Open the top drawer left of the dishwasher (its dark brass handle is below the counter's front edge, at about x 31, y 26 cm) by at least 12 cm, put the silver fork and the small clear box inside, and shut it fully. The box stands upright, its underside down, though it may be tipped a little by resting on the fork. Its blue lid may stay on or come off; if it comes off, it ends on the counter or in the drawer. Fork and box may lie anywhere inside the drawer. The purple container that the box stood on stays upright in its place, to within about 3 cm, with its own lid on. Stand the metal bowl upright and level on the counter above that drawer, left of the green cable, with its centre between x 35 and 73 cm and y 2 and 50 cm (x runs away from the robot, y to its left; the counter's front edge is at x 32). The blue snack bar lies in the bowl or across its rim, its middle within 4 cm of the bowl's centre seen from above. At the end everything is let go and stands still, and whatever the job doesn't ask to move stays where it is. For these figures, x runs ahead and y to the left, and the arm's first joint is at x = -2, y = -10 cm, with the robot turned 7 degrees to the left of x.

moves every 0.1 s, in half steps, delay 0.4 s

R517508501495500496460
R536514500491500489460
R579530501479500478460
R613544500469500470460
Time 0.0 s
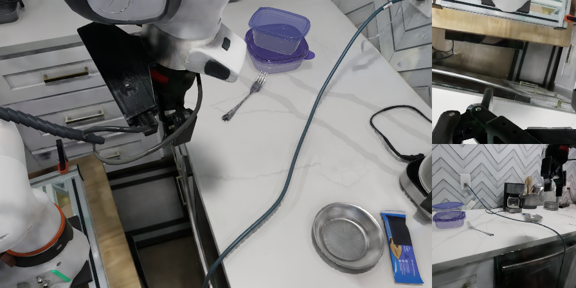C553 R474611339469595506449478583084e381543301

R643558502459502463462
R660566503454502459471
R669568502453502457480
R671568502453504457488
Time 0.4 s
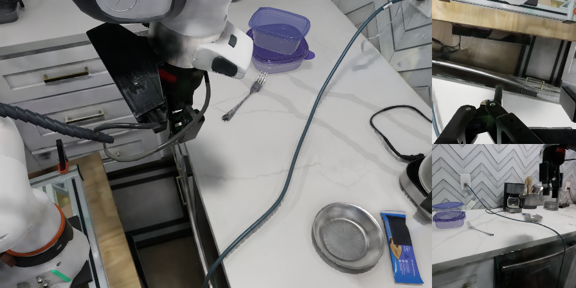C553 R480613340475597502448485584059e383542303

R673566501453504457500
R676562502452504455500
R675562500453504454500
R672564500452502452500
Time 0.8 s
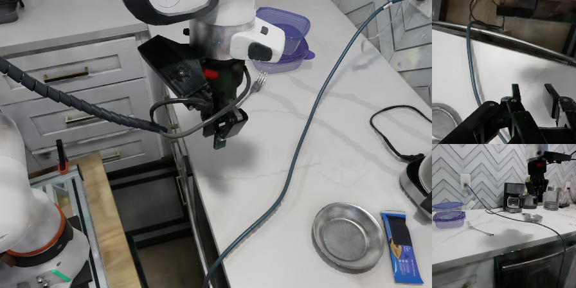C553 R503622340496598480448515584027e394538310

R664576491468502466500
R654588483482502480500
R629580475495502492500
R608568472497504495500
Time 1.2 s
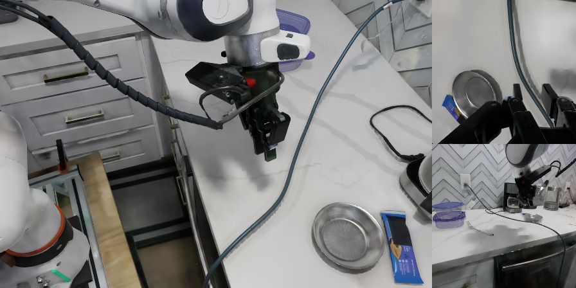C553 R527632339518588456456547576025e410536320

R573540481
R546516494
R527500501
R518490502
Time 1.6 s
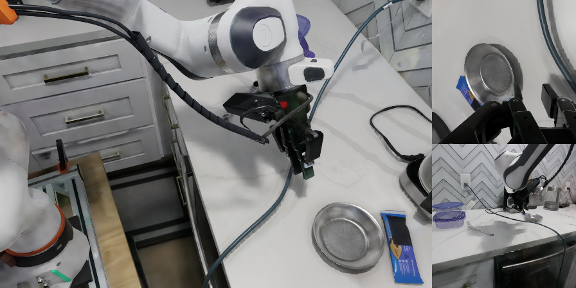C553 R545645337527581447461559571025e429538327

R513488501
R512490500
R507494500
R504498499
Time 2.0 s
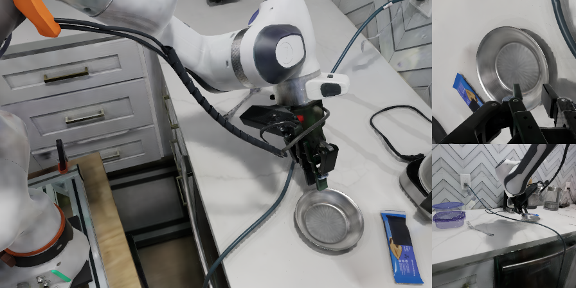C553 R551650335526580446462559571025e437540328

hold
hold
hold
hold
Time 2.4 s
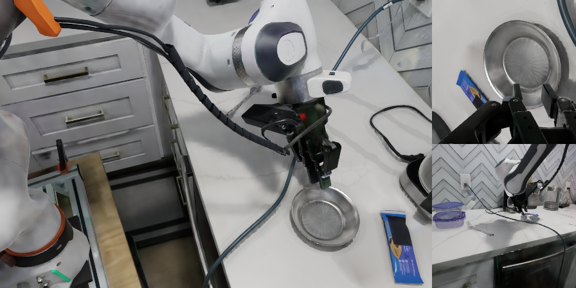C553 R553649335527580446463560571025e437540328

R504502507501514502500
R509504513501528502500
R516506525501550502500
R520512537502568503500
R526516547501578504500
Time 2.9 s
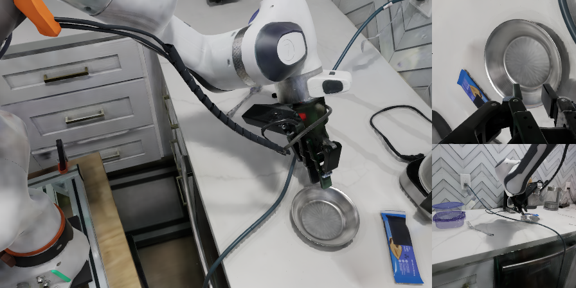C553 R553648335528580446464561571025e437541329

R530520552502584506500
R528524546502578506500
R525526538503570508500
R514540515503548508500
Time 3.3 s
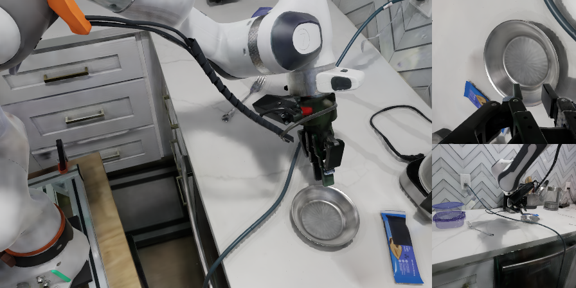C553 R555648337517579441482561577025e444544331

R505550497503530508500
R492556481502516506500
R482554473502510506500
R483538485505506504500
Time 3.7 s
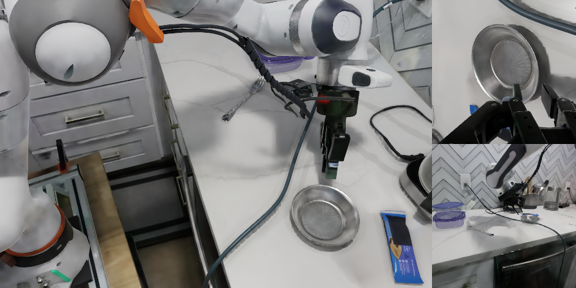C553 R559651342495579439511561579025e458553337

R484522494505504504500
R483510499507502503500
R483504504507502503500
R483504504507502503500
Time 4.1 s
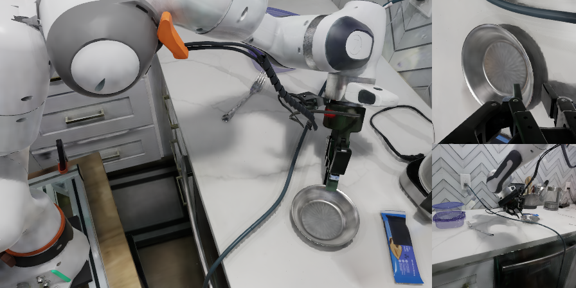C553 R560658338489578439517562577025e464559339

R482502502505502504500
R484502501505502504500
R487498502
R491496501
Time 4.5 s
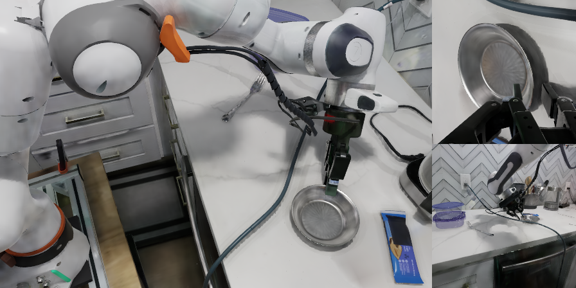C553 R560660338489579439517562577025e465559339

R494496502
R497496502
R498500501
hold
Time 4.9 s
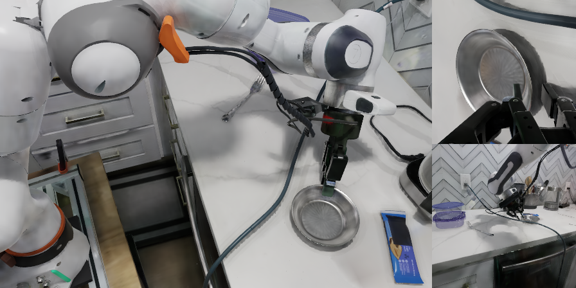C553 R559661338487579441518561577025e464559338

hold
hold
hold
hold
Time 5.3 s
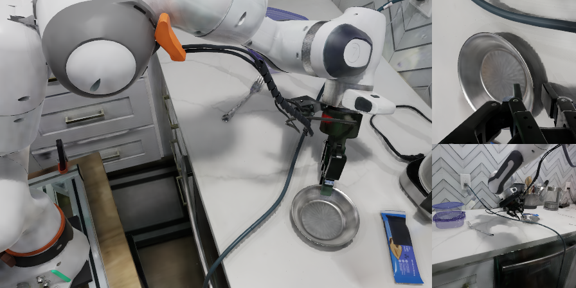C553 R558660338487580441518560578025e464558338

hold
R503500501500500500476
R503500501500500500476
R503500501500500500479
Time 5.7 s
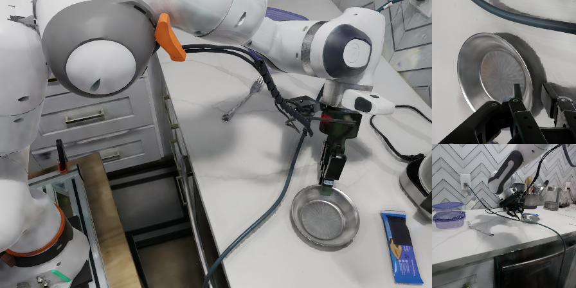C553 R558660338487580441517560578025e464558338

R503500501500500500488
hold
hold
R501478502
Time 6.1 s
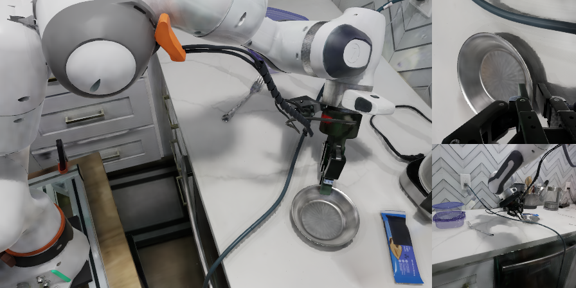C553 R558660338487580441517560578009e464558338

R501454504
R483428525500494500497
R463406546498490501497
R433394577498482501497
R411392601497476502497
R389414618497470502497
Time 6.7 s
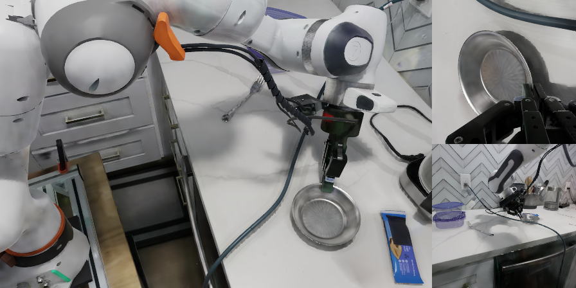C553 R558658338488580442517560579004e463557338

R378436623497470502497
R372462622494470502497
R373478617494470502497
R376488617494472499497
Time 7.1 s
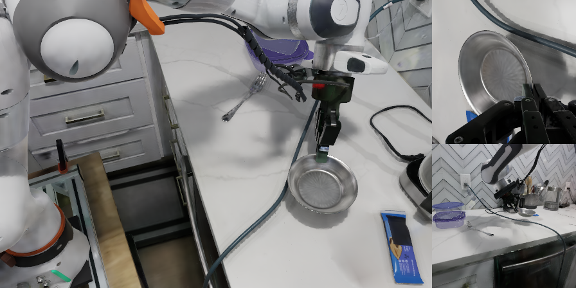C553 R553645351494581442509559581004e455552339

R380492617494474499497
R382490618496476498497
R384490619495476496497
R387488620495476496497
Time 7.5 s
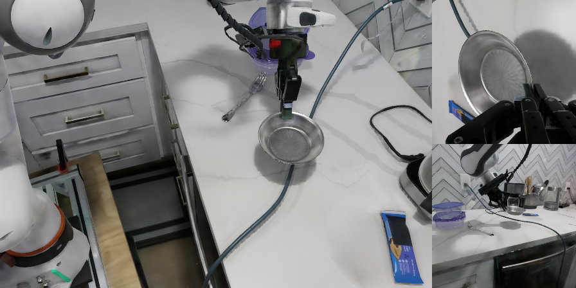C553 R536640374504581442493558581004e445547342

R387488620495476496497
R391488622495476496497
R395488624497476495497
R405500625497478495497
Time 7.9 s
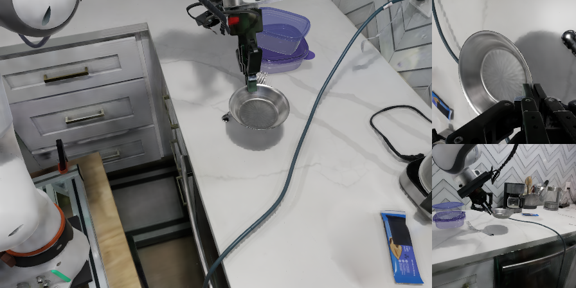C553 R519640395513581443479558579004e439545345

R412512625495478496497
R424544617494488494497
R435572612494496494497
R454582590493502493497
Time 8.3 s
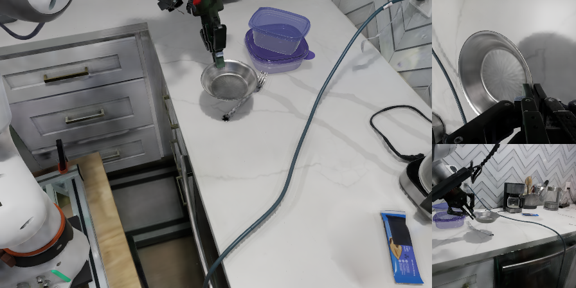C553 R500640415522582447467558575004e435546350

R471580572493506493497
R489562548493506493497
R499542532495506492497
R509530518495506492497
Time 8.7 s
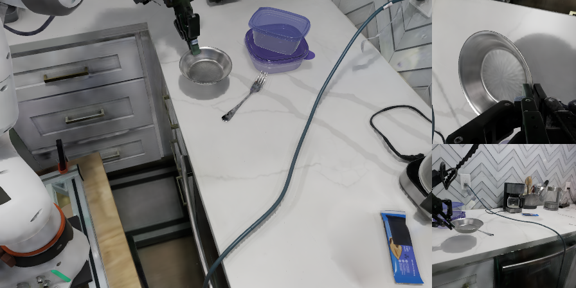C553 R485646432526582450459557571004e435550358

R511524510496504491497
R512514507496504491497
R511508505496504491497
R509508506497504492497
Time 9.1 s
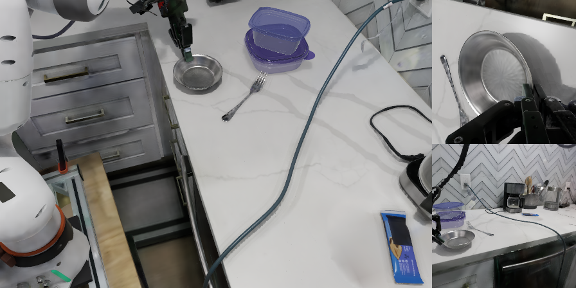C553 R481658439525582448459557571004e438557366

R509508506497504492497
R509508506497504492497
R509508506497504492497
R508506504497502492497
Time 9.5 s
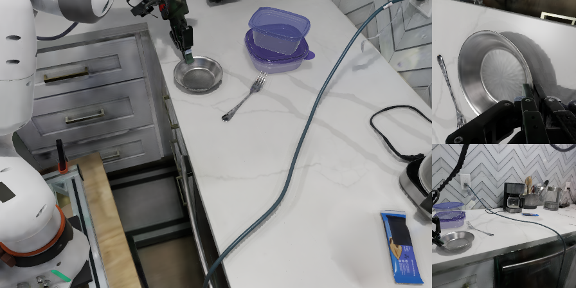C553 R481659440526581448460558571004e439558368

R507506503
R504504502
R503502501
hold
hold
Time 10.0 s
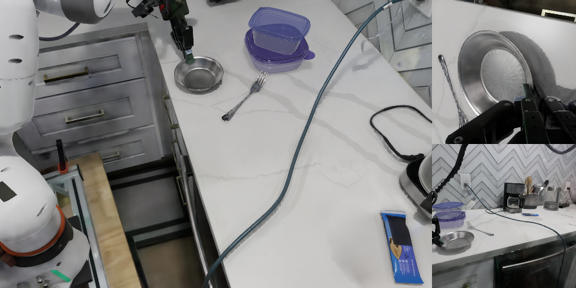C553 R482660440527580447462560571004e439559369

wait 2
R500502500501500502522
R500502500501500502522
R500500500501500502519
R499496498500500500510
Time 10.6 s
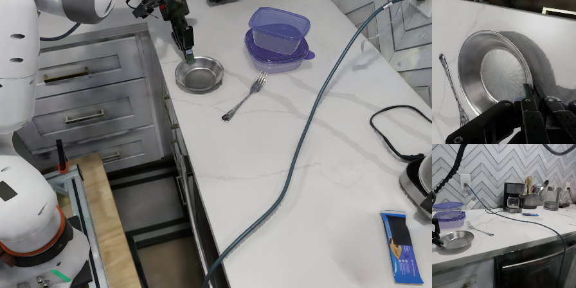C553 R482660440528579446463561570004e439560369

R492470513
R483450525
R469430530498496501500
R455416527496492501500
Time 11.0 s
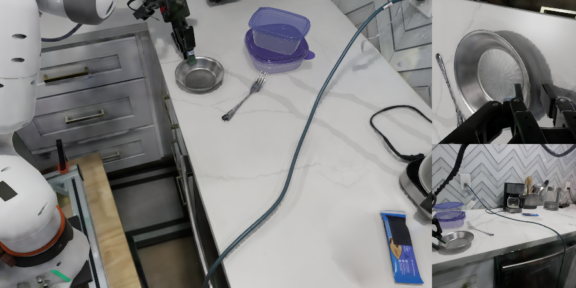C553 R483661441528580446463560571024e439560370

R442426502487468502500
R434436479479446502500
R428446449474428500500
R425452425470418498500
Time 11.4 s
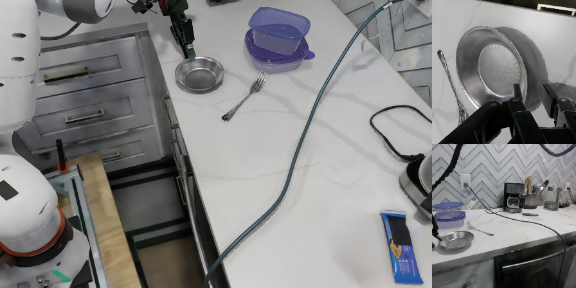C553 R481657444529580448463560571025e438560370

R426464417470412498500
R430474415471410495500
R431500421471412495500
R431522428473414496500
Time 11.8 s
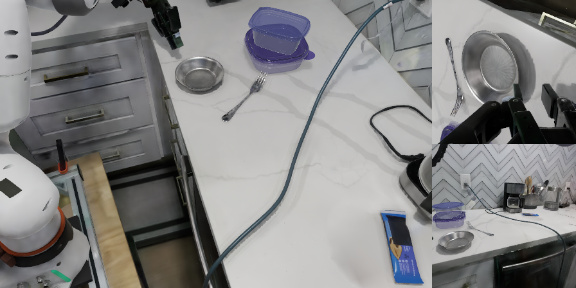C553 R472651446540577450448564557025e432556368

R432564451475422495500
R435596471476430496500
R447616489478438495500
R457624504479444497500
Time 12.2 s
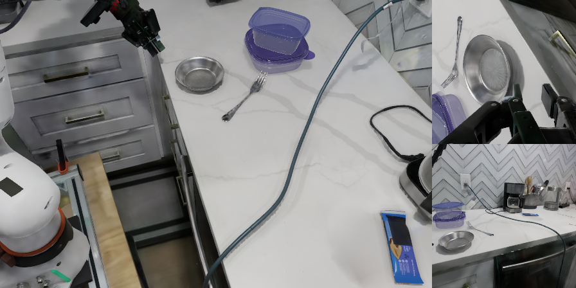C553 R460652439559571462431569522025e424548360

R481624510484464498500
R496620512490480499500
R512604511497492499500
R519588514
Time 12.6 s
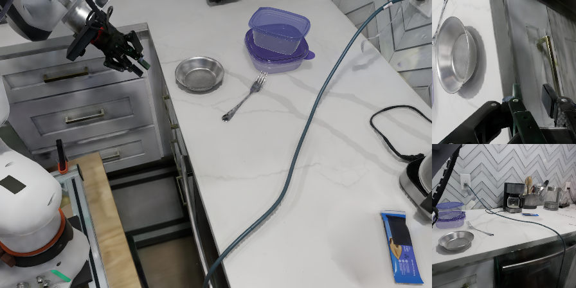C553 R449667436571567478430571491025e420547359

R515552516
R510520515
R503498515
R502486513
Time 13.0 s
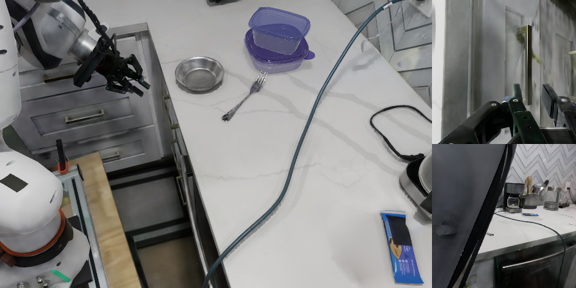C553 R448686437573566484432570478025e424554368

R501482509
R502484506
R505484504
R506486501
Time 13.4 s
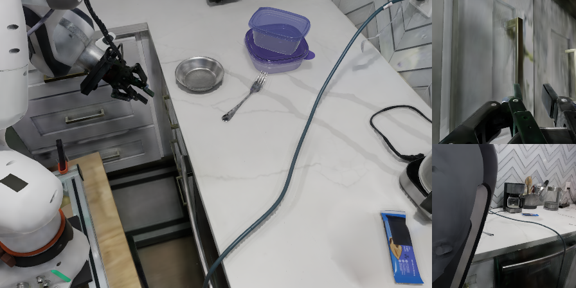C553 R449692437573567483431569478025e426558373

R506488498
R502490496
R502492496
R501494494
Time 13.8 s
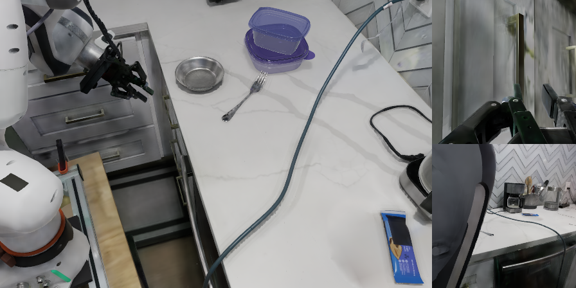C553 R449692439573567484432570479025e426558373

R500496493
R500498493
R500498493
R500500493
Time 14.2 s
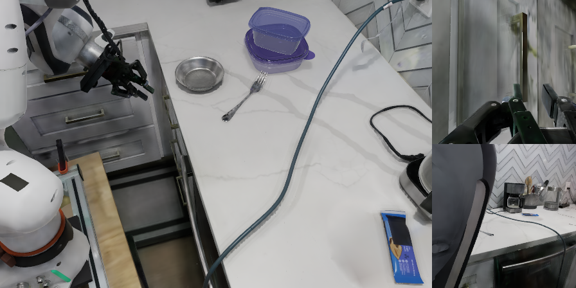C553 R449691439573566485432570479025e426558372

R499500496
R499500496
hold
hold
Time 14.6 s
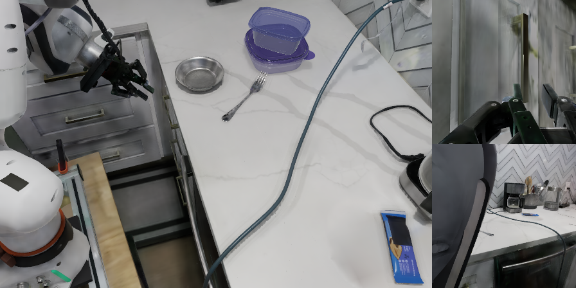C553 R449690439574566484433571479025e426558372

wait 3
R521518496498500501511
R541538490498500501511
R556552487500500500508
R560566489
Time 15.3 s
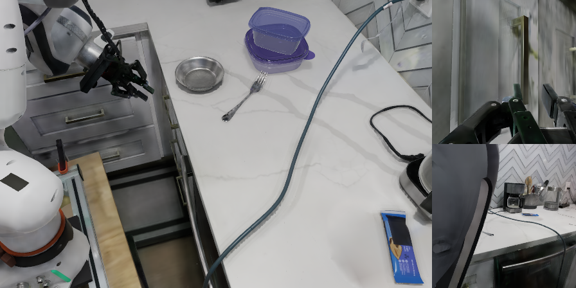C553 R449690438574565484433571478025e426557372

R552570492
R547570495502500506500
R529554500502500506500
R513540506502500506500
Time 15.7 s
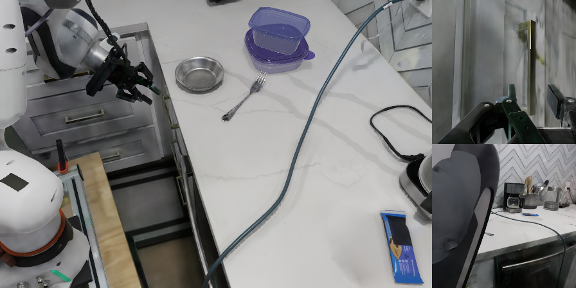C553 R455692436575564484434572478036e427558373

R502528511502500506500
R497520514
R497520514
R497520514
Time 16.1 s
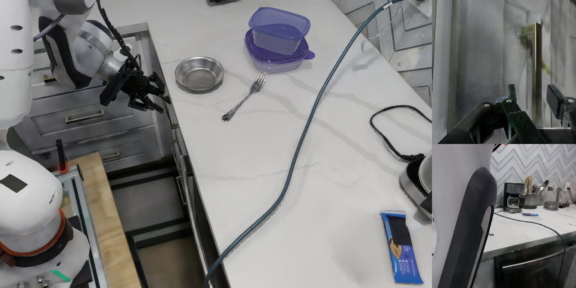C553 R462698434575564483434572478036e430561374

R499518513
R501516509
R502510506
R499506503
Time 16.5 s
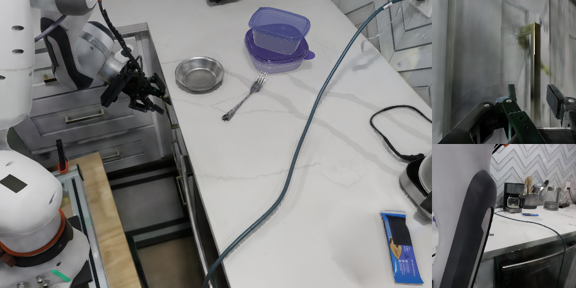C553 R462700434575564483434571478036e431561375

hold
R497498499
R497496499
R499496498
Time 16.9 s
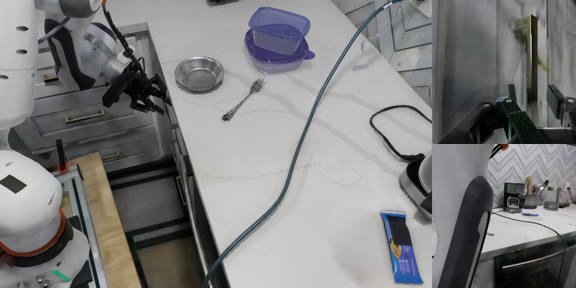C553 R463702435574566484432570478036e432563376

R501496497
R501496497
R501496497
R501496497
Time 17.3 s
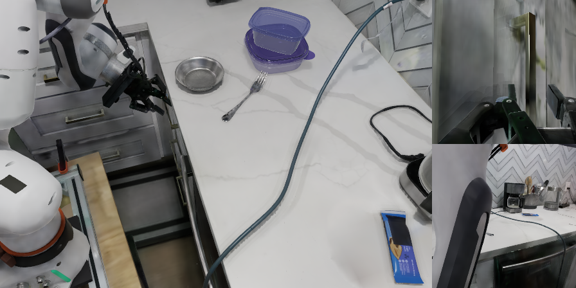C553 R462702436573566484432570478036e432563376

R501496497
R501496497499500498465
R501496497499500498465
R501496497499500498468
R501496497499500498477
R501496497500500500486
R499496496500500500487
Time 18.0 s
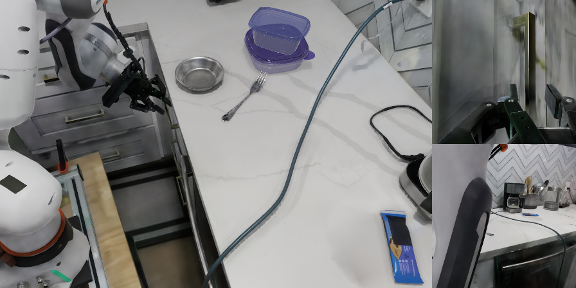C553 R462702436573566484432570478028e432563376

R479496490500500500487
R459498484500500500487
R431498476497502502490
R409498467492506503490
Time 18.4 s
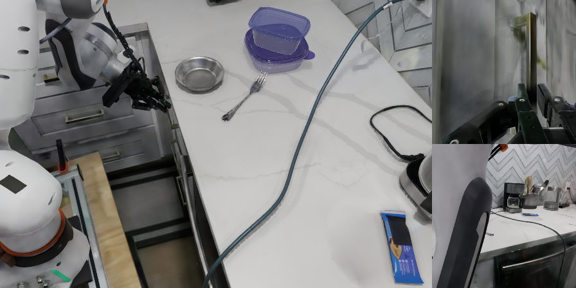C553 R462702436574566484432570478014e432563376

R384498459486510507490
R372498455481512510490
R367498454479514511490
R369498454474514512490
R375498455473516513490
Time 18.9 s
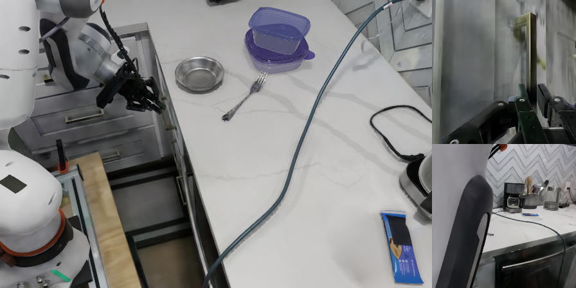C553 R457702434573566482432570478014e430563376

R381498456470516513490
R399498463473514510490
R414498468477510508490
R430498474483506507490
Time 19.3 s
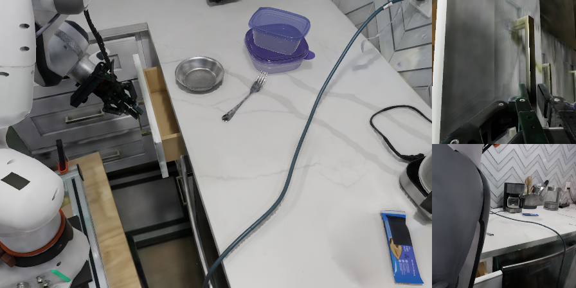C553 R439702428569568473427565478013e426563378

R440498477486504504490
R457498482488504503490
R470498486491504504490
R479498490491504504490
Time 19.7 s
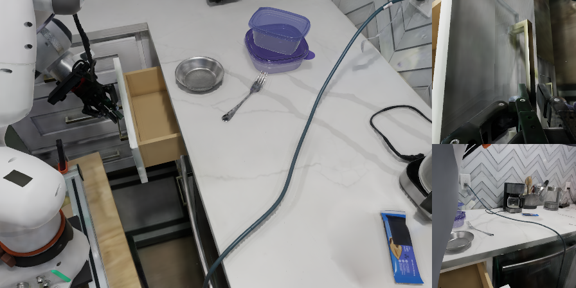C553 R425702423564568464424560477013e422565380

R485498491492504503490
R486498493492504503490
R486498493492504503490
R486498493492504503490
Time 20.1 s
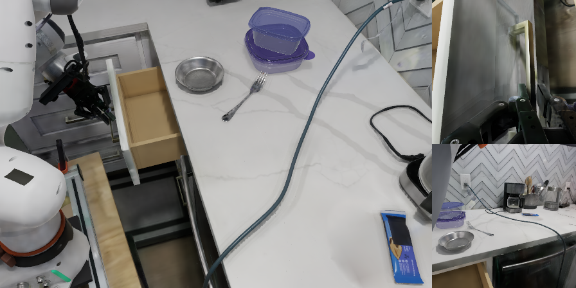C553 R420702422563568463423559476013e421565381

R488498493494502502490
R492498496
R498498497
hold
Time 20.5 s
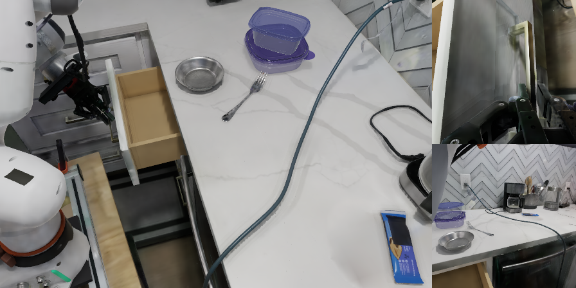C553 R419702422562568461422558476013e421566381

R503500498
R503500498
R503500498
R503500498
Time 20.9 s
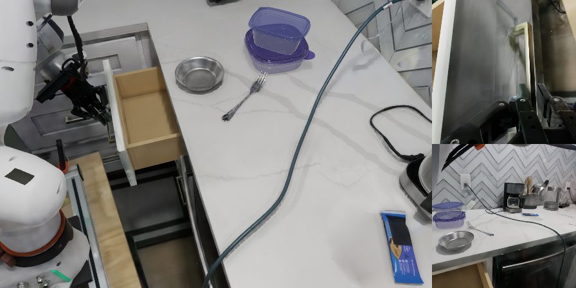C553 R418702421562567459422557475013e420566382

R503500498
R503500498
R503500498
R503500498
R503498498499500498515
R503498498499500498515
R503498498500500500515
R501504509504498502507
R494482516
R485458522
R478430524
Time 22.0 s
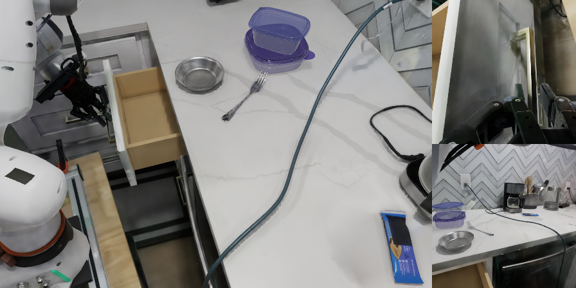C553 R418701419563566458422558474024e420566382

R473408525
R488372525
R504348524
R539336515508506504500
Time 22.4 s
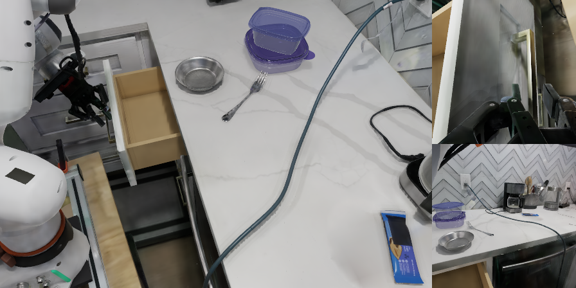C553 R417699420562566458422557474028e419565381

R568334505514512510500
R609352488525522517500
R637370472533530521500
R655390463540532524500
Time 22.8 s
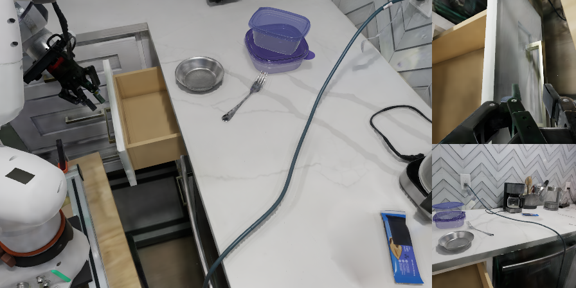C553 R415682423562566458422557475028e417557372

R661400457543534525500
R662408456544534524500
R661416457546534523500
R663432457546536523500
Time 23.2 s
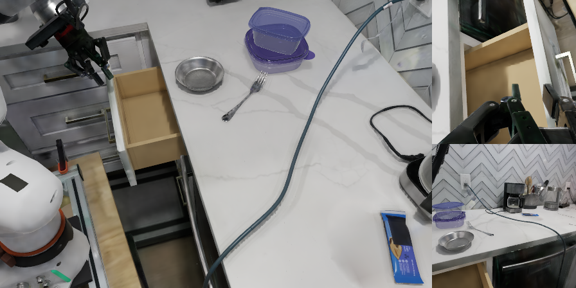C553 R429660422551575458415552491028e415544353

R667446460546536523500
R671468462544538524500
R676486466543538522500
R678504469541538523500
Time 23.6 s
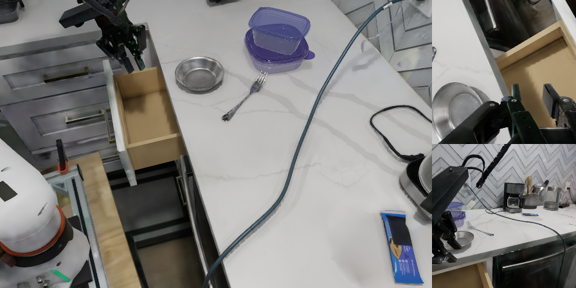C553 R453646416531589465410539518028e410537332

R679514471541538523500
R678534476534532519500
R677550482524524515500
R649564493513514508500
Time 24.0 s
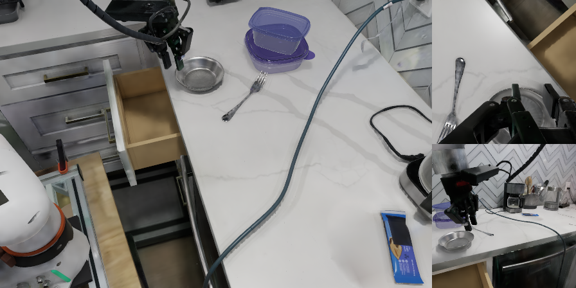C553 R478639409513597482412520543028e410536324

R624570503507506503500
R583554513
R551534516
R534516516
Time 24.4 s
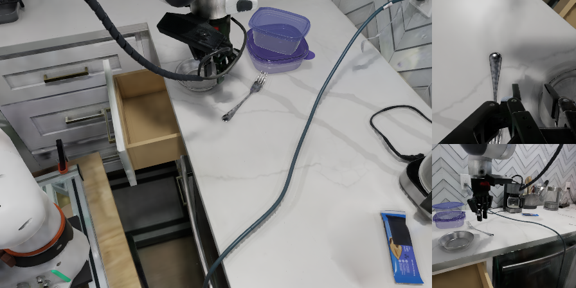C553 R502642402501600498419502559028e417536326

R525506512
R520504508
R514506503
R507506500
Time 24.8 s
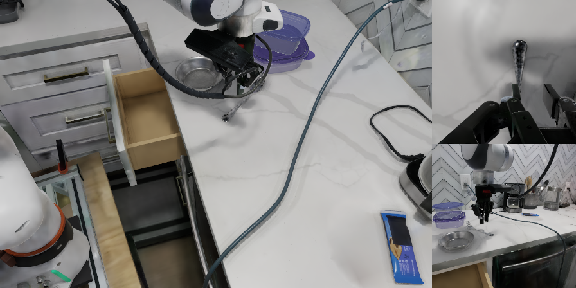C553 R512649402499600499421500561028e426538331

R503506498
R500502500
hold
hold
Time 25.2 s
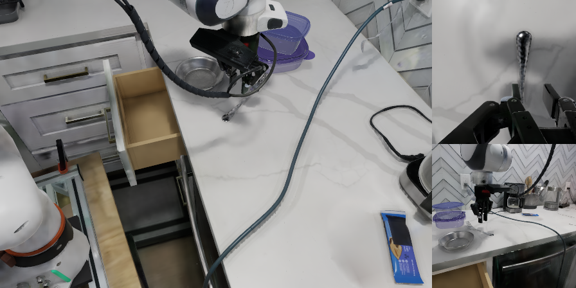C553 R514649403500600500421500561028e427538332

hold
hold
hold
R499526496
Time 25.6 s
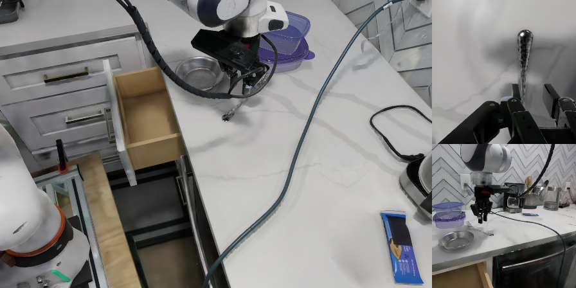C553 R515650404500600500420500561028e428539333

R500552493498502501500
R500568493
R500576493
R498572494
R498564494
R497542495
R497524495
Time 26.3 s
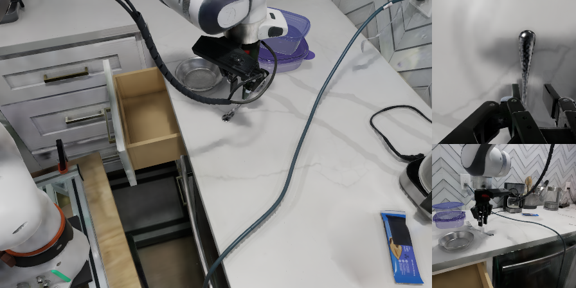C553 R515655403499600500421500561028e430539334

R497510495
R496504493
R496504493
R496504493
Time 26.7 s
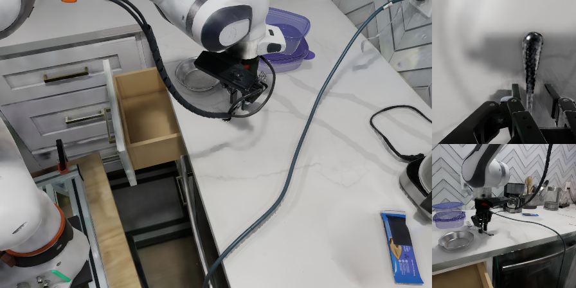C553 R515664403499600500421499561028e433541337

R496504493
R496504493
R496504493
R496504493
R496504493
R497504495
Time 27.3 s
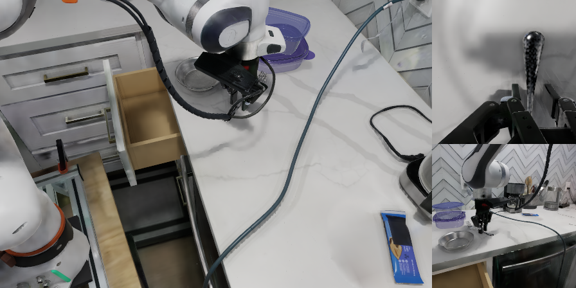C553 R515664404499600500421499561028e434541337

R497504495
R497504495
R497504495498502501473
R496504498498500501473
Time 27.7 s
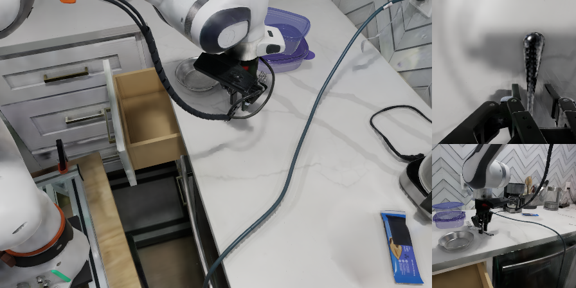C553 R515664403500600500421500561028e433541337

R498504497498500501476
R499502498498500501485
R499502498500500500490
R499502498500500500490
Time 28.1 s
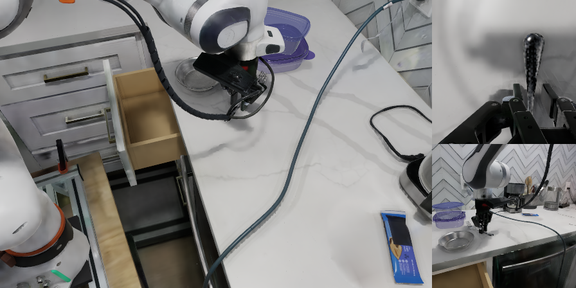C553 R515664403500600500421500561020e433541336

R499502498500500500490
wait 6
R500502500
hold
R490496481
R479492461
R471474457
R465456458
R462424479
R461392502
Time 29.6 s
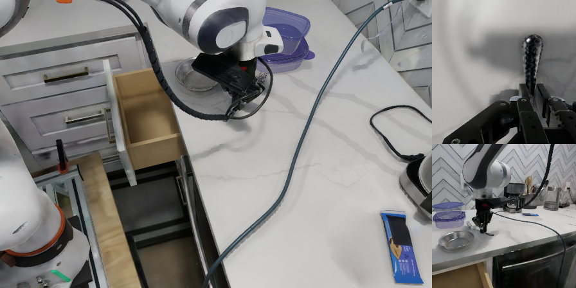C553 R514664402500600500421500561011e432540336

R443370533502512499490
R419364558502526499490
R399384576503548501490
R390408584504562499490
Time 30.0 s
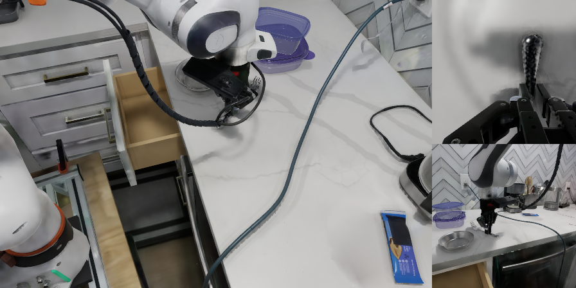C553 R509661396499600499422500562011e427538331

R390440584504576499490
R389464582506586501490
R388480581505592504490
R385484580505594504490
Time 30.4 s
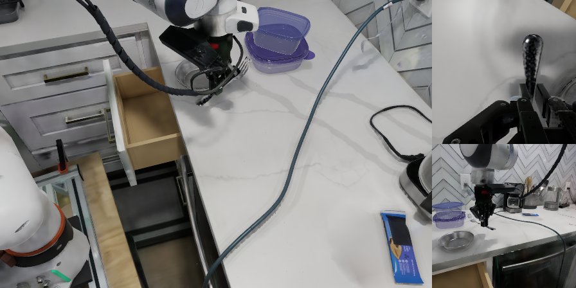C553 R498647402500600498432502573011e417536326

R385484580505594504490
R383484581505596504490
R385484583507596503490
R383484584507596503490
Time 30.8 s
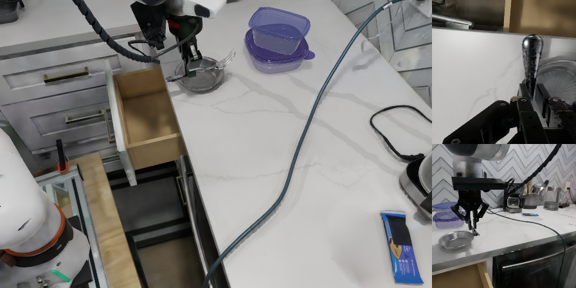C553 R482645413501600498469502595011e412536325

R387490583507596503490
R393496585505596504490
R390520591506580506490
R385544602506564506490
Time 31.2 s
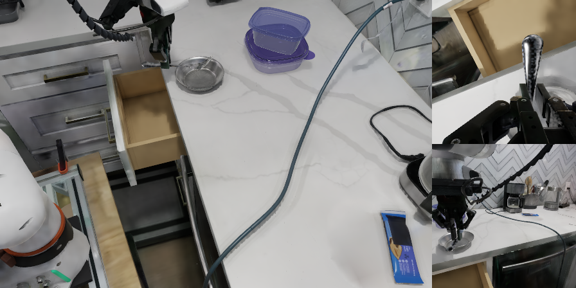C553 R466646423502600498517502598011e409536327

R399552595507544507490
R419552584506532506490
R455528566506518506490
R479506552505510504490
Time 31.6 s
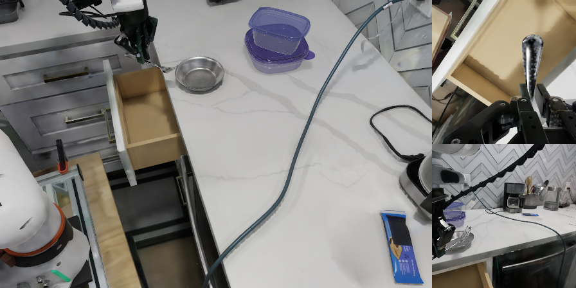C553 R450650430503600497559500581011e408537330

R492486543505504504490
R495476539505502504490
R496474538505502504490
R495474537
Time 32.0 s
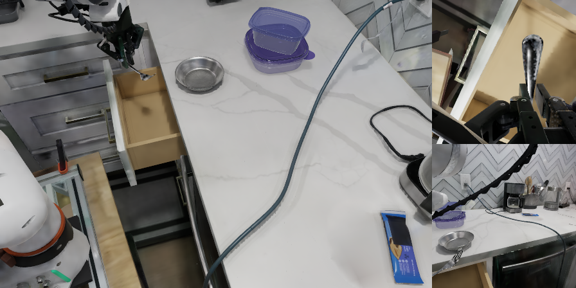C553 R439660437502600498571500570011e412538336

R495480529
R493488519
R492496505
R493500497
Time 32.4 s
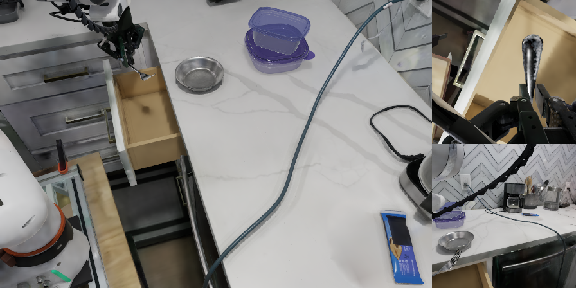C553 R439659439501600499572500569011e414538337

R495500496
R497500495
R498498497
hold
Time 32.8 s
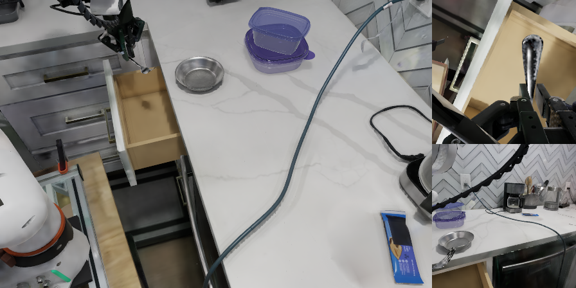C553 R438657443500600501572499569011e415538338

hold
hold
hold
hold
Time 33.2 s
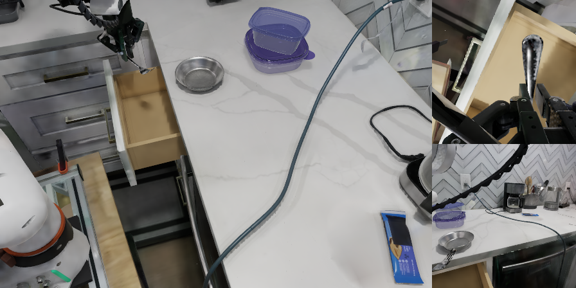C553 R438658443499600500573501569011e415538338

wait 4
R502524496
R501550497
R501584497
R504610502
R506626506
R504632507
R503626512502494499490
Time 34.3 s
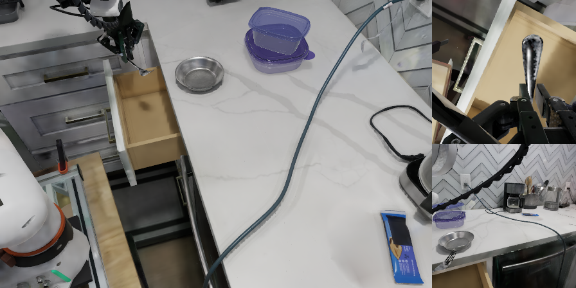C553 R437659442499600499573501569011e416538339

R504622514503490498490
R505612518503480498490
R503608522504474499490
R502602525503464501490
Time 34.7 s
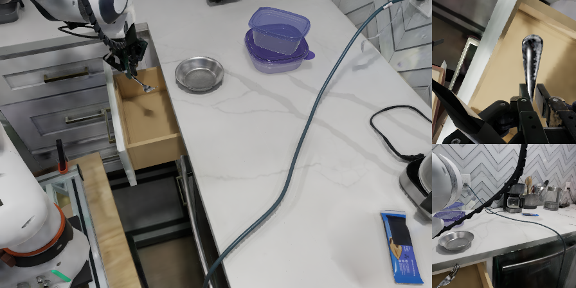C553 R438674441499600499572501569011e423541345

R505596530503458501490
R509592532503454501490
R510590534503452501490
R508586531503456501490
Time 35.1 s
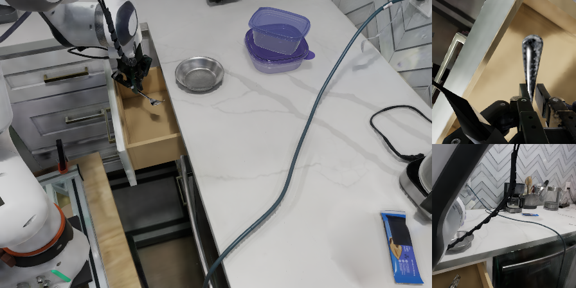C553 R440689441500600499565501576011e431546353

R504582528503460501490
R498576523503470501490
R496570519504478499490
R494554516504486499490
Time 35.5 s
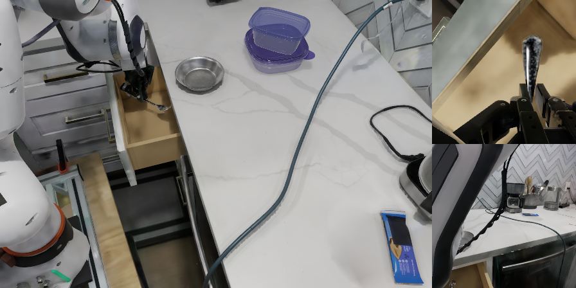C553 R442699443500600498549501587011e438552360

R494538513504490499490
R494526513503492498490
R495520511503492498490
R495518511503492498490
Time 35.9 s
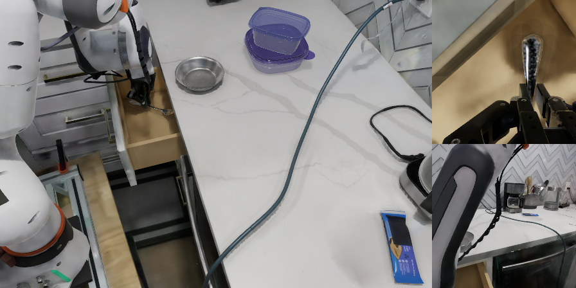C553 R443708445499600498539502592011e442558365

R496518508503492498490
R494518506502494499490
R495514503
R498508504
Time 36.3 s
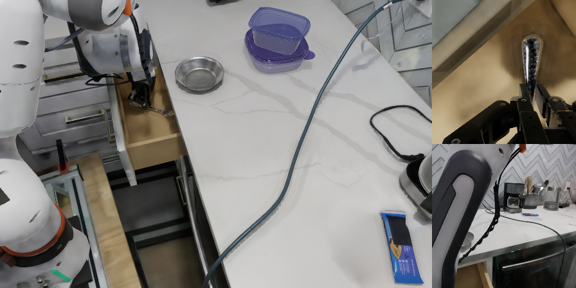C553 R443710445499600499537501593011e443560367

hold
hold
R502496499
R501496497
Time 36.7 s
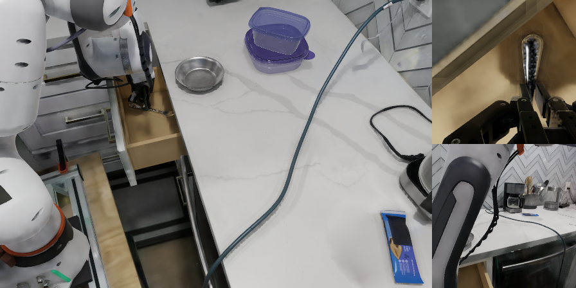C553 R442712446500600500535500594011e443561368

R501496497
R501496497
R501496497
R501496497
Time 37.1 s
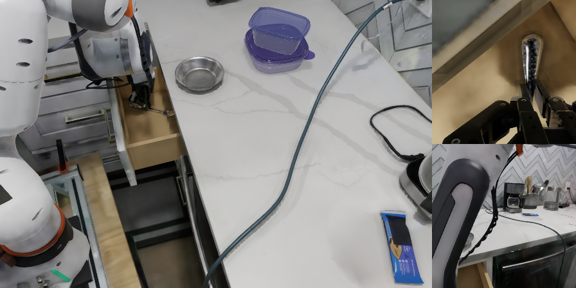C553 R442712447500600500534500594011e443561369

R501496497
R501496497
R501496497500500500514
R501496497500500500511
R501496497500500500511
R499498496
R499498496
R498500494
R497500495
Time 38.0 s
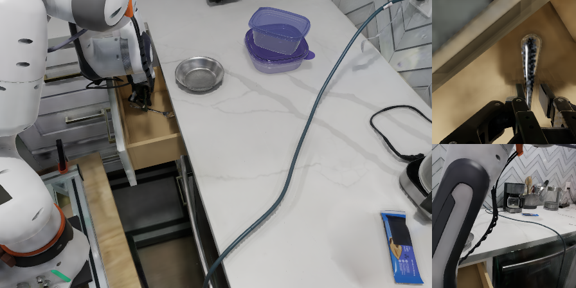C553 R442712447500600500534500594021e443561369

R497500495
R498500497
hold
hold
hold
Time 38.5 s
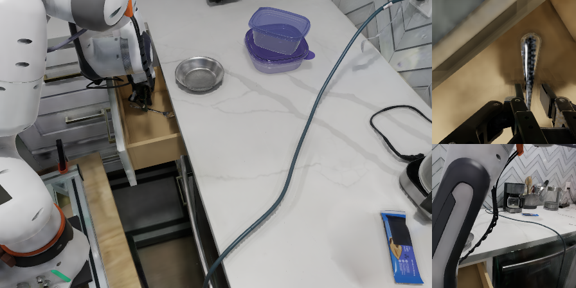C553 R442712446500600500534500594022e443561368

hold
R498476501
R498452501
R500422493
R500398481
R500376467
R499362458
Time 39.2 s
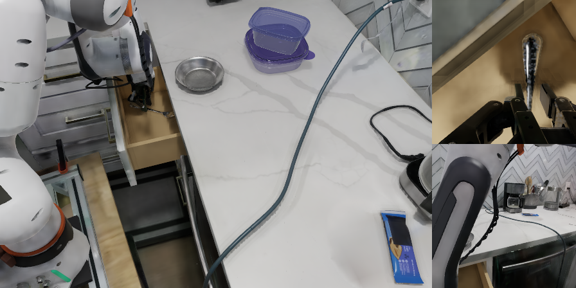C553 R442711447500600500534500594022e442560367

R501346454
R504334455
R510322457
R517314460
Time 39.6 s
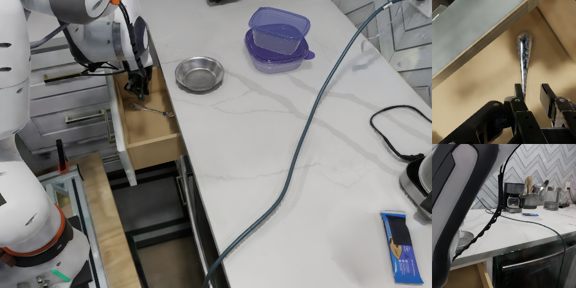C553 R441697446499600501535499594022e438552360

R538320456501490497500
R556328451502480496500
R590354441504462495500
R614376433504450495500
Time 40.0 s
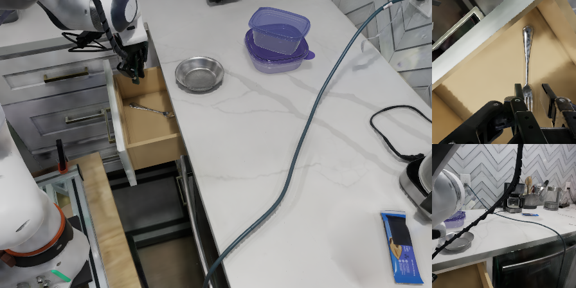C553 R442674441499600500535500594022e424542345

R629406420505444497500
R632432409505442497500
R627456395506442498500
R621472385505442497500
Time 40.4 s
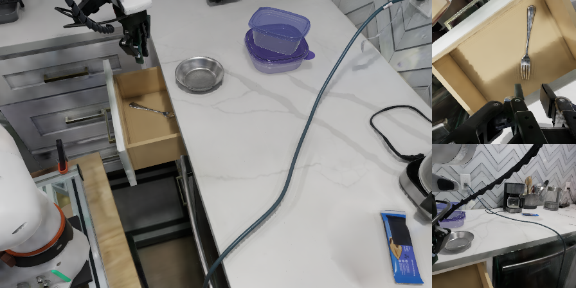C553 R453650434503600501524498597022e409537332

R614484378505444497500
R610490375507446496500
R611494377508446495500
R614496378508446495500
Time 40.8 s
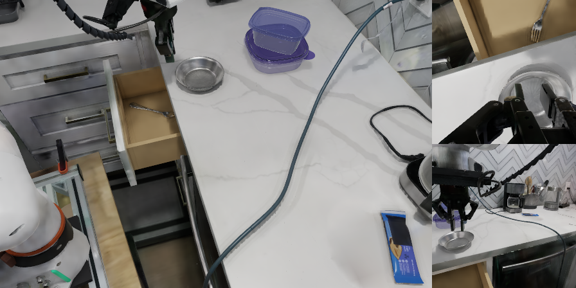C553 R474639419506600504496497600022e403536324

R618496377508448495500
R621498378507448493500
R623498378509448492500
R625500377506446491500
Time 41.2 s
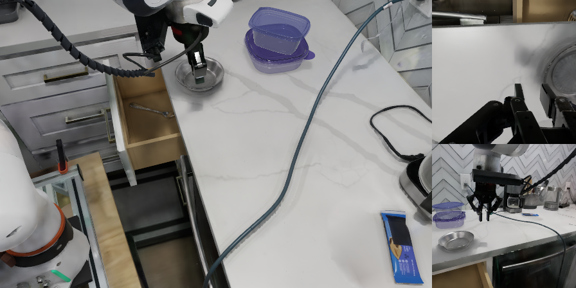C553 R492638398506600507470496595022e402536318

R630502377506446491500
R636502380504448492500
R643502382504448492500
R648502383504448492500
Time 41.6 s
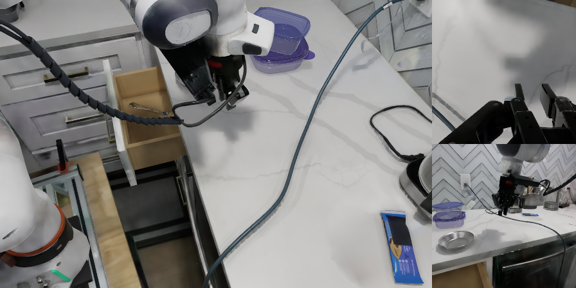C553 R509638377507599512447493584022e404536314

R652504381503448493500
R652504379503448493500
R653504376502448496500
R655504375502448496500
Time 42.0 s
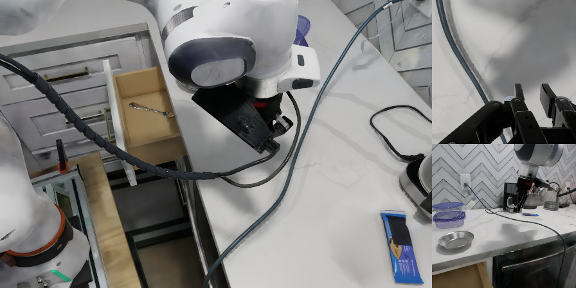C553 R525637356508598517427494568022e410536313

R658506372499448496500
R660508371499446496500
R662514375498444494500
R661518377498444494500
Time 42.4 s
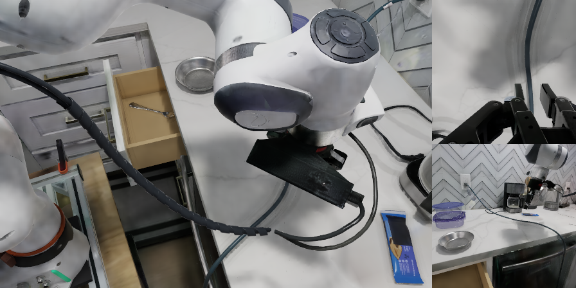C553 R542637337507597522412496547022e423537315

R667538393498458497500
R669556408497470499500
R652566436497482502500
R634570460495486503500
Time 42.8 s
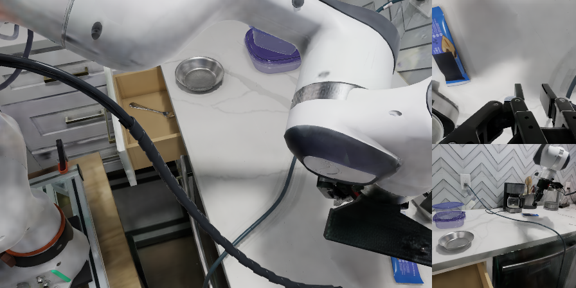C553 R560637316505596526403499524022e441542320

R597552484497490502500
R565532498497492502500
R542514506498492501500
R527502509500494500500
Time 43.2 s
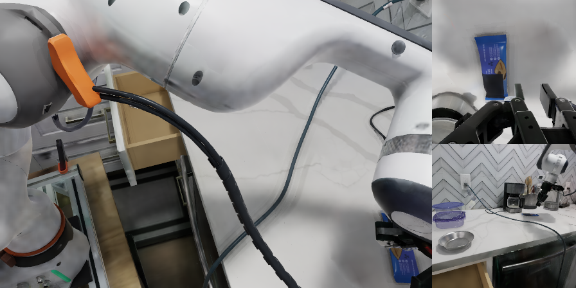C553 R579642302504596527401500513022e462554320

R522500507
R517504508
R516508506
R512510504
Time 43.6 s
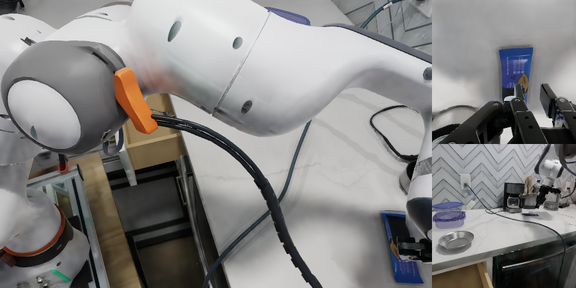C553 R586647299502597525401500510022e471562319

R508508502
R503502501
hold
R497494499
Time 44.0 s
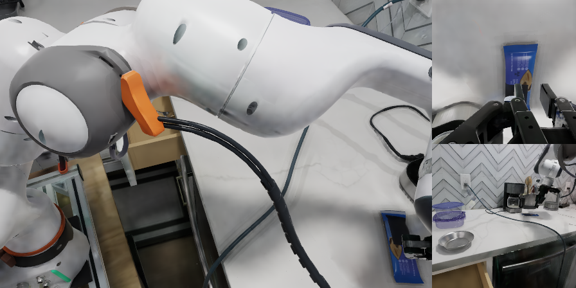C553 R588646300502597526400499509022e472564319

R497494499
R496496501
R497498502
R497498502
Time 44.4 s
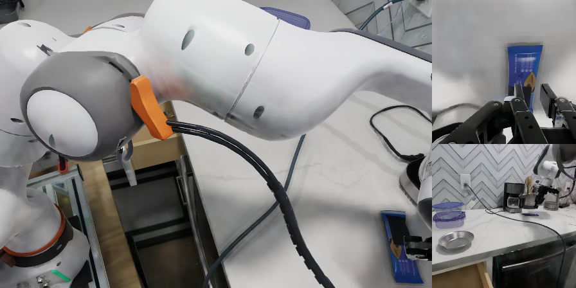C553 R589648300502597525400499508022e474565319

R497498502
R497498502
R497498502
R498524511500500500540
R499550520500500500540
R500572526500498500537
R505586526499500498529
R508586519498500497520
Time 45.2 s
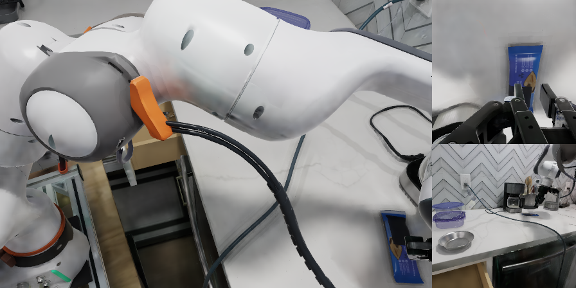C553 R589647300502597525400500508023e474565319

R509580513496500498512
R509556506
R508534502
R509516496497502495500
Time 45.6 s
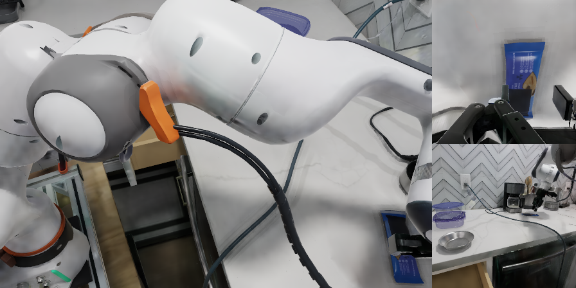C553 R588655304500596527400498507054e475566319

R508510495497502495500
R508508495497502495500
R506510494
R504508495
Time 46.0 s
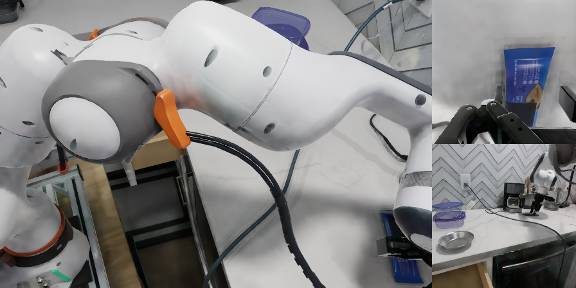C553 R588662306499596527400497507062e476568320

R502506499
hold
hold
hold
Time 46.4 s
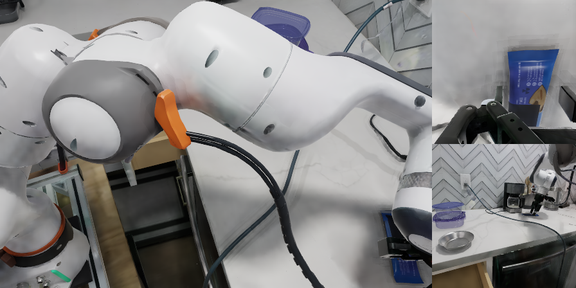C553 R589663306501596527400499508062e476568321

hold
hold
hold
hold
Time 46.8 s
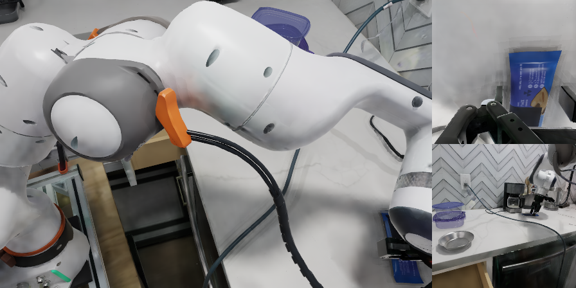C553 R590664306502597526400500508062e476568321

hold
R498500501500500500460
R498500501500500500460
R498500501500500500460
R498498501500500500460
R500498500500500500460
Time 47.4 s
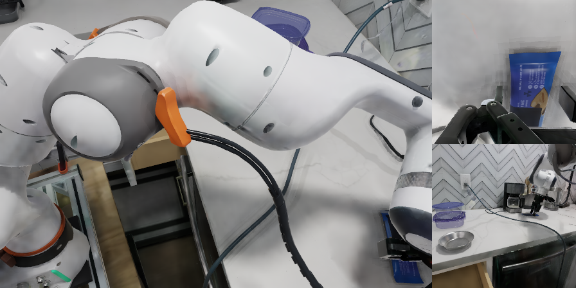C553 R590664306502597526400500508060e476568321

R499498498500500500464
R499498498500500500464
R499498498500500500464
hold
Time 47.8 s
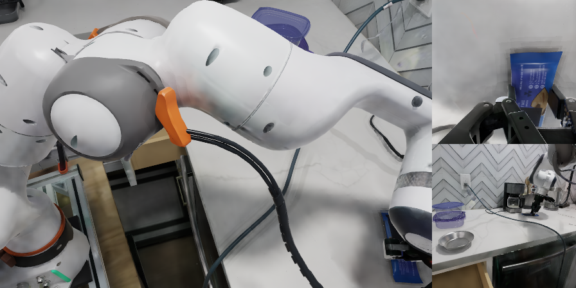C553 R590664306502597526400500508037e476568321

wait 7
R491476497
R481454493
R446432502
R411418513
R368416539
R341418561
R335434594499508503490
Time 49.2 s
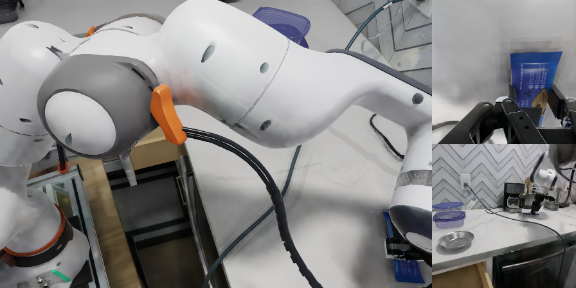C553 R589661305503597526400501509037e474565321

R337452616499520503490
R349472638498530501490
R360486647498534501490
R367492652497534499490
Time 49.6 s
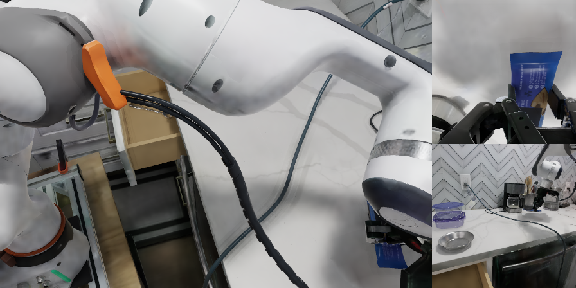C553 R575649309502597526400500507037e461553322

R375492649497536499490
R381490643498536497490
R387486638498538497490
R391484636498538497490
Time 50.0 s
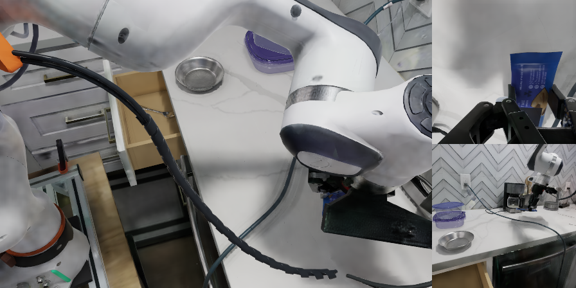C553 R555645330504596526402499518037e439541322

R395484636498538497490
R399484638498538497490
R404484637497538495490
R405484636497538495490
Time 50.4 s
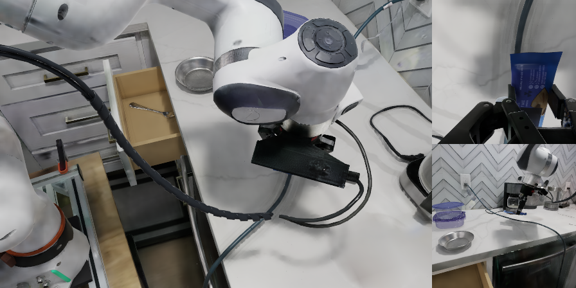C553 R537645354507597525406498533037e423537318

R408484637498540497490
R409488639498540497490
R413490641498540497490
R412504639499532496490
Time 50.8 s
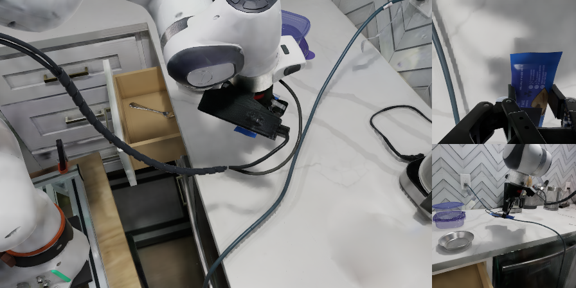C553 R519645377510597523412498548037e412536317

R410516640499526496490
R417532629501518497490
R423546620499512498490
R451548592500510500490
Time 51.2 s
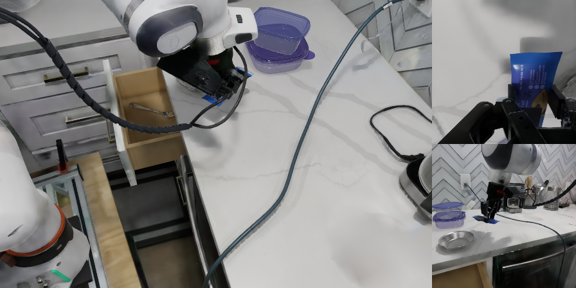C553 R503645399514597520421499562037e406536318

R472544571500508500490
R496542548502508499490
R508540533502506499490
R514528525502506499490
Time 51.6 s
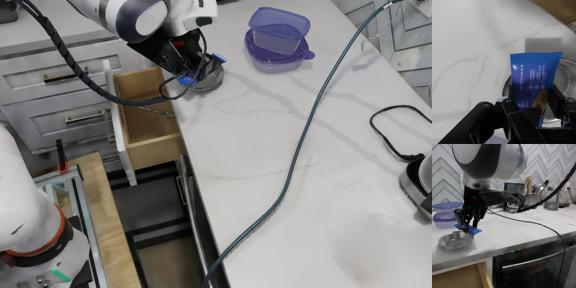C553 R487649416517597519425500566037e406536322

R513514520
R515504519
R514498517
R514498517
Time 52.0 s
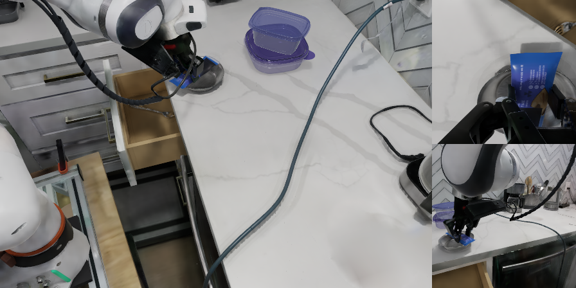C553 R483656421517597519426500567037e409536327

R514498517
R513500516
R510500515
R508500512
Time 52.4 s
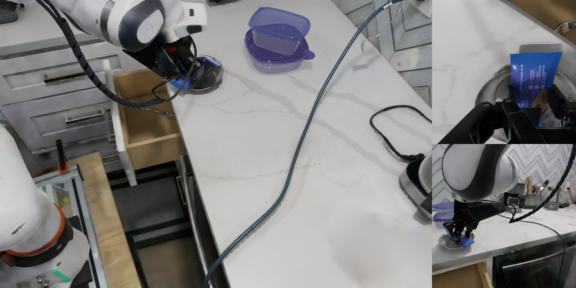C553 R483657422517597519426500567037e411536328

R504500507
hold
hold
R498498497
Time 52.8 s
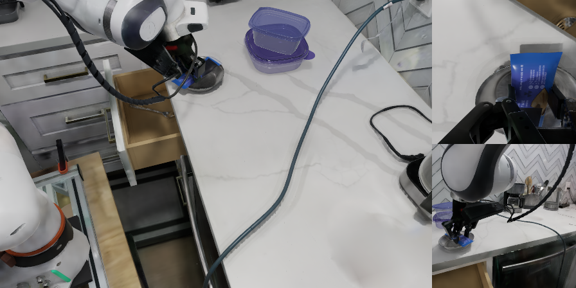C553 R484657423518597519427500569037e412536329

R498498497
R498498497
R498498497
R498498497
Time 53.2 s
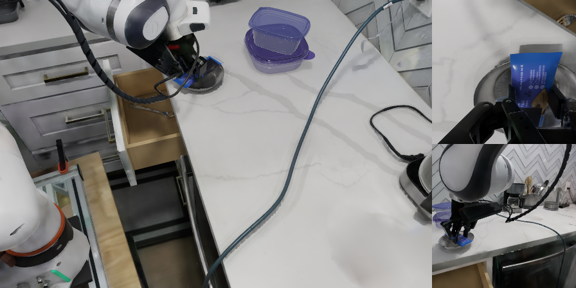C553 R485657424518597519428500569037e413536330

R498498497
R498498497
R498498497
R498498497500500500514
R498498497500500500513
R498498497500500500513
R498498497498500501507
R498500497
R498500497
hold
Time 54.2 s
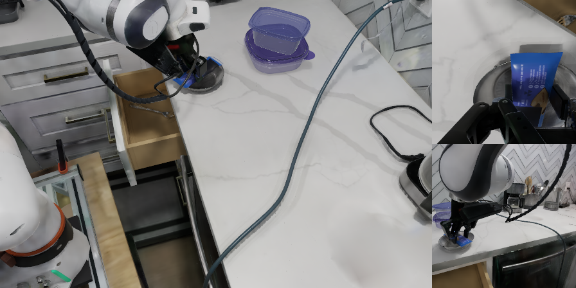C553 R485657424518597519427500569047e413536329

hold
hold
hold
hold
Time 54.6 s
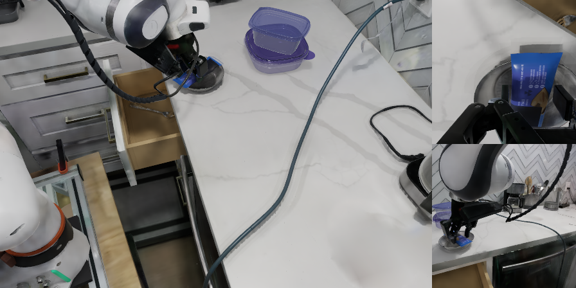C553 R485657424518597519428500569050e413536329

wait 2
R501472502
R501446502
R502414511499500498500
R503392519499498496500
R506396534484496479500
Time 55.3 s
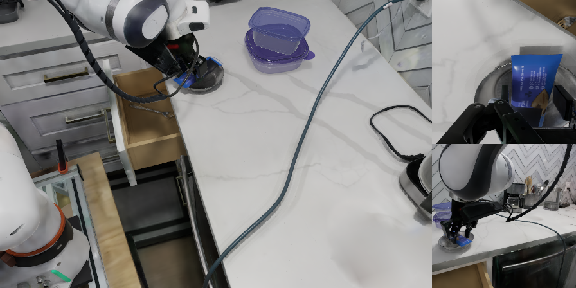C553 R484657424518597518428500569050e412536329

R511408546468494466500
R516424561455494453500
R523434576452494448500
R537444588450494446500
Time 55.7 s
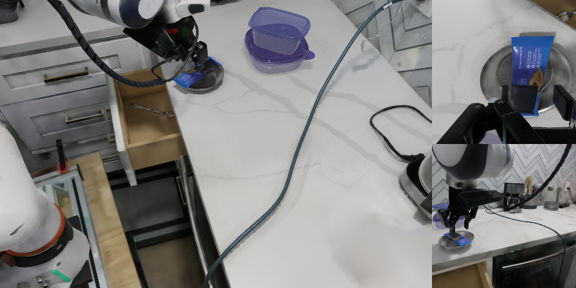C553 R485646425520597516428504569050e408536327

R545454597452494448500
R557468606453496450500
R565480610454496451500
R580502622455496453500
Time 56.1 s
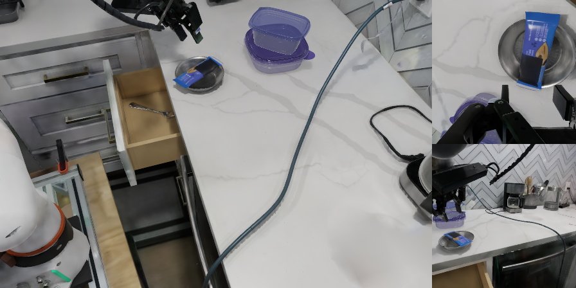C553 R486631430544590495430538560050e407537330

R593522630453496454500
R603542628454496456500
R608558625454498459500
R591560603460498469500
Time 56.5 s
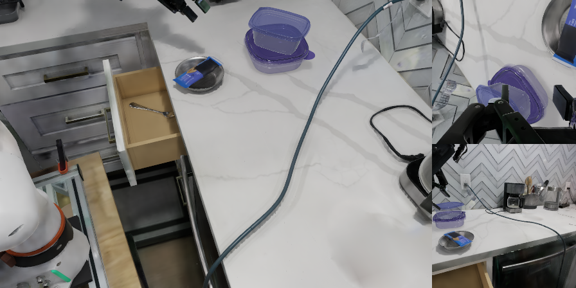C553 R493620439571566475447573542050e421541344

R572554584466500477500
R543540558478500488500
R521524539486500497500
R508516526491498501500
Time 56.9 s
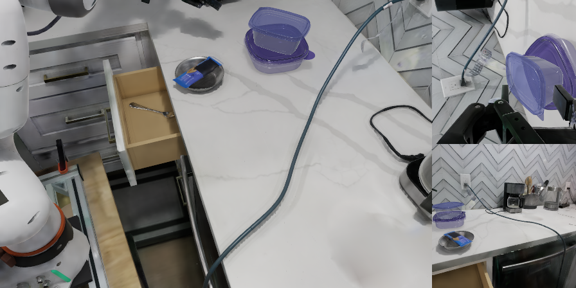C553 R508620454586537465469593522050e436555364

R503512519493498504500
R503516515493496504500
R502522513493496504500
R500524512495498503500
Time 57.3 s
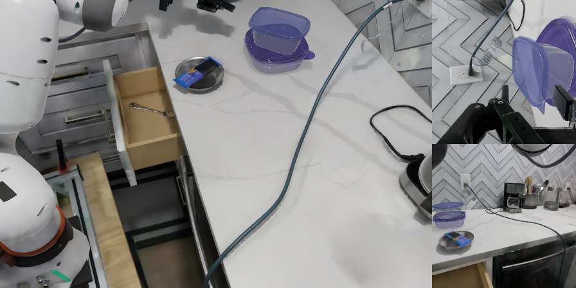C553 R515624461589526461478597513050e440566375

R502520511
R504512509
R503504505
R502498503
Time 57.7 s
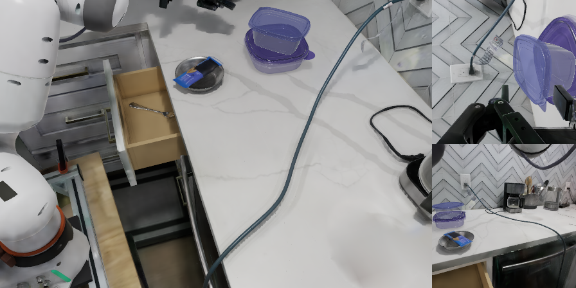C553 R515624461588526461477597511050e440567376

R501496502
hold
hold
hold
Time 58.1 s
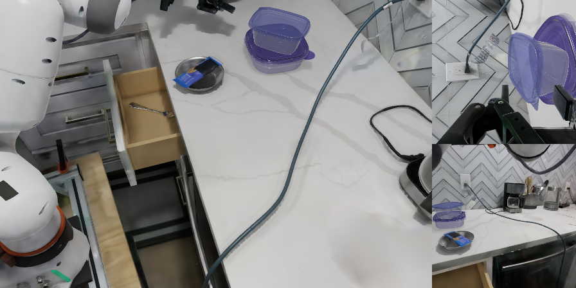C553 R515626463588526461476597510050e440569378

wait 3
R513518491500496500480
R526536485500494500480
R539548479499494498483
R546552472499494498492
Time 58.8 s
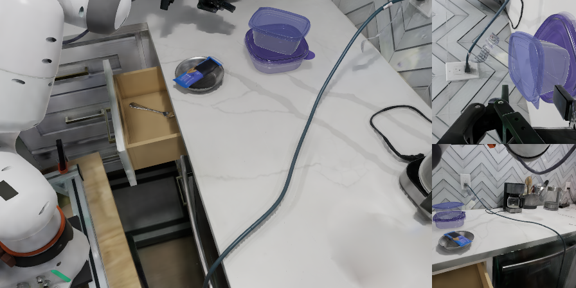C553 R515626463588526461476596510050e440569378

R543542471
R538534475
R533524478
R532518479506500498500
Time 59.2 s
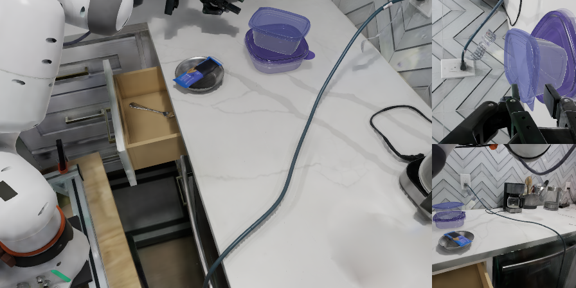C553 R519630462589526463475596508030e441569377

R521512484506502498500
R511510488506502498500
R502506492505500497500
R498506494505500497500
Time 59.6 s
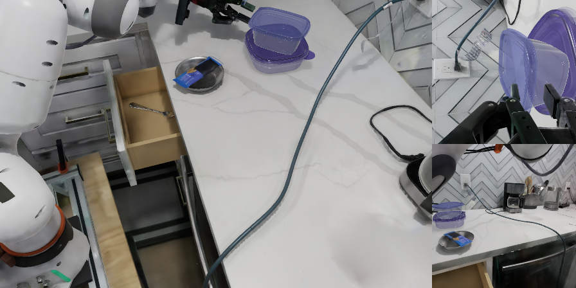C553 R525635460590526464475597507030e444569376

R498506494505500497500
R498506494
R498506494
R499502496
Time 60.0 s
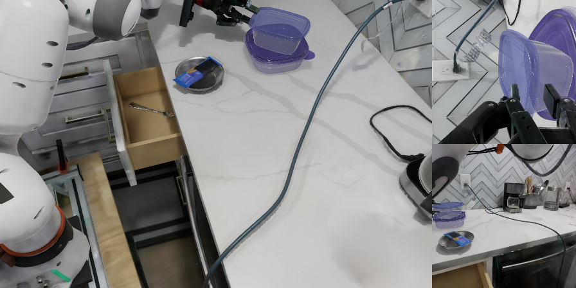C553 R527635458590526464475596507030e445569375

R499500496
hold
R499496498
R499496498
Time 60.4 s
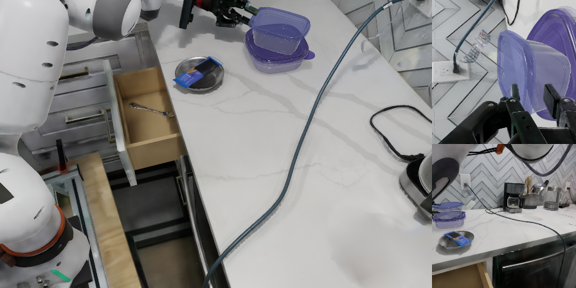C553 R527636458590526464476597509030e445569375

R499496498
hold
hold
hold
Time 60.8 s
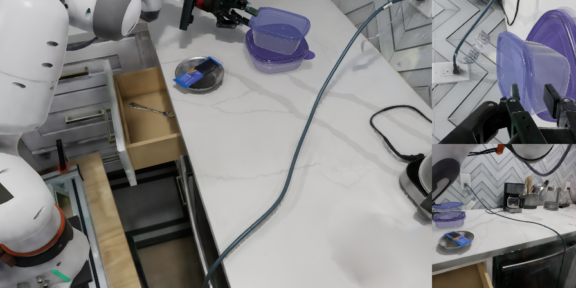C553 R527636458590525464476597509030e445569375

hold
hold
hold
R500500500501500502471
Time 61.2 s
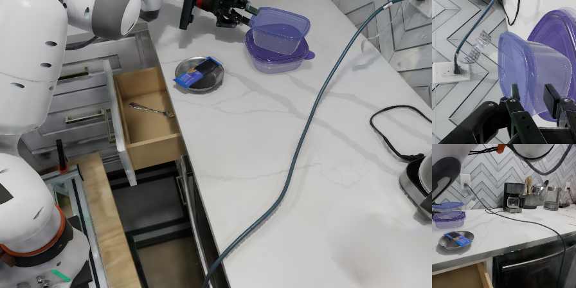C553 R527636458590525464476597509030e445569375

R500500500501500502471
R500500500500500500474
R500502500500500500483
R500506500498500501489
R500506500498500501490
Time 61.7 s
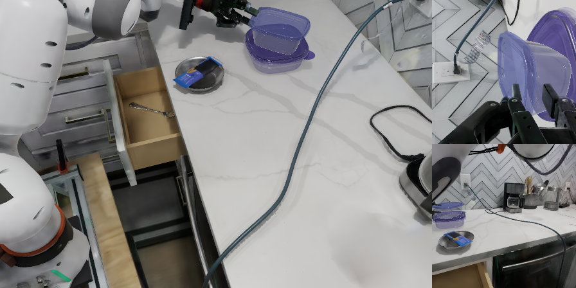C553 R527636458590526465476597509022e445568375

R500506500498500501490
R500506500
R500506500
R500506500
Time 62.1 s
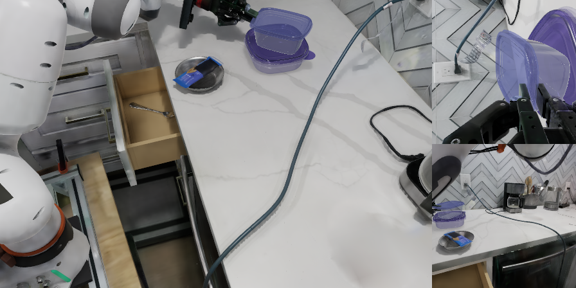C553 R527635458590526465476597509011e445568374

R500506500
R500504500
R498504501
R500504500
R500504500
R498484501
R498464501
R482450495501504502490
R467436490504506502490
R429432480505510504490
R395432468505514504490
R365438455506520506490
R349444448508524504490
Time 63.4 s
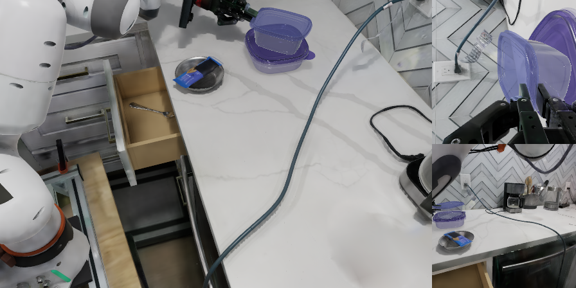C553 R527634458590526465475596509011e444567374

R346452443512526504490
R347458442514528503490
R351462440514530503490
R353462441514532503490
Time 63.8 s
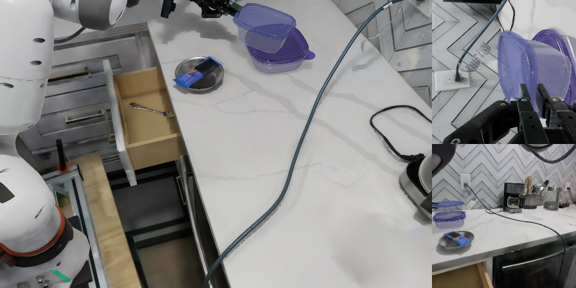C553 R513629455586532460470595512010e440563372

R352464442514532503490
R353464443513530506490
R351466445513530506491
R351466447513532506491
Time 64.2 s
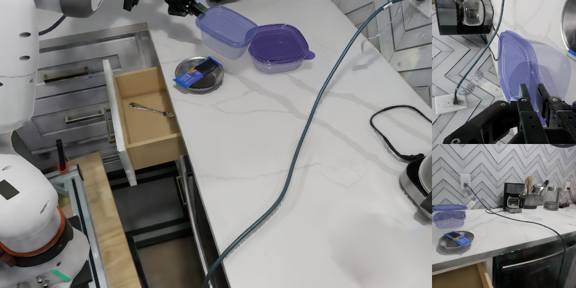C553 R490627448578538451467592521010e433559371

R356476448517540508491
R364488453520548513491
R388504464523556516491
R409514471525560520491
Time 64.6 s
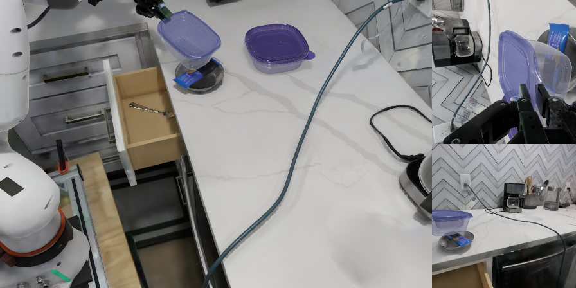C553 R470626442570544444466590529010e428556370

R436512482520552516491
R455510489516544513491
R473502499513530508491
R483496504509518503491
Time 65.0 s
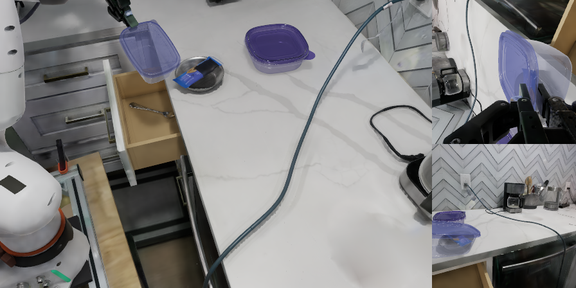C553 R447629434552556435467583545010e424555369

R489488505506512501491
R490486507504508499491
R490484507504506499491
R492484505503506498491
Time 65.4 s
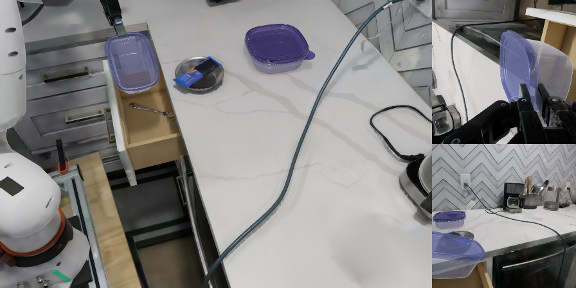C553 R441632431534563431470577556010e426555369

R493486504503506498491
R494488502
R497490499
R498492497
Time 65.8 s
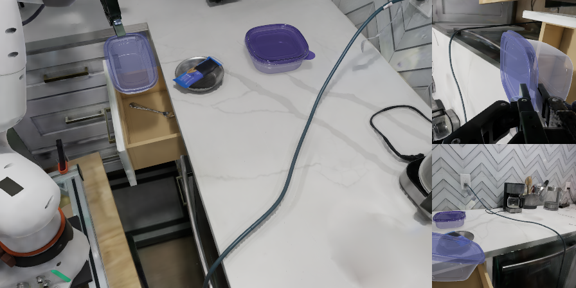C553 R441632431533564431471576558010e427555369

R499494496
R499498496
hold
hold
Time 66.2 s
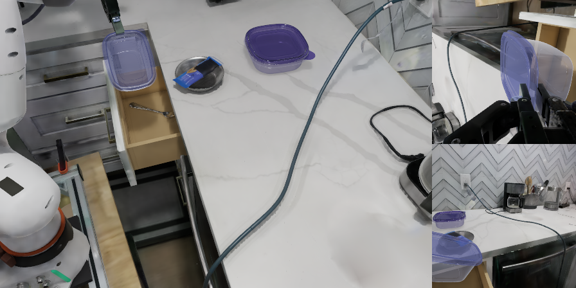C553 R440631433531566431473575560010e426555369

hold
hold
hold
R503524501498498501491
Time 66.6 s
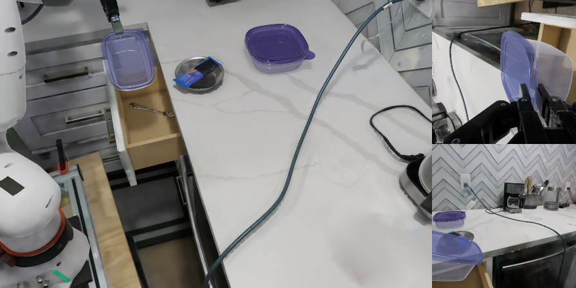C553 R440630432532565431473576559010e426555369

R504546502498496501491
R504580502497496499491
R504606507497494499491
R504622507496496498491
R505626508498496497491
R508622509499494496491
R509614511499492496491
R511604510499486496491
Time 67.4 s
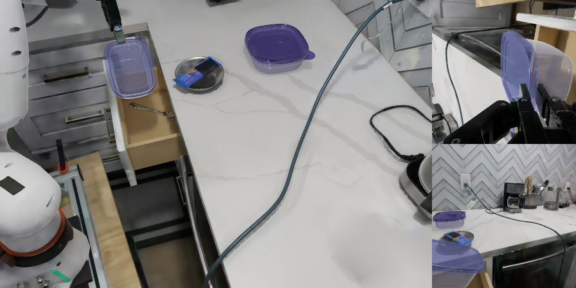C553 R440639432531564429473577557010e427557371

R511596510501480494491
R513588508501476494491
R516584506501474494491
R523576506501474494491
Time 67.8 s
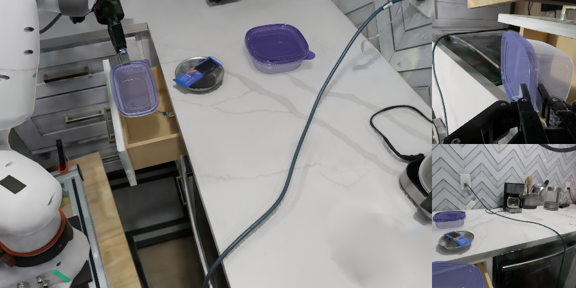C553 R440656432531562428473579555010e429563376

R528574506501472497491
R530568506502470499491
R532564508500468500491
R529558507500468500491
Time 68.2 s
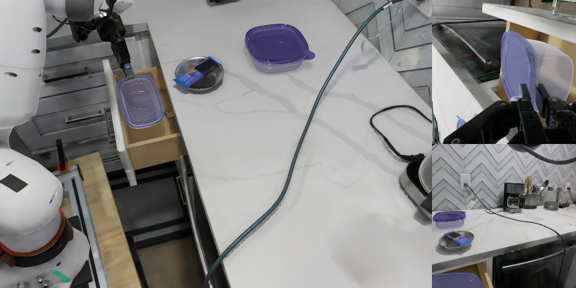C553 R440668432538560430470580552010e429566380

R526554507500470500491
R521552510499472503491
R519550511499474503491
R514550517499478503491
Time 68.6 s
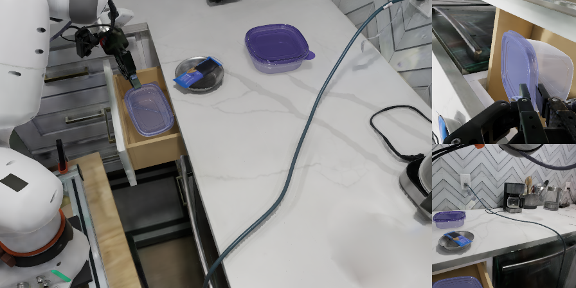C553 R444677431546559434466581549010e430569382

R507550522501482504491
R504538521501486504491
R503526519501488504491
R503518519502488503491
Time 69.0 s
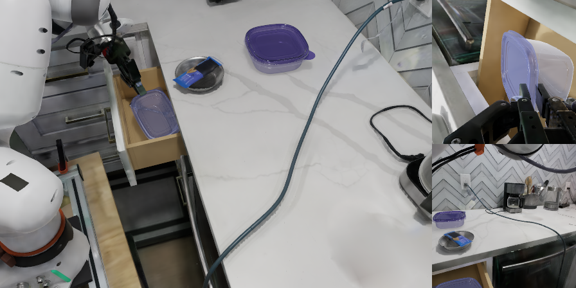C553 R446684431552558438463581545010e430570383

R503518519502490503491
R503518519502490503491
R502518518501490504491
R502516513502494503491
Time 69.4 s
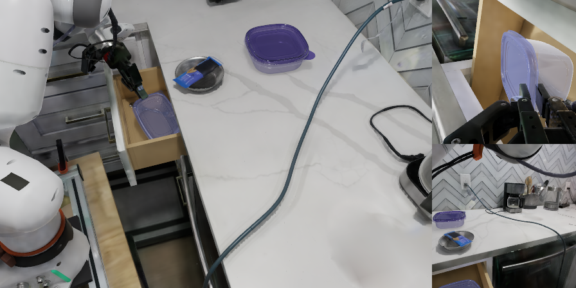C553 R447687432554558439462581544010e430572384

R499514510
R500514507
R499512503
R500510500
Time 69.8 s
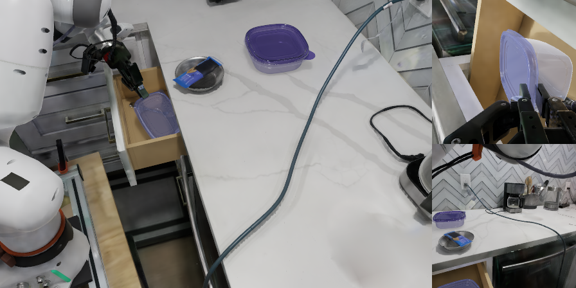C553 R447687433556558441460581543010e429572384

R499508498
R499508498
R501506497
R501506497
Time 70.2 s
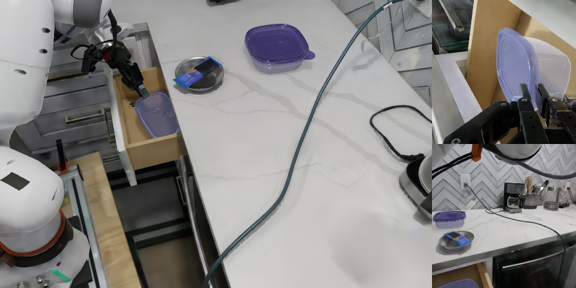C553 R447688434556559442459581543010e429572384

R501506497
R501506497
R499506496
R499506496
R499506496
R499504496
R499504496498500501514
R499504496498500501512
R499504496498502501512
R503492491
R497466502
R486446512
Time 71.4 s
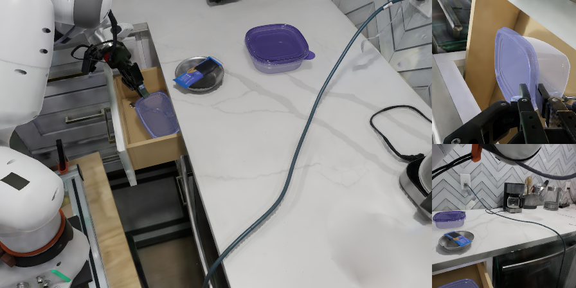C553 R447689435556560443458580543014e430573384

R473410510
R462380504
R445364488508512502500
R434360476522522507500
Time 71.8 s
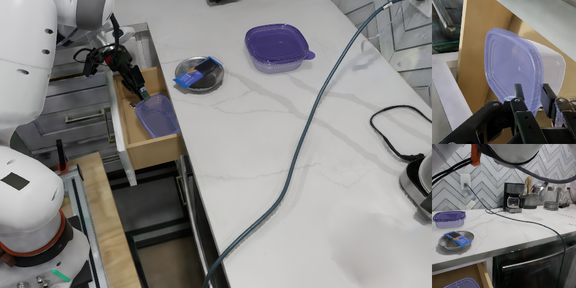C553 R447692435555561442458580543022e430574385

R419372457537536509500
R411388437548544511500
R391428414550546510500
R376460395548546507500
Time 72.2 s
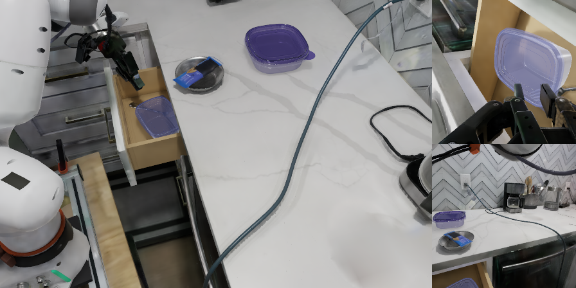C553 R442680439553563443458578546022e428569382

R391506397535536503500
R416542405526528500500
R454576427515518497500
R483598449508514497500
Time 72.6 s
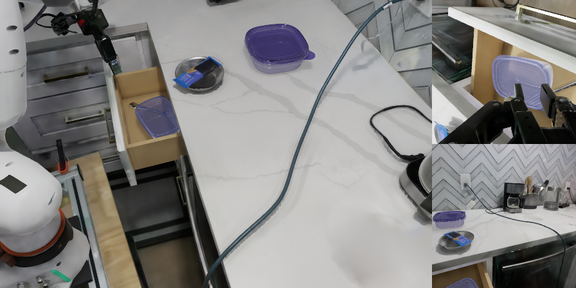C553 R430667437538577448462564567022e425556371

R499598465503510498500
R506592480501508497500
R506562487499506496500
R501534490499506496500
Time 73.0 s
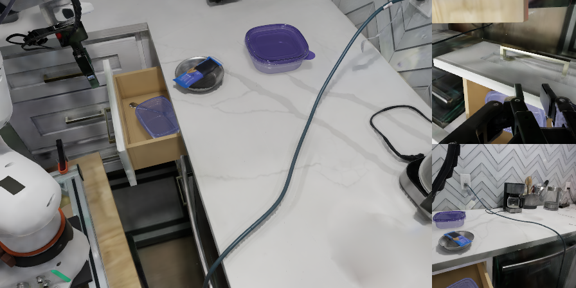C553 R415673427529586457470550581022e420548360

R497510492501504494500
R497496495503504493500
R498492497503502493500
R498492497503502493500
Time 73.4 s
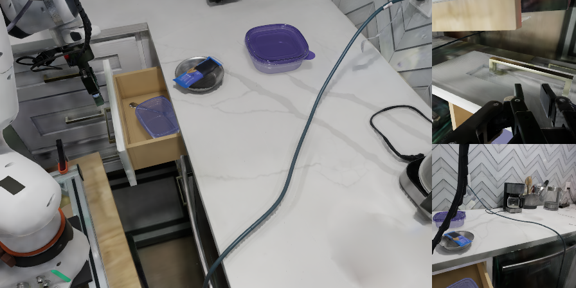C553 R415686424527586457471550582022e423551364

R499492496501502494500
R501492494
R504492495
R506492494
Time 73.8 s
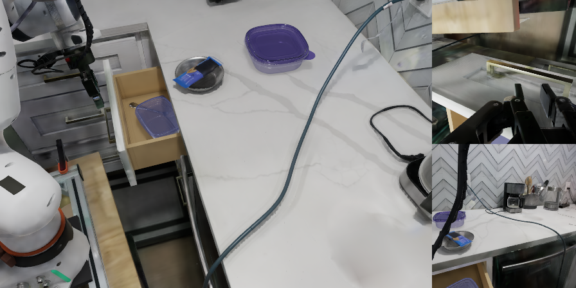C553 R415687424526586457472550582022e424552365

R506494491
R503496491
R502498492
R499500496
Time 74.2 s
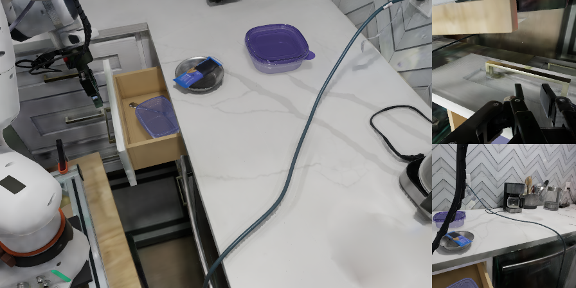C553 R414687424527586458473549583022e423551365

hold
hold
hold
R516502506501498497479
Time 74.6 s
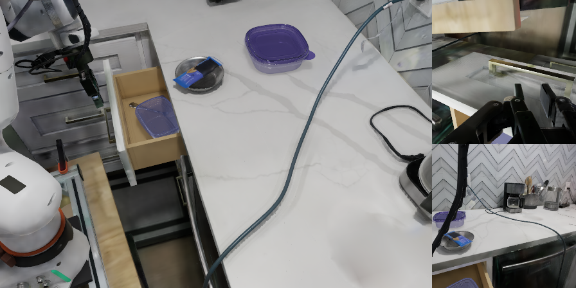C553 R415686423528586457474550583022e423551365

R532502512501496494479
R547504517503494491482
R555504521504492488491
R571506528508484476500
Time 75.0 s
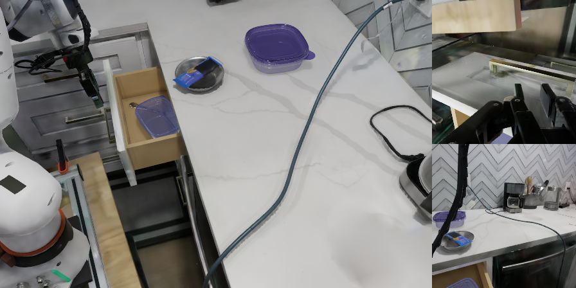C553 R415686423528586457474550583020e423551365

R590508535513478465500
R613510541517472453500
R625512545519468449500
R631516546518468447500
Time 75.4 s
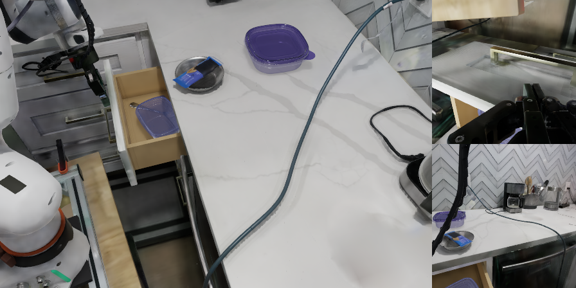C553 R421686424534585459474551582000e423551365

R628518545519468449500
R621518543518468450500
R613520541517470453500
R590518535512478463500
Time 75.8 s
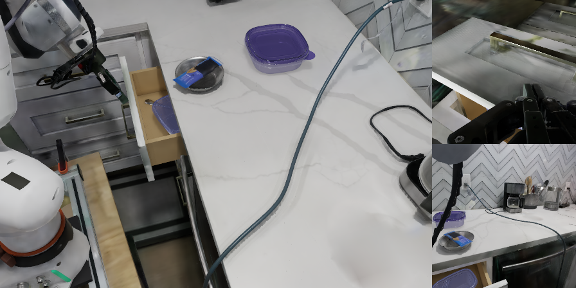C553 R436687429558576471474551582000e421552366

R569518529508484476500
R553518523504492488500
R546516523501496494500
R545516521
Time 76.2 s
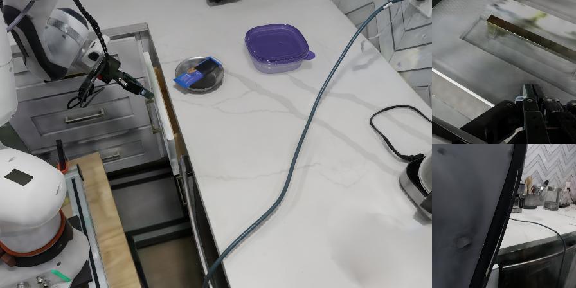C553 R454687434579560489474550582000e421554369

R547516524
R538518521
R529520519
R520520516
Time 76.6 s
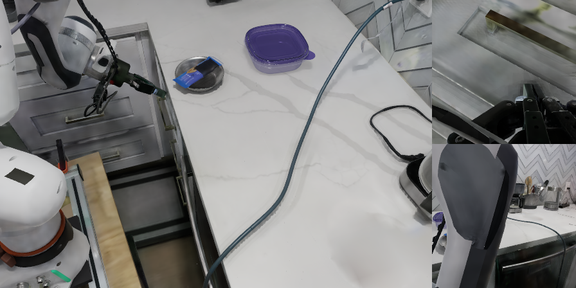C553 R462687436584553494474550582000e422555371

R512522514
R512522514
R512522514
R510522512
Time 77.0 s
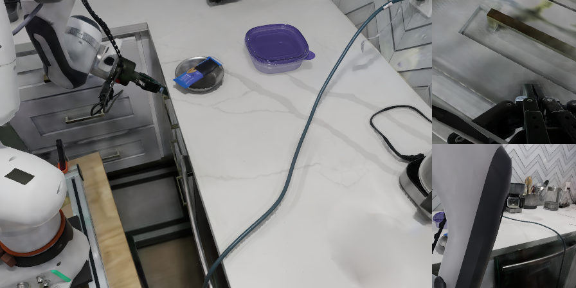C553 R466687438585552494475550583000e423556371

R512520511
R512516511
R513514508
R513510508
R513508508
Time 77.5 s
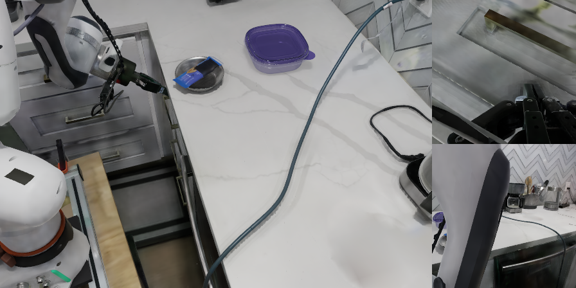C553 R466687438585552495475550583000e423556372

R513506506
R513506506
R513506506
R513506506
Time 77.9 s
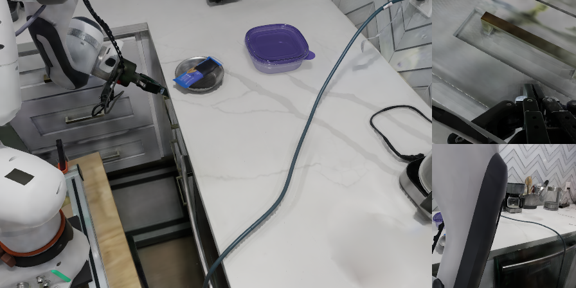C553 R465689438585553495474550583000e423557372

R513506506
R513504506
R513504506
R513504506
R513504506
R490498499498500501540
R467492490498500501540
R440472482500502507540
R412454472500502512540
R397422460503508527540
R394394452505510540540
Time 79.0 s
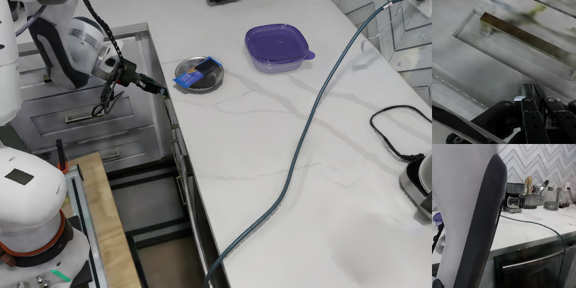C553 R465689439584553495474550583008e423557372

R413394452505508540540
R435404452506506534539
R458440454503502522530
R469474456502502513522
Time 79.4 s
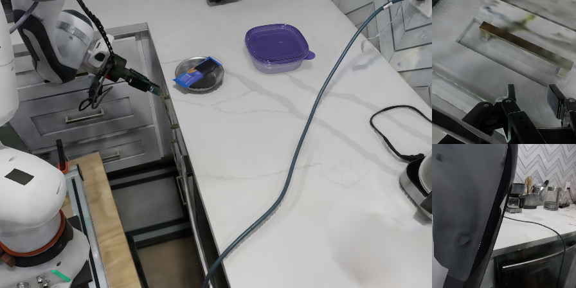C553 R455685439580559494472546584041e421553368

R475496462498500508514
R476506468497500507505
R477508472497500507500
R477504477497502507500
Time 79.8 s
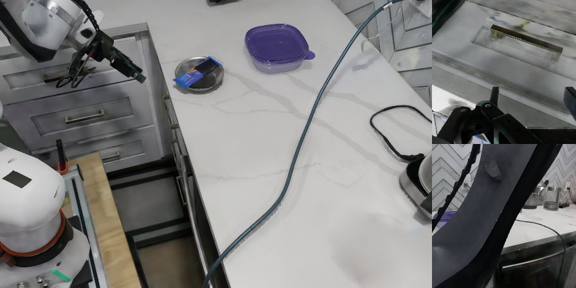C553 R448671437571571494469539587074e417544354

R480500480
R487496487
R496494493
R501496497
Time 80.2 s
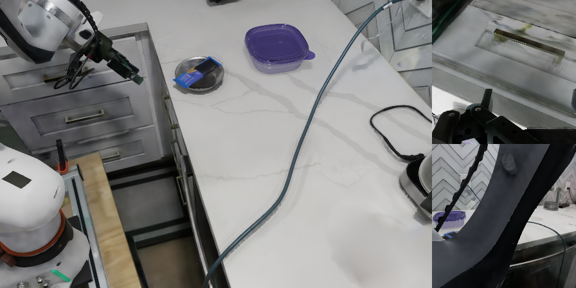C553 R447671434569572494468538587084e416543351

hold
hold
R499504503
R499504503
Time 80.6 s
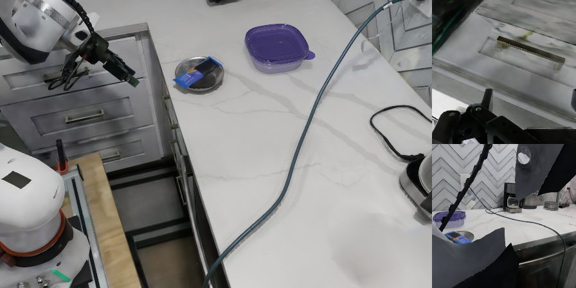C553 R445671432568573493468538587084e415542350

R499504503
R499504503
R499504503
R499504503
R499504503
R499504503
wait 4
R501498504
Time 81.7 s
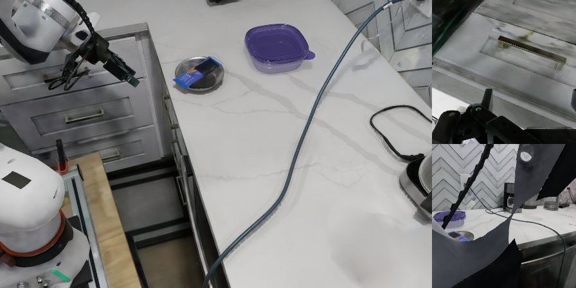C553 R445671432568573493468538586084e415542349

R501498504
hold
hold
hold
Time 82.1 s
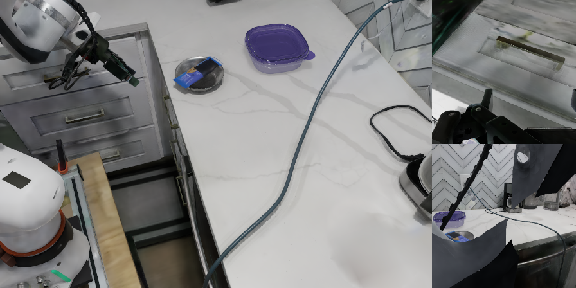C553 R445671433568573493468538587084e415542350

done
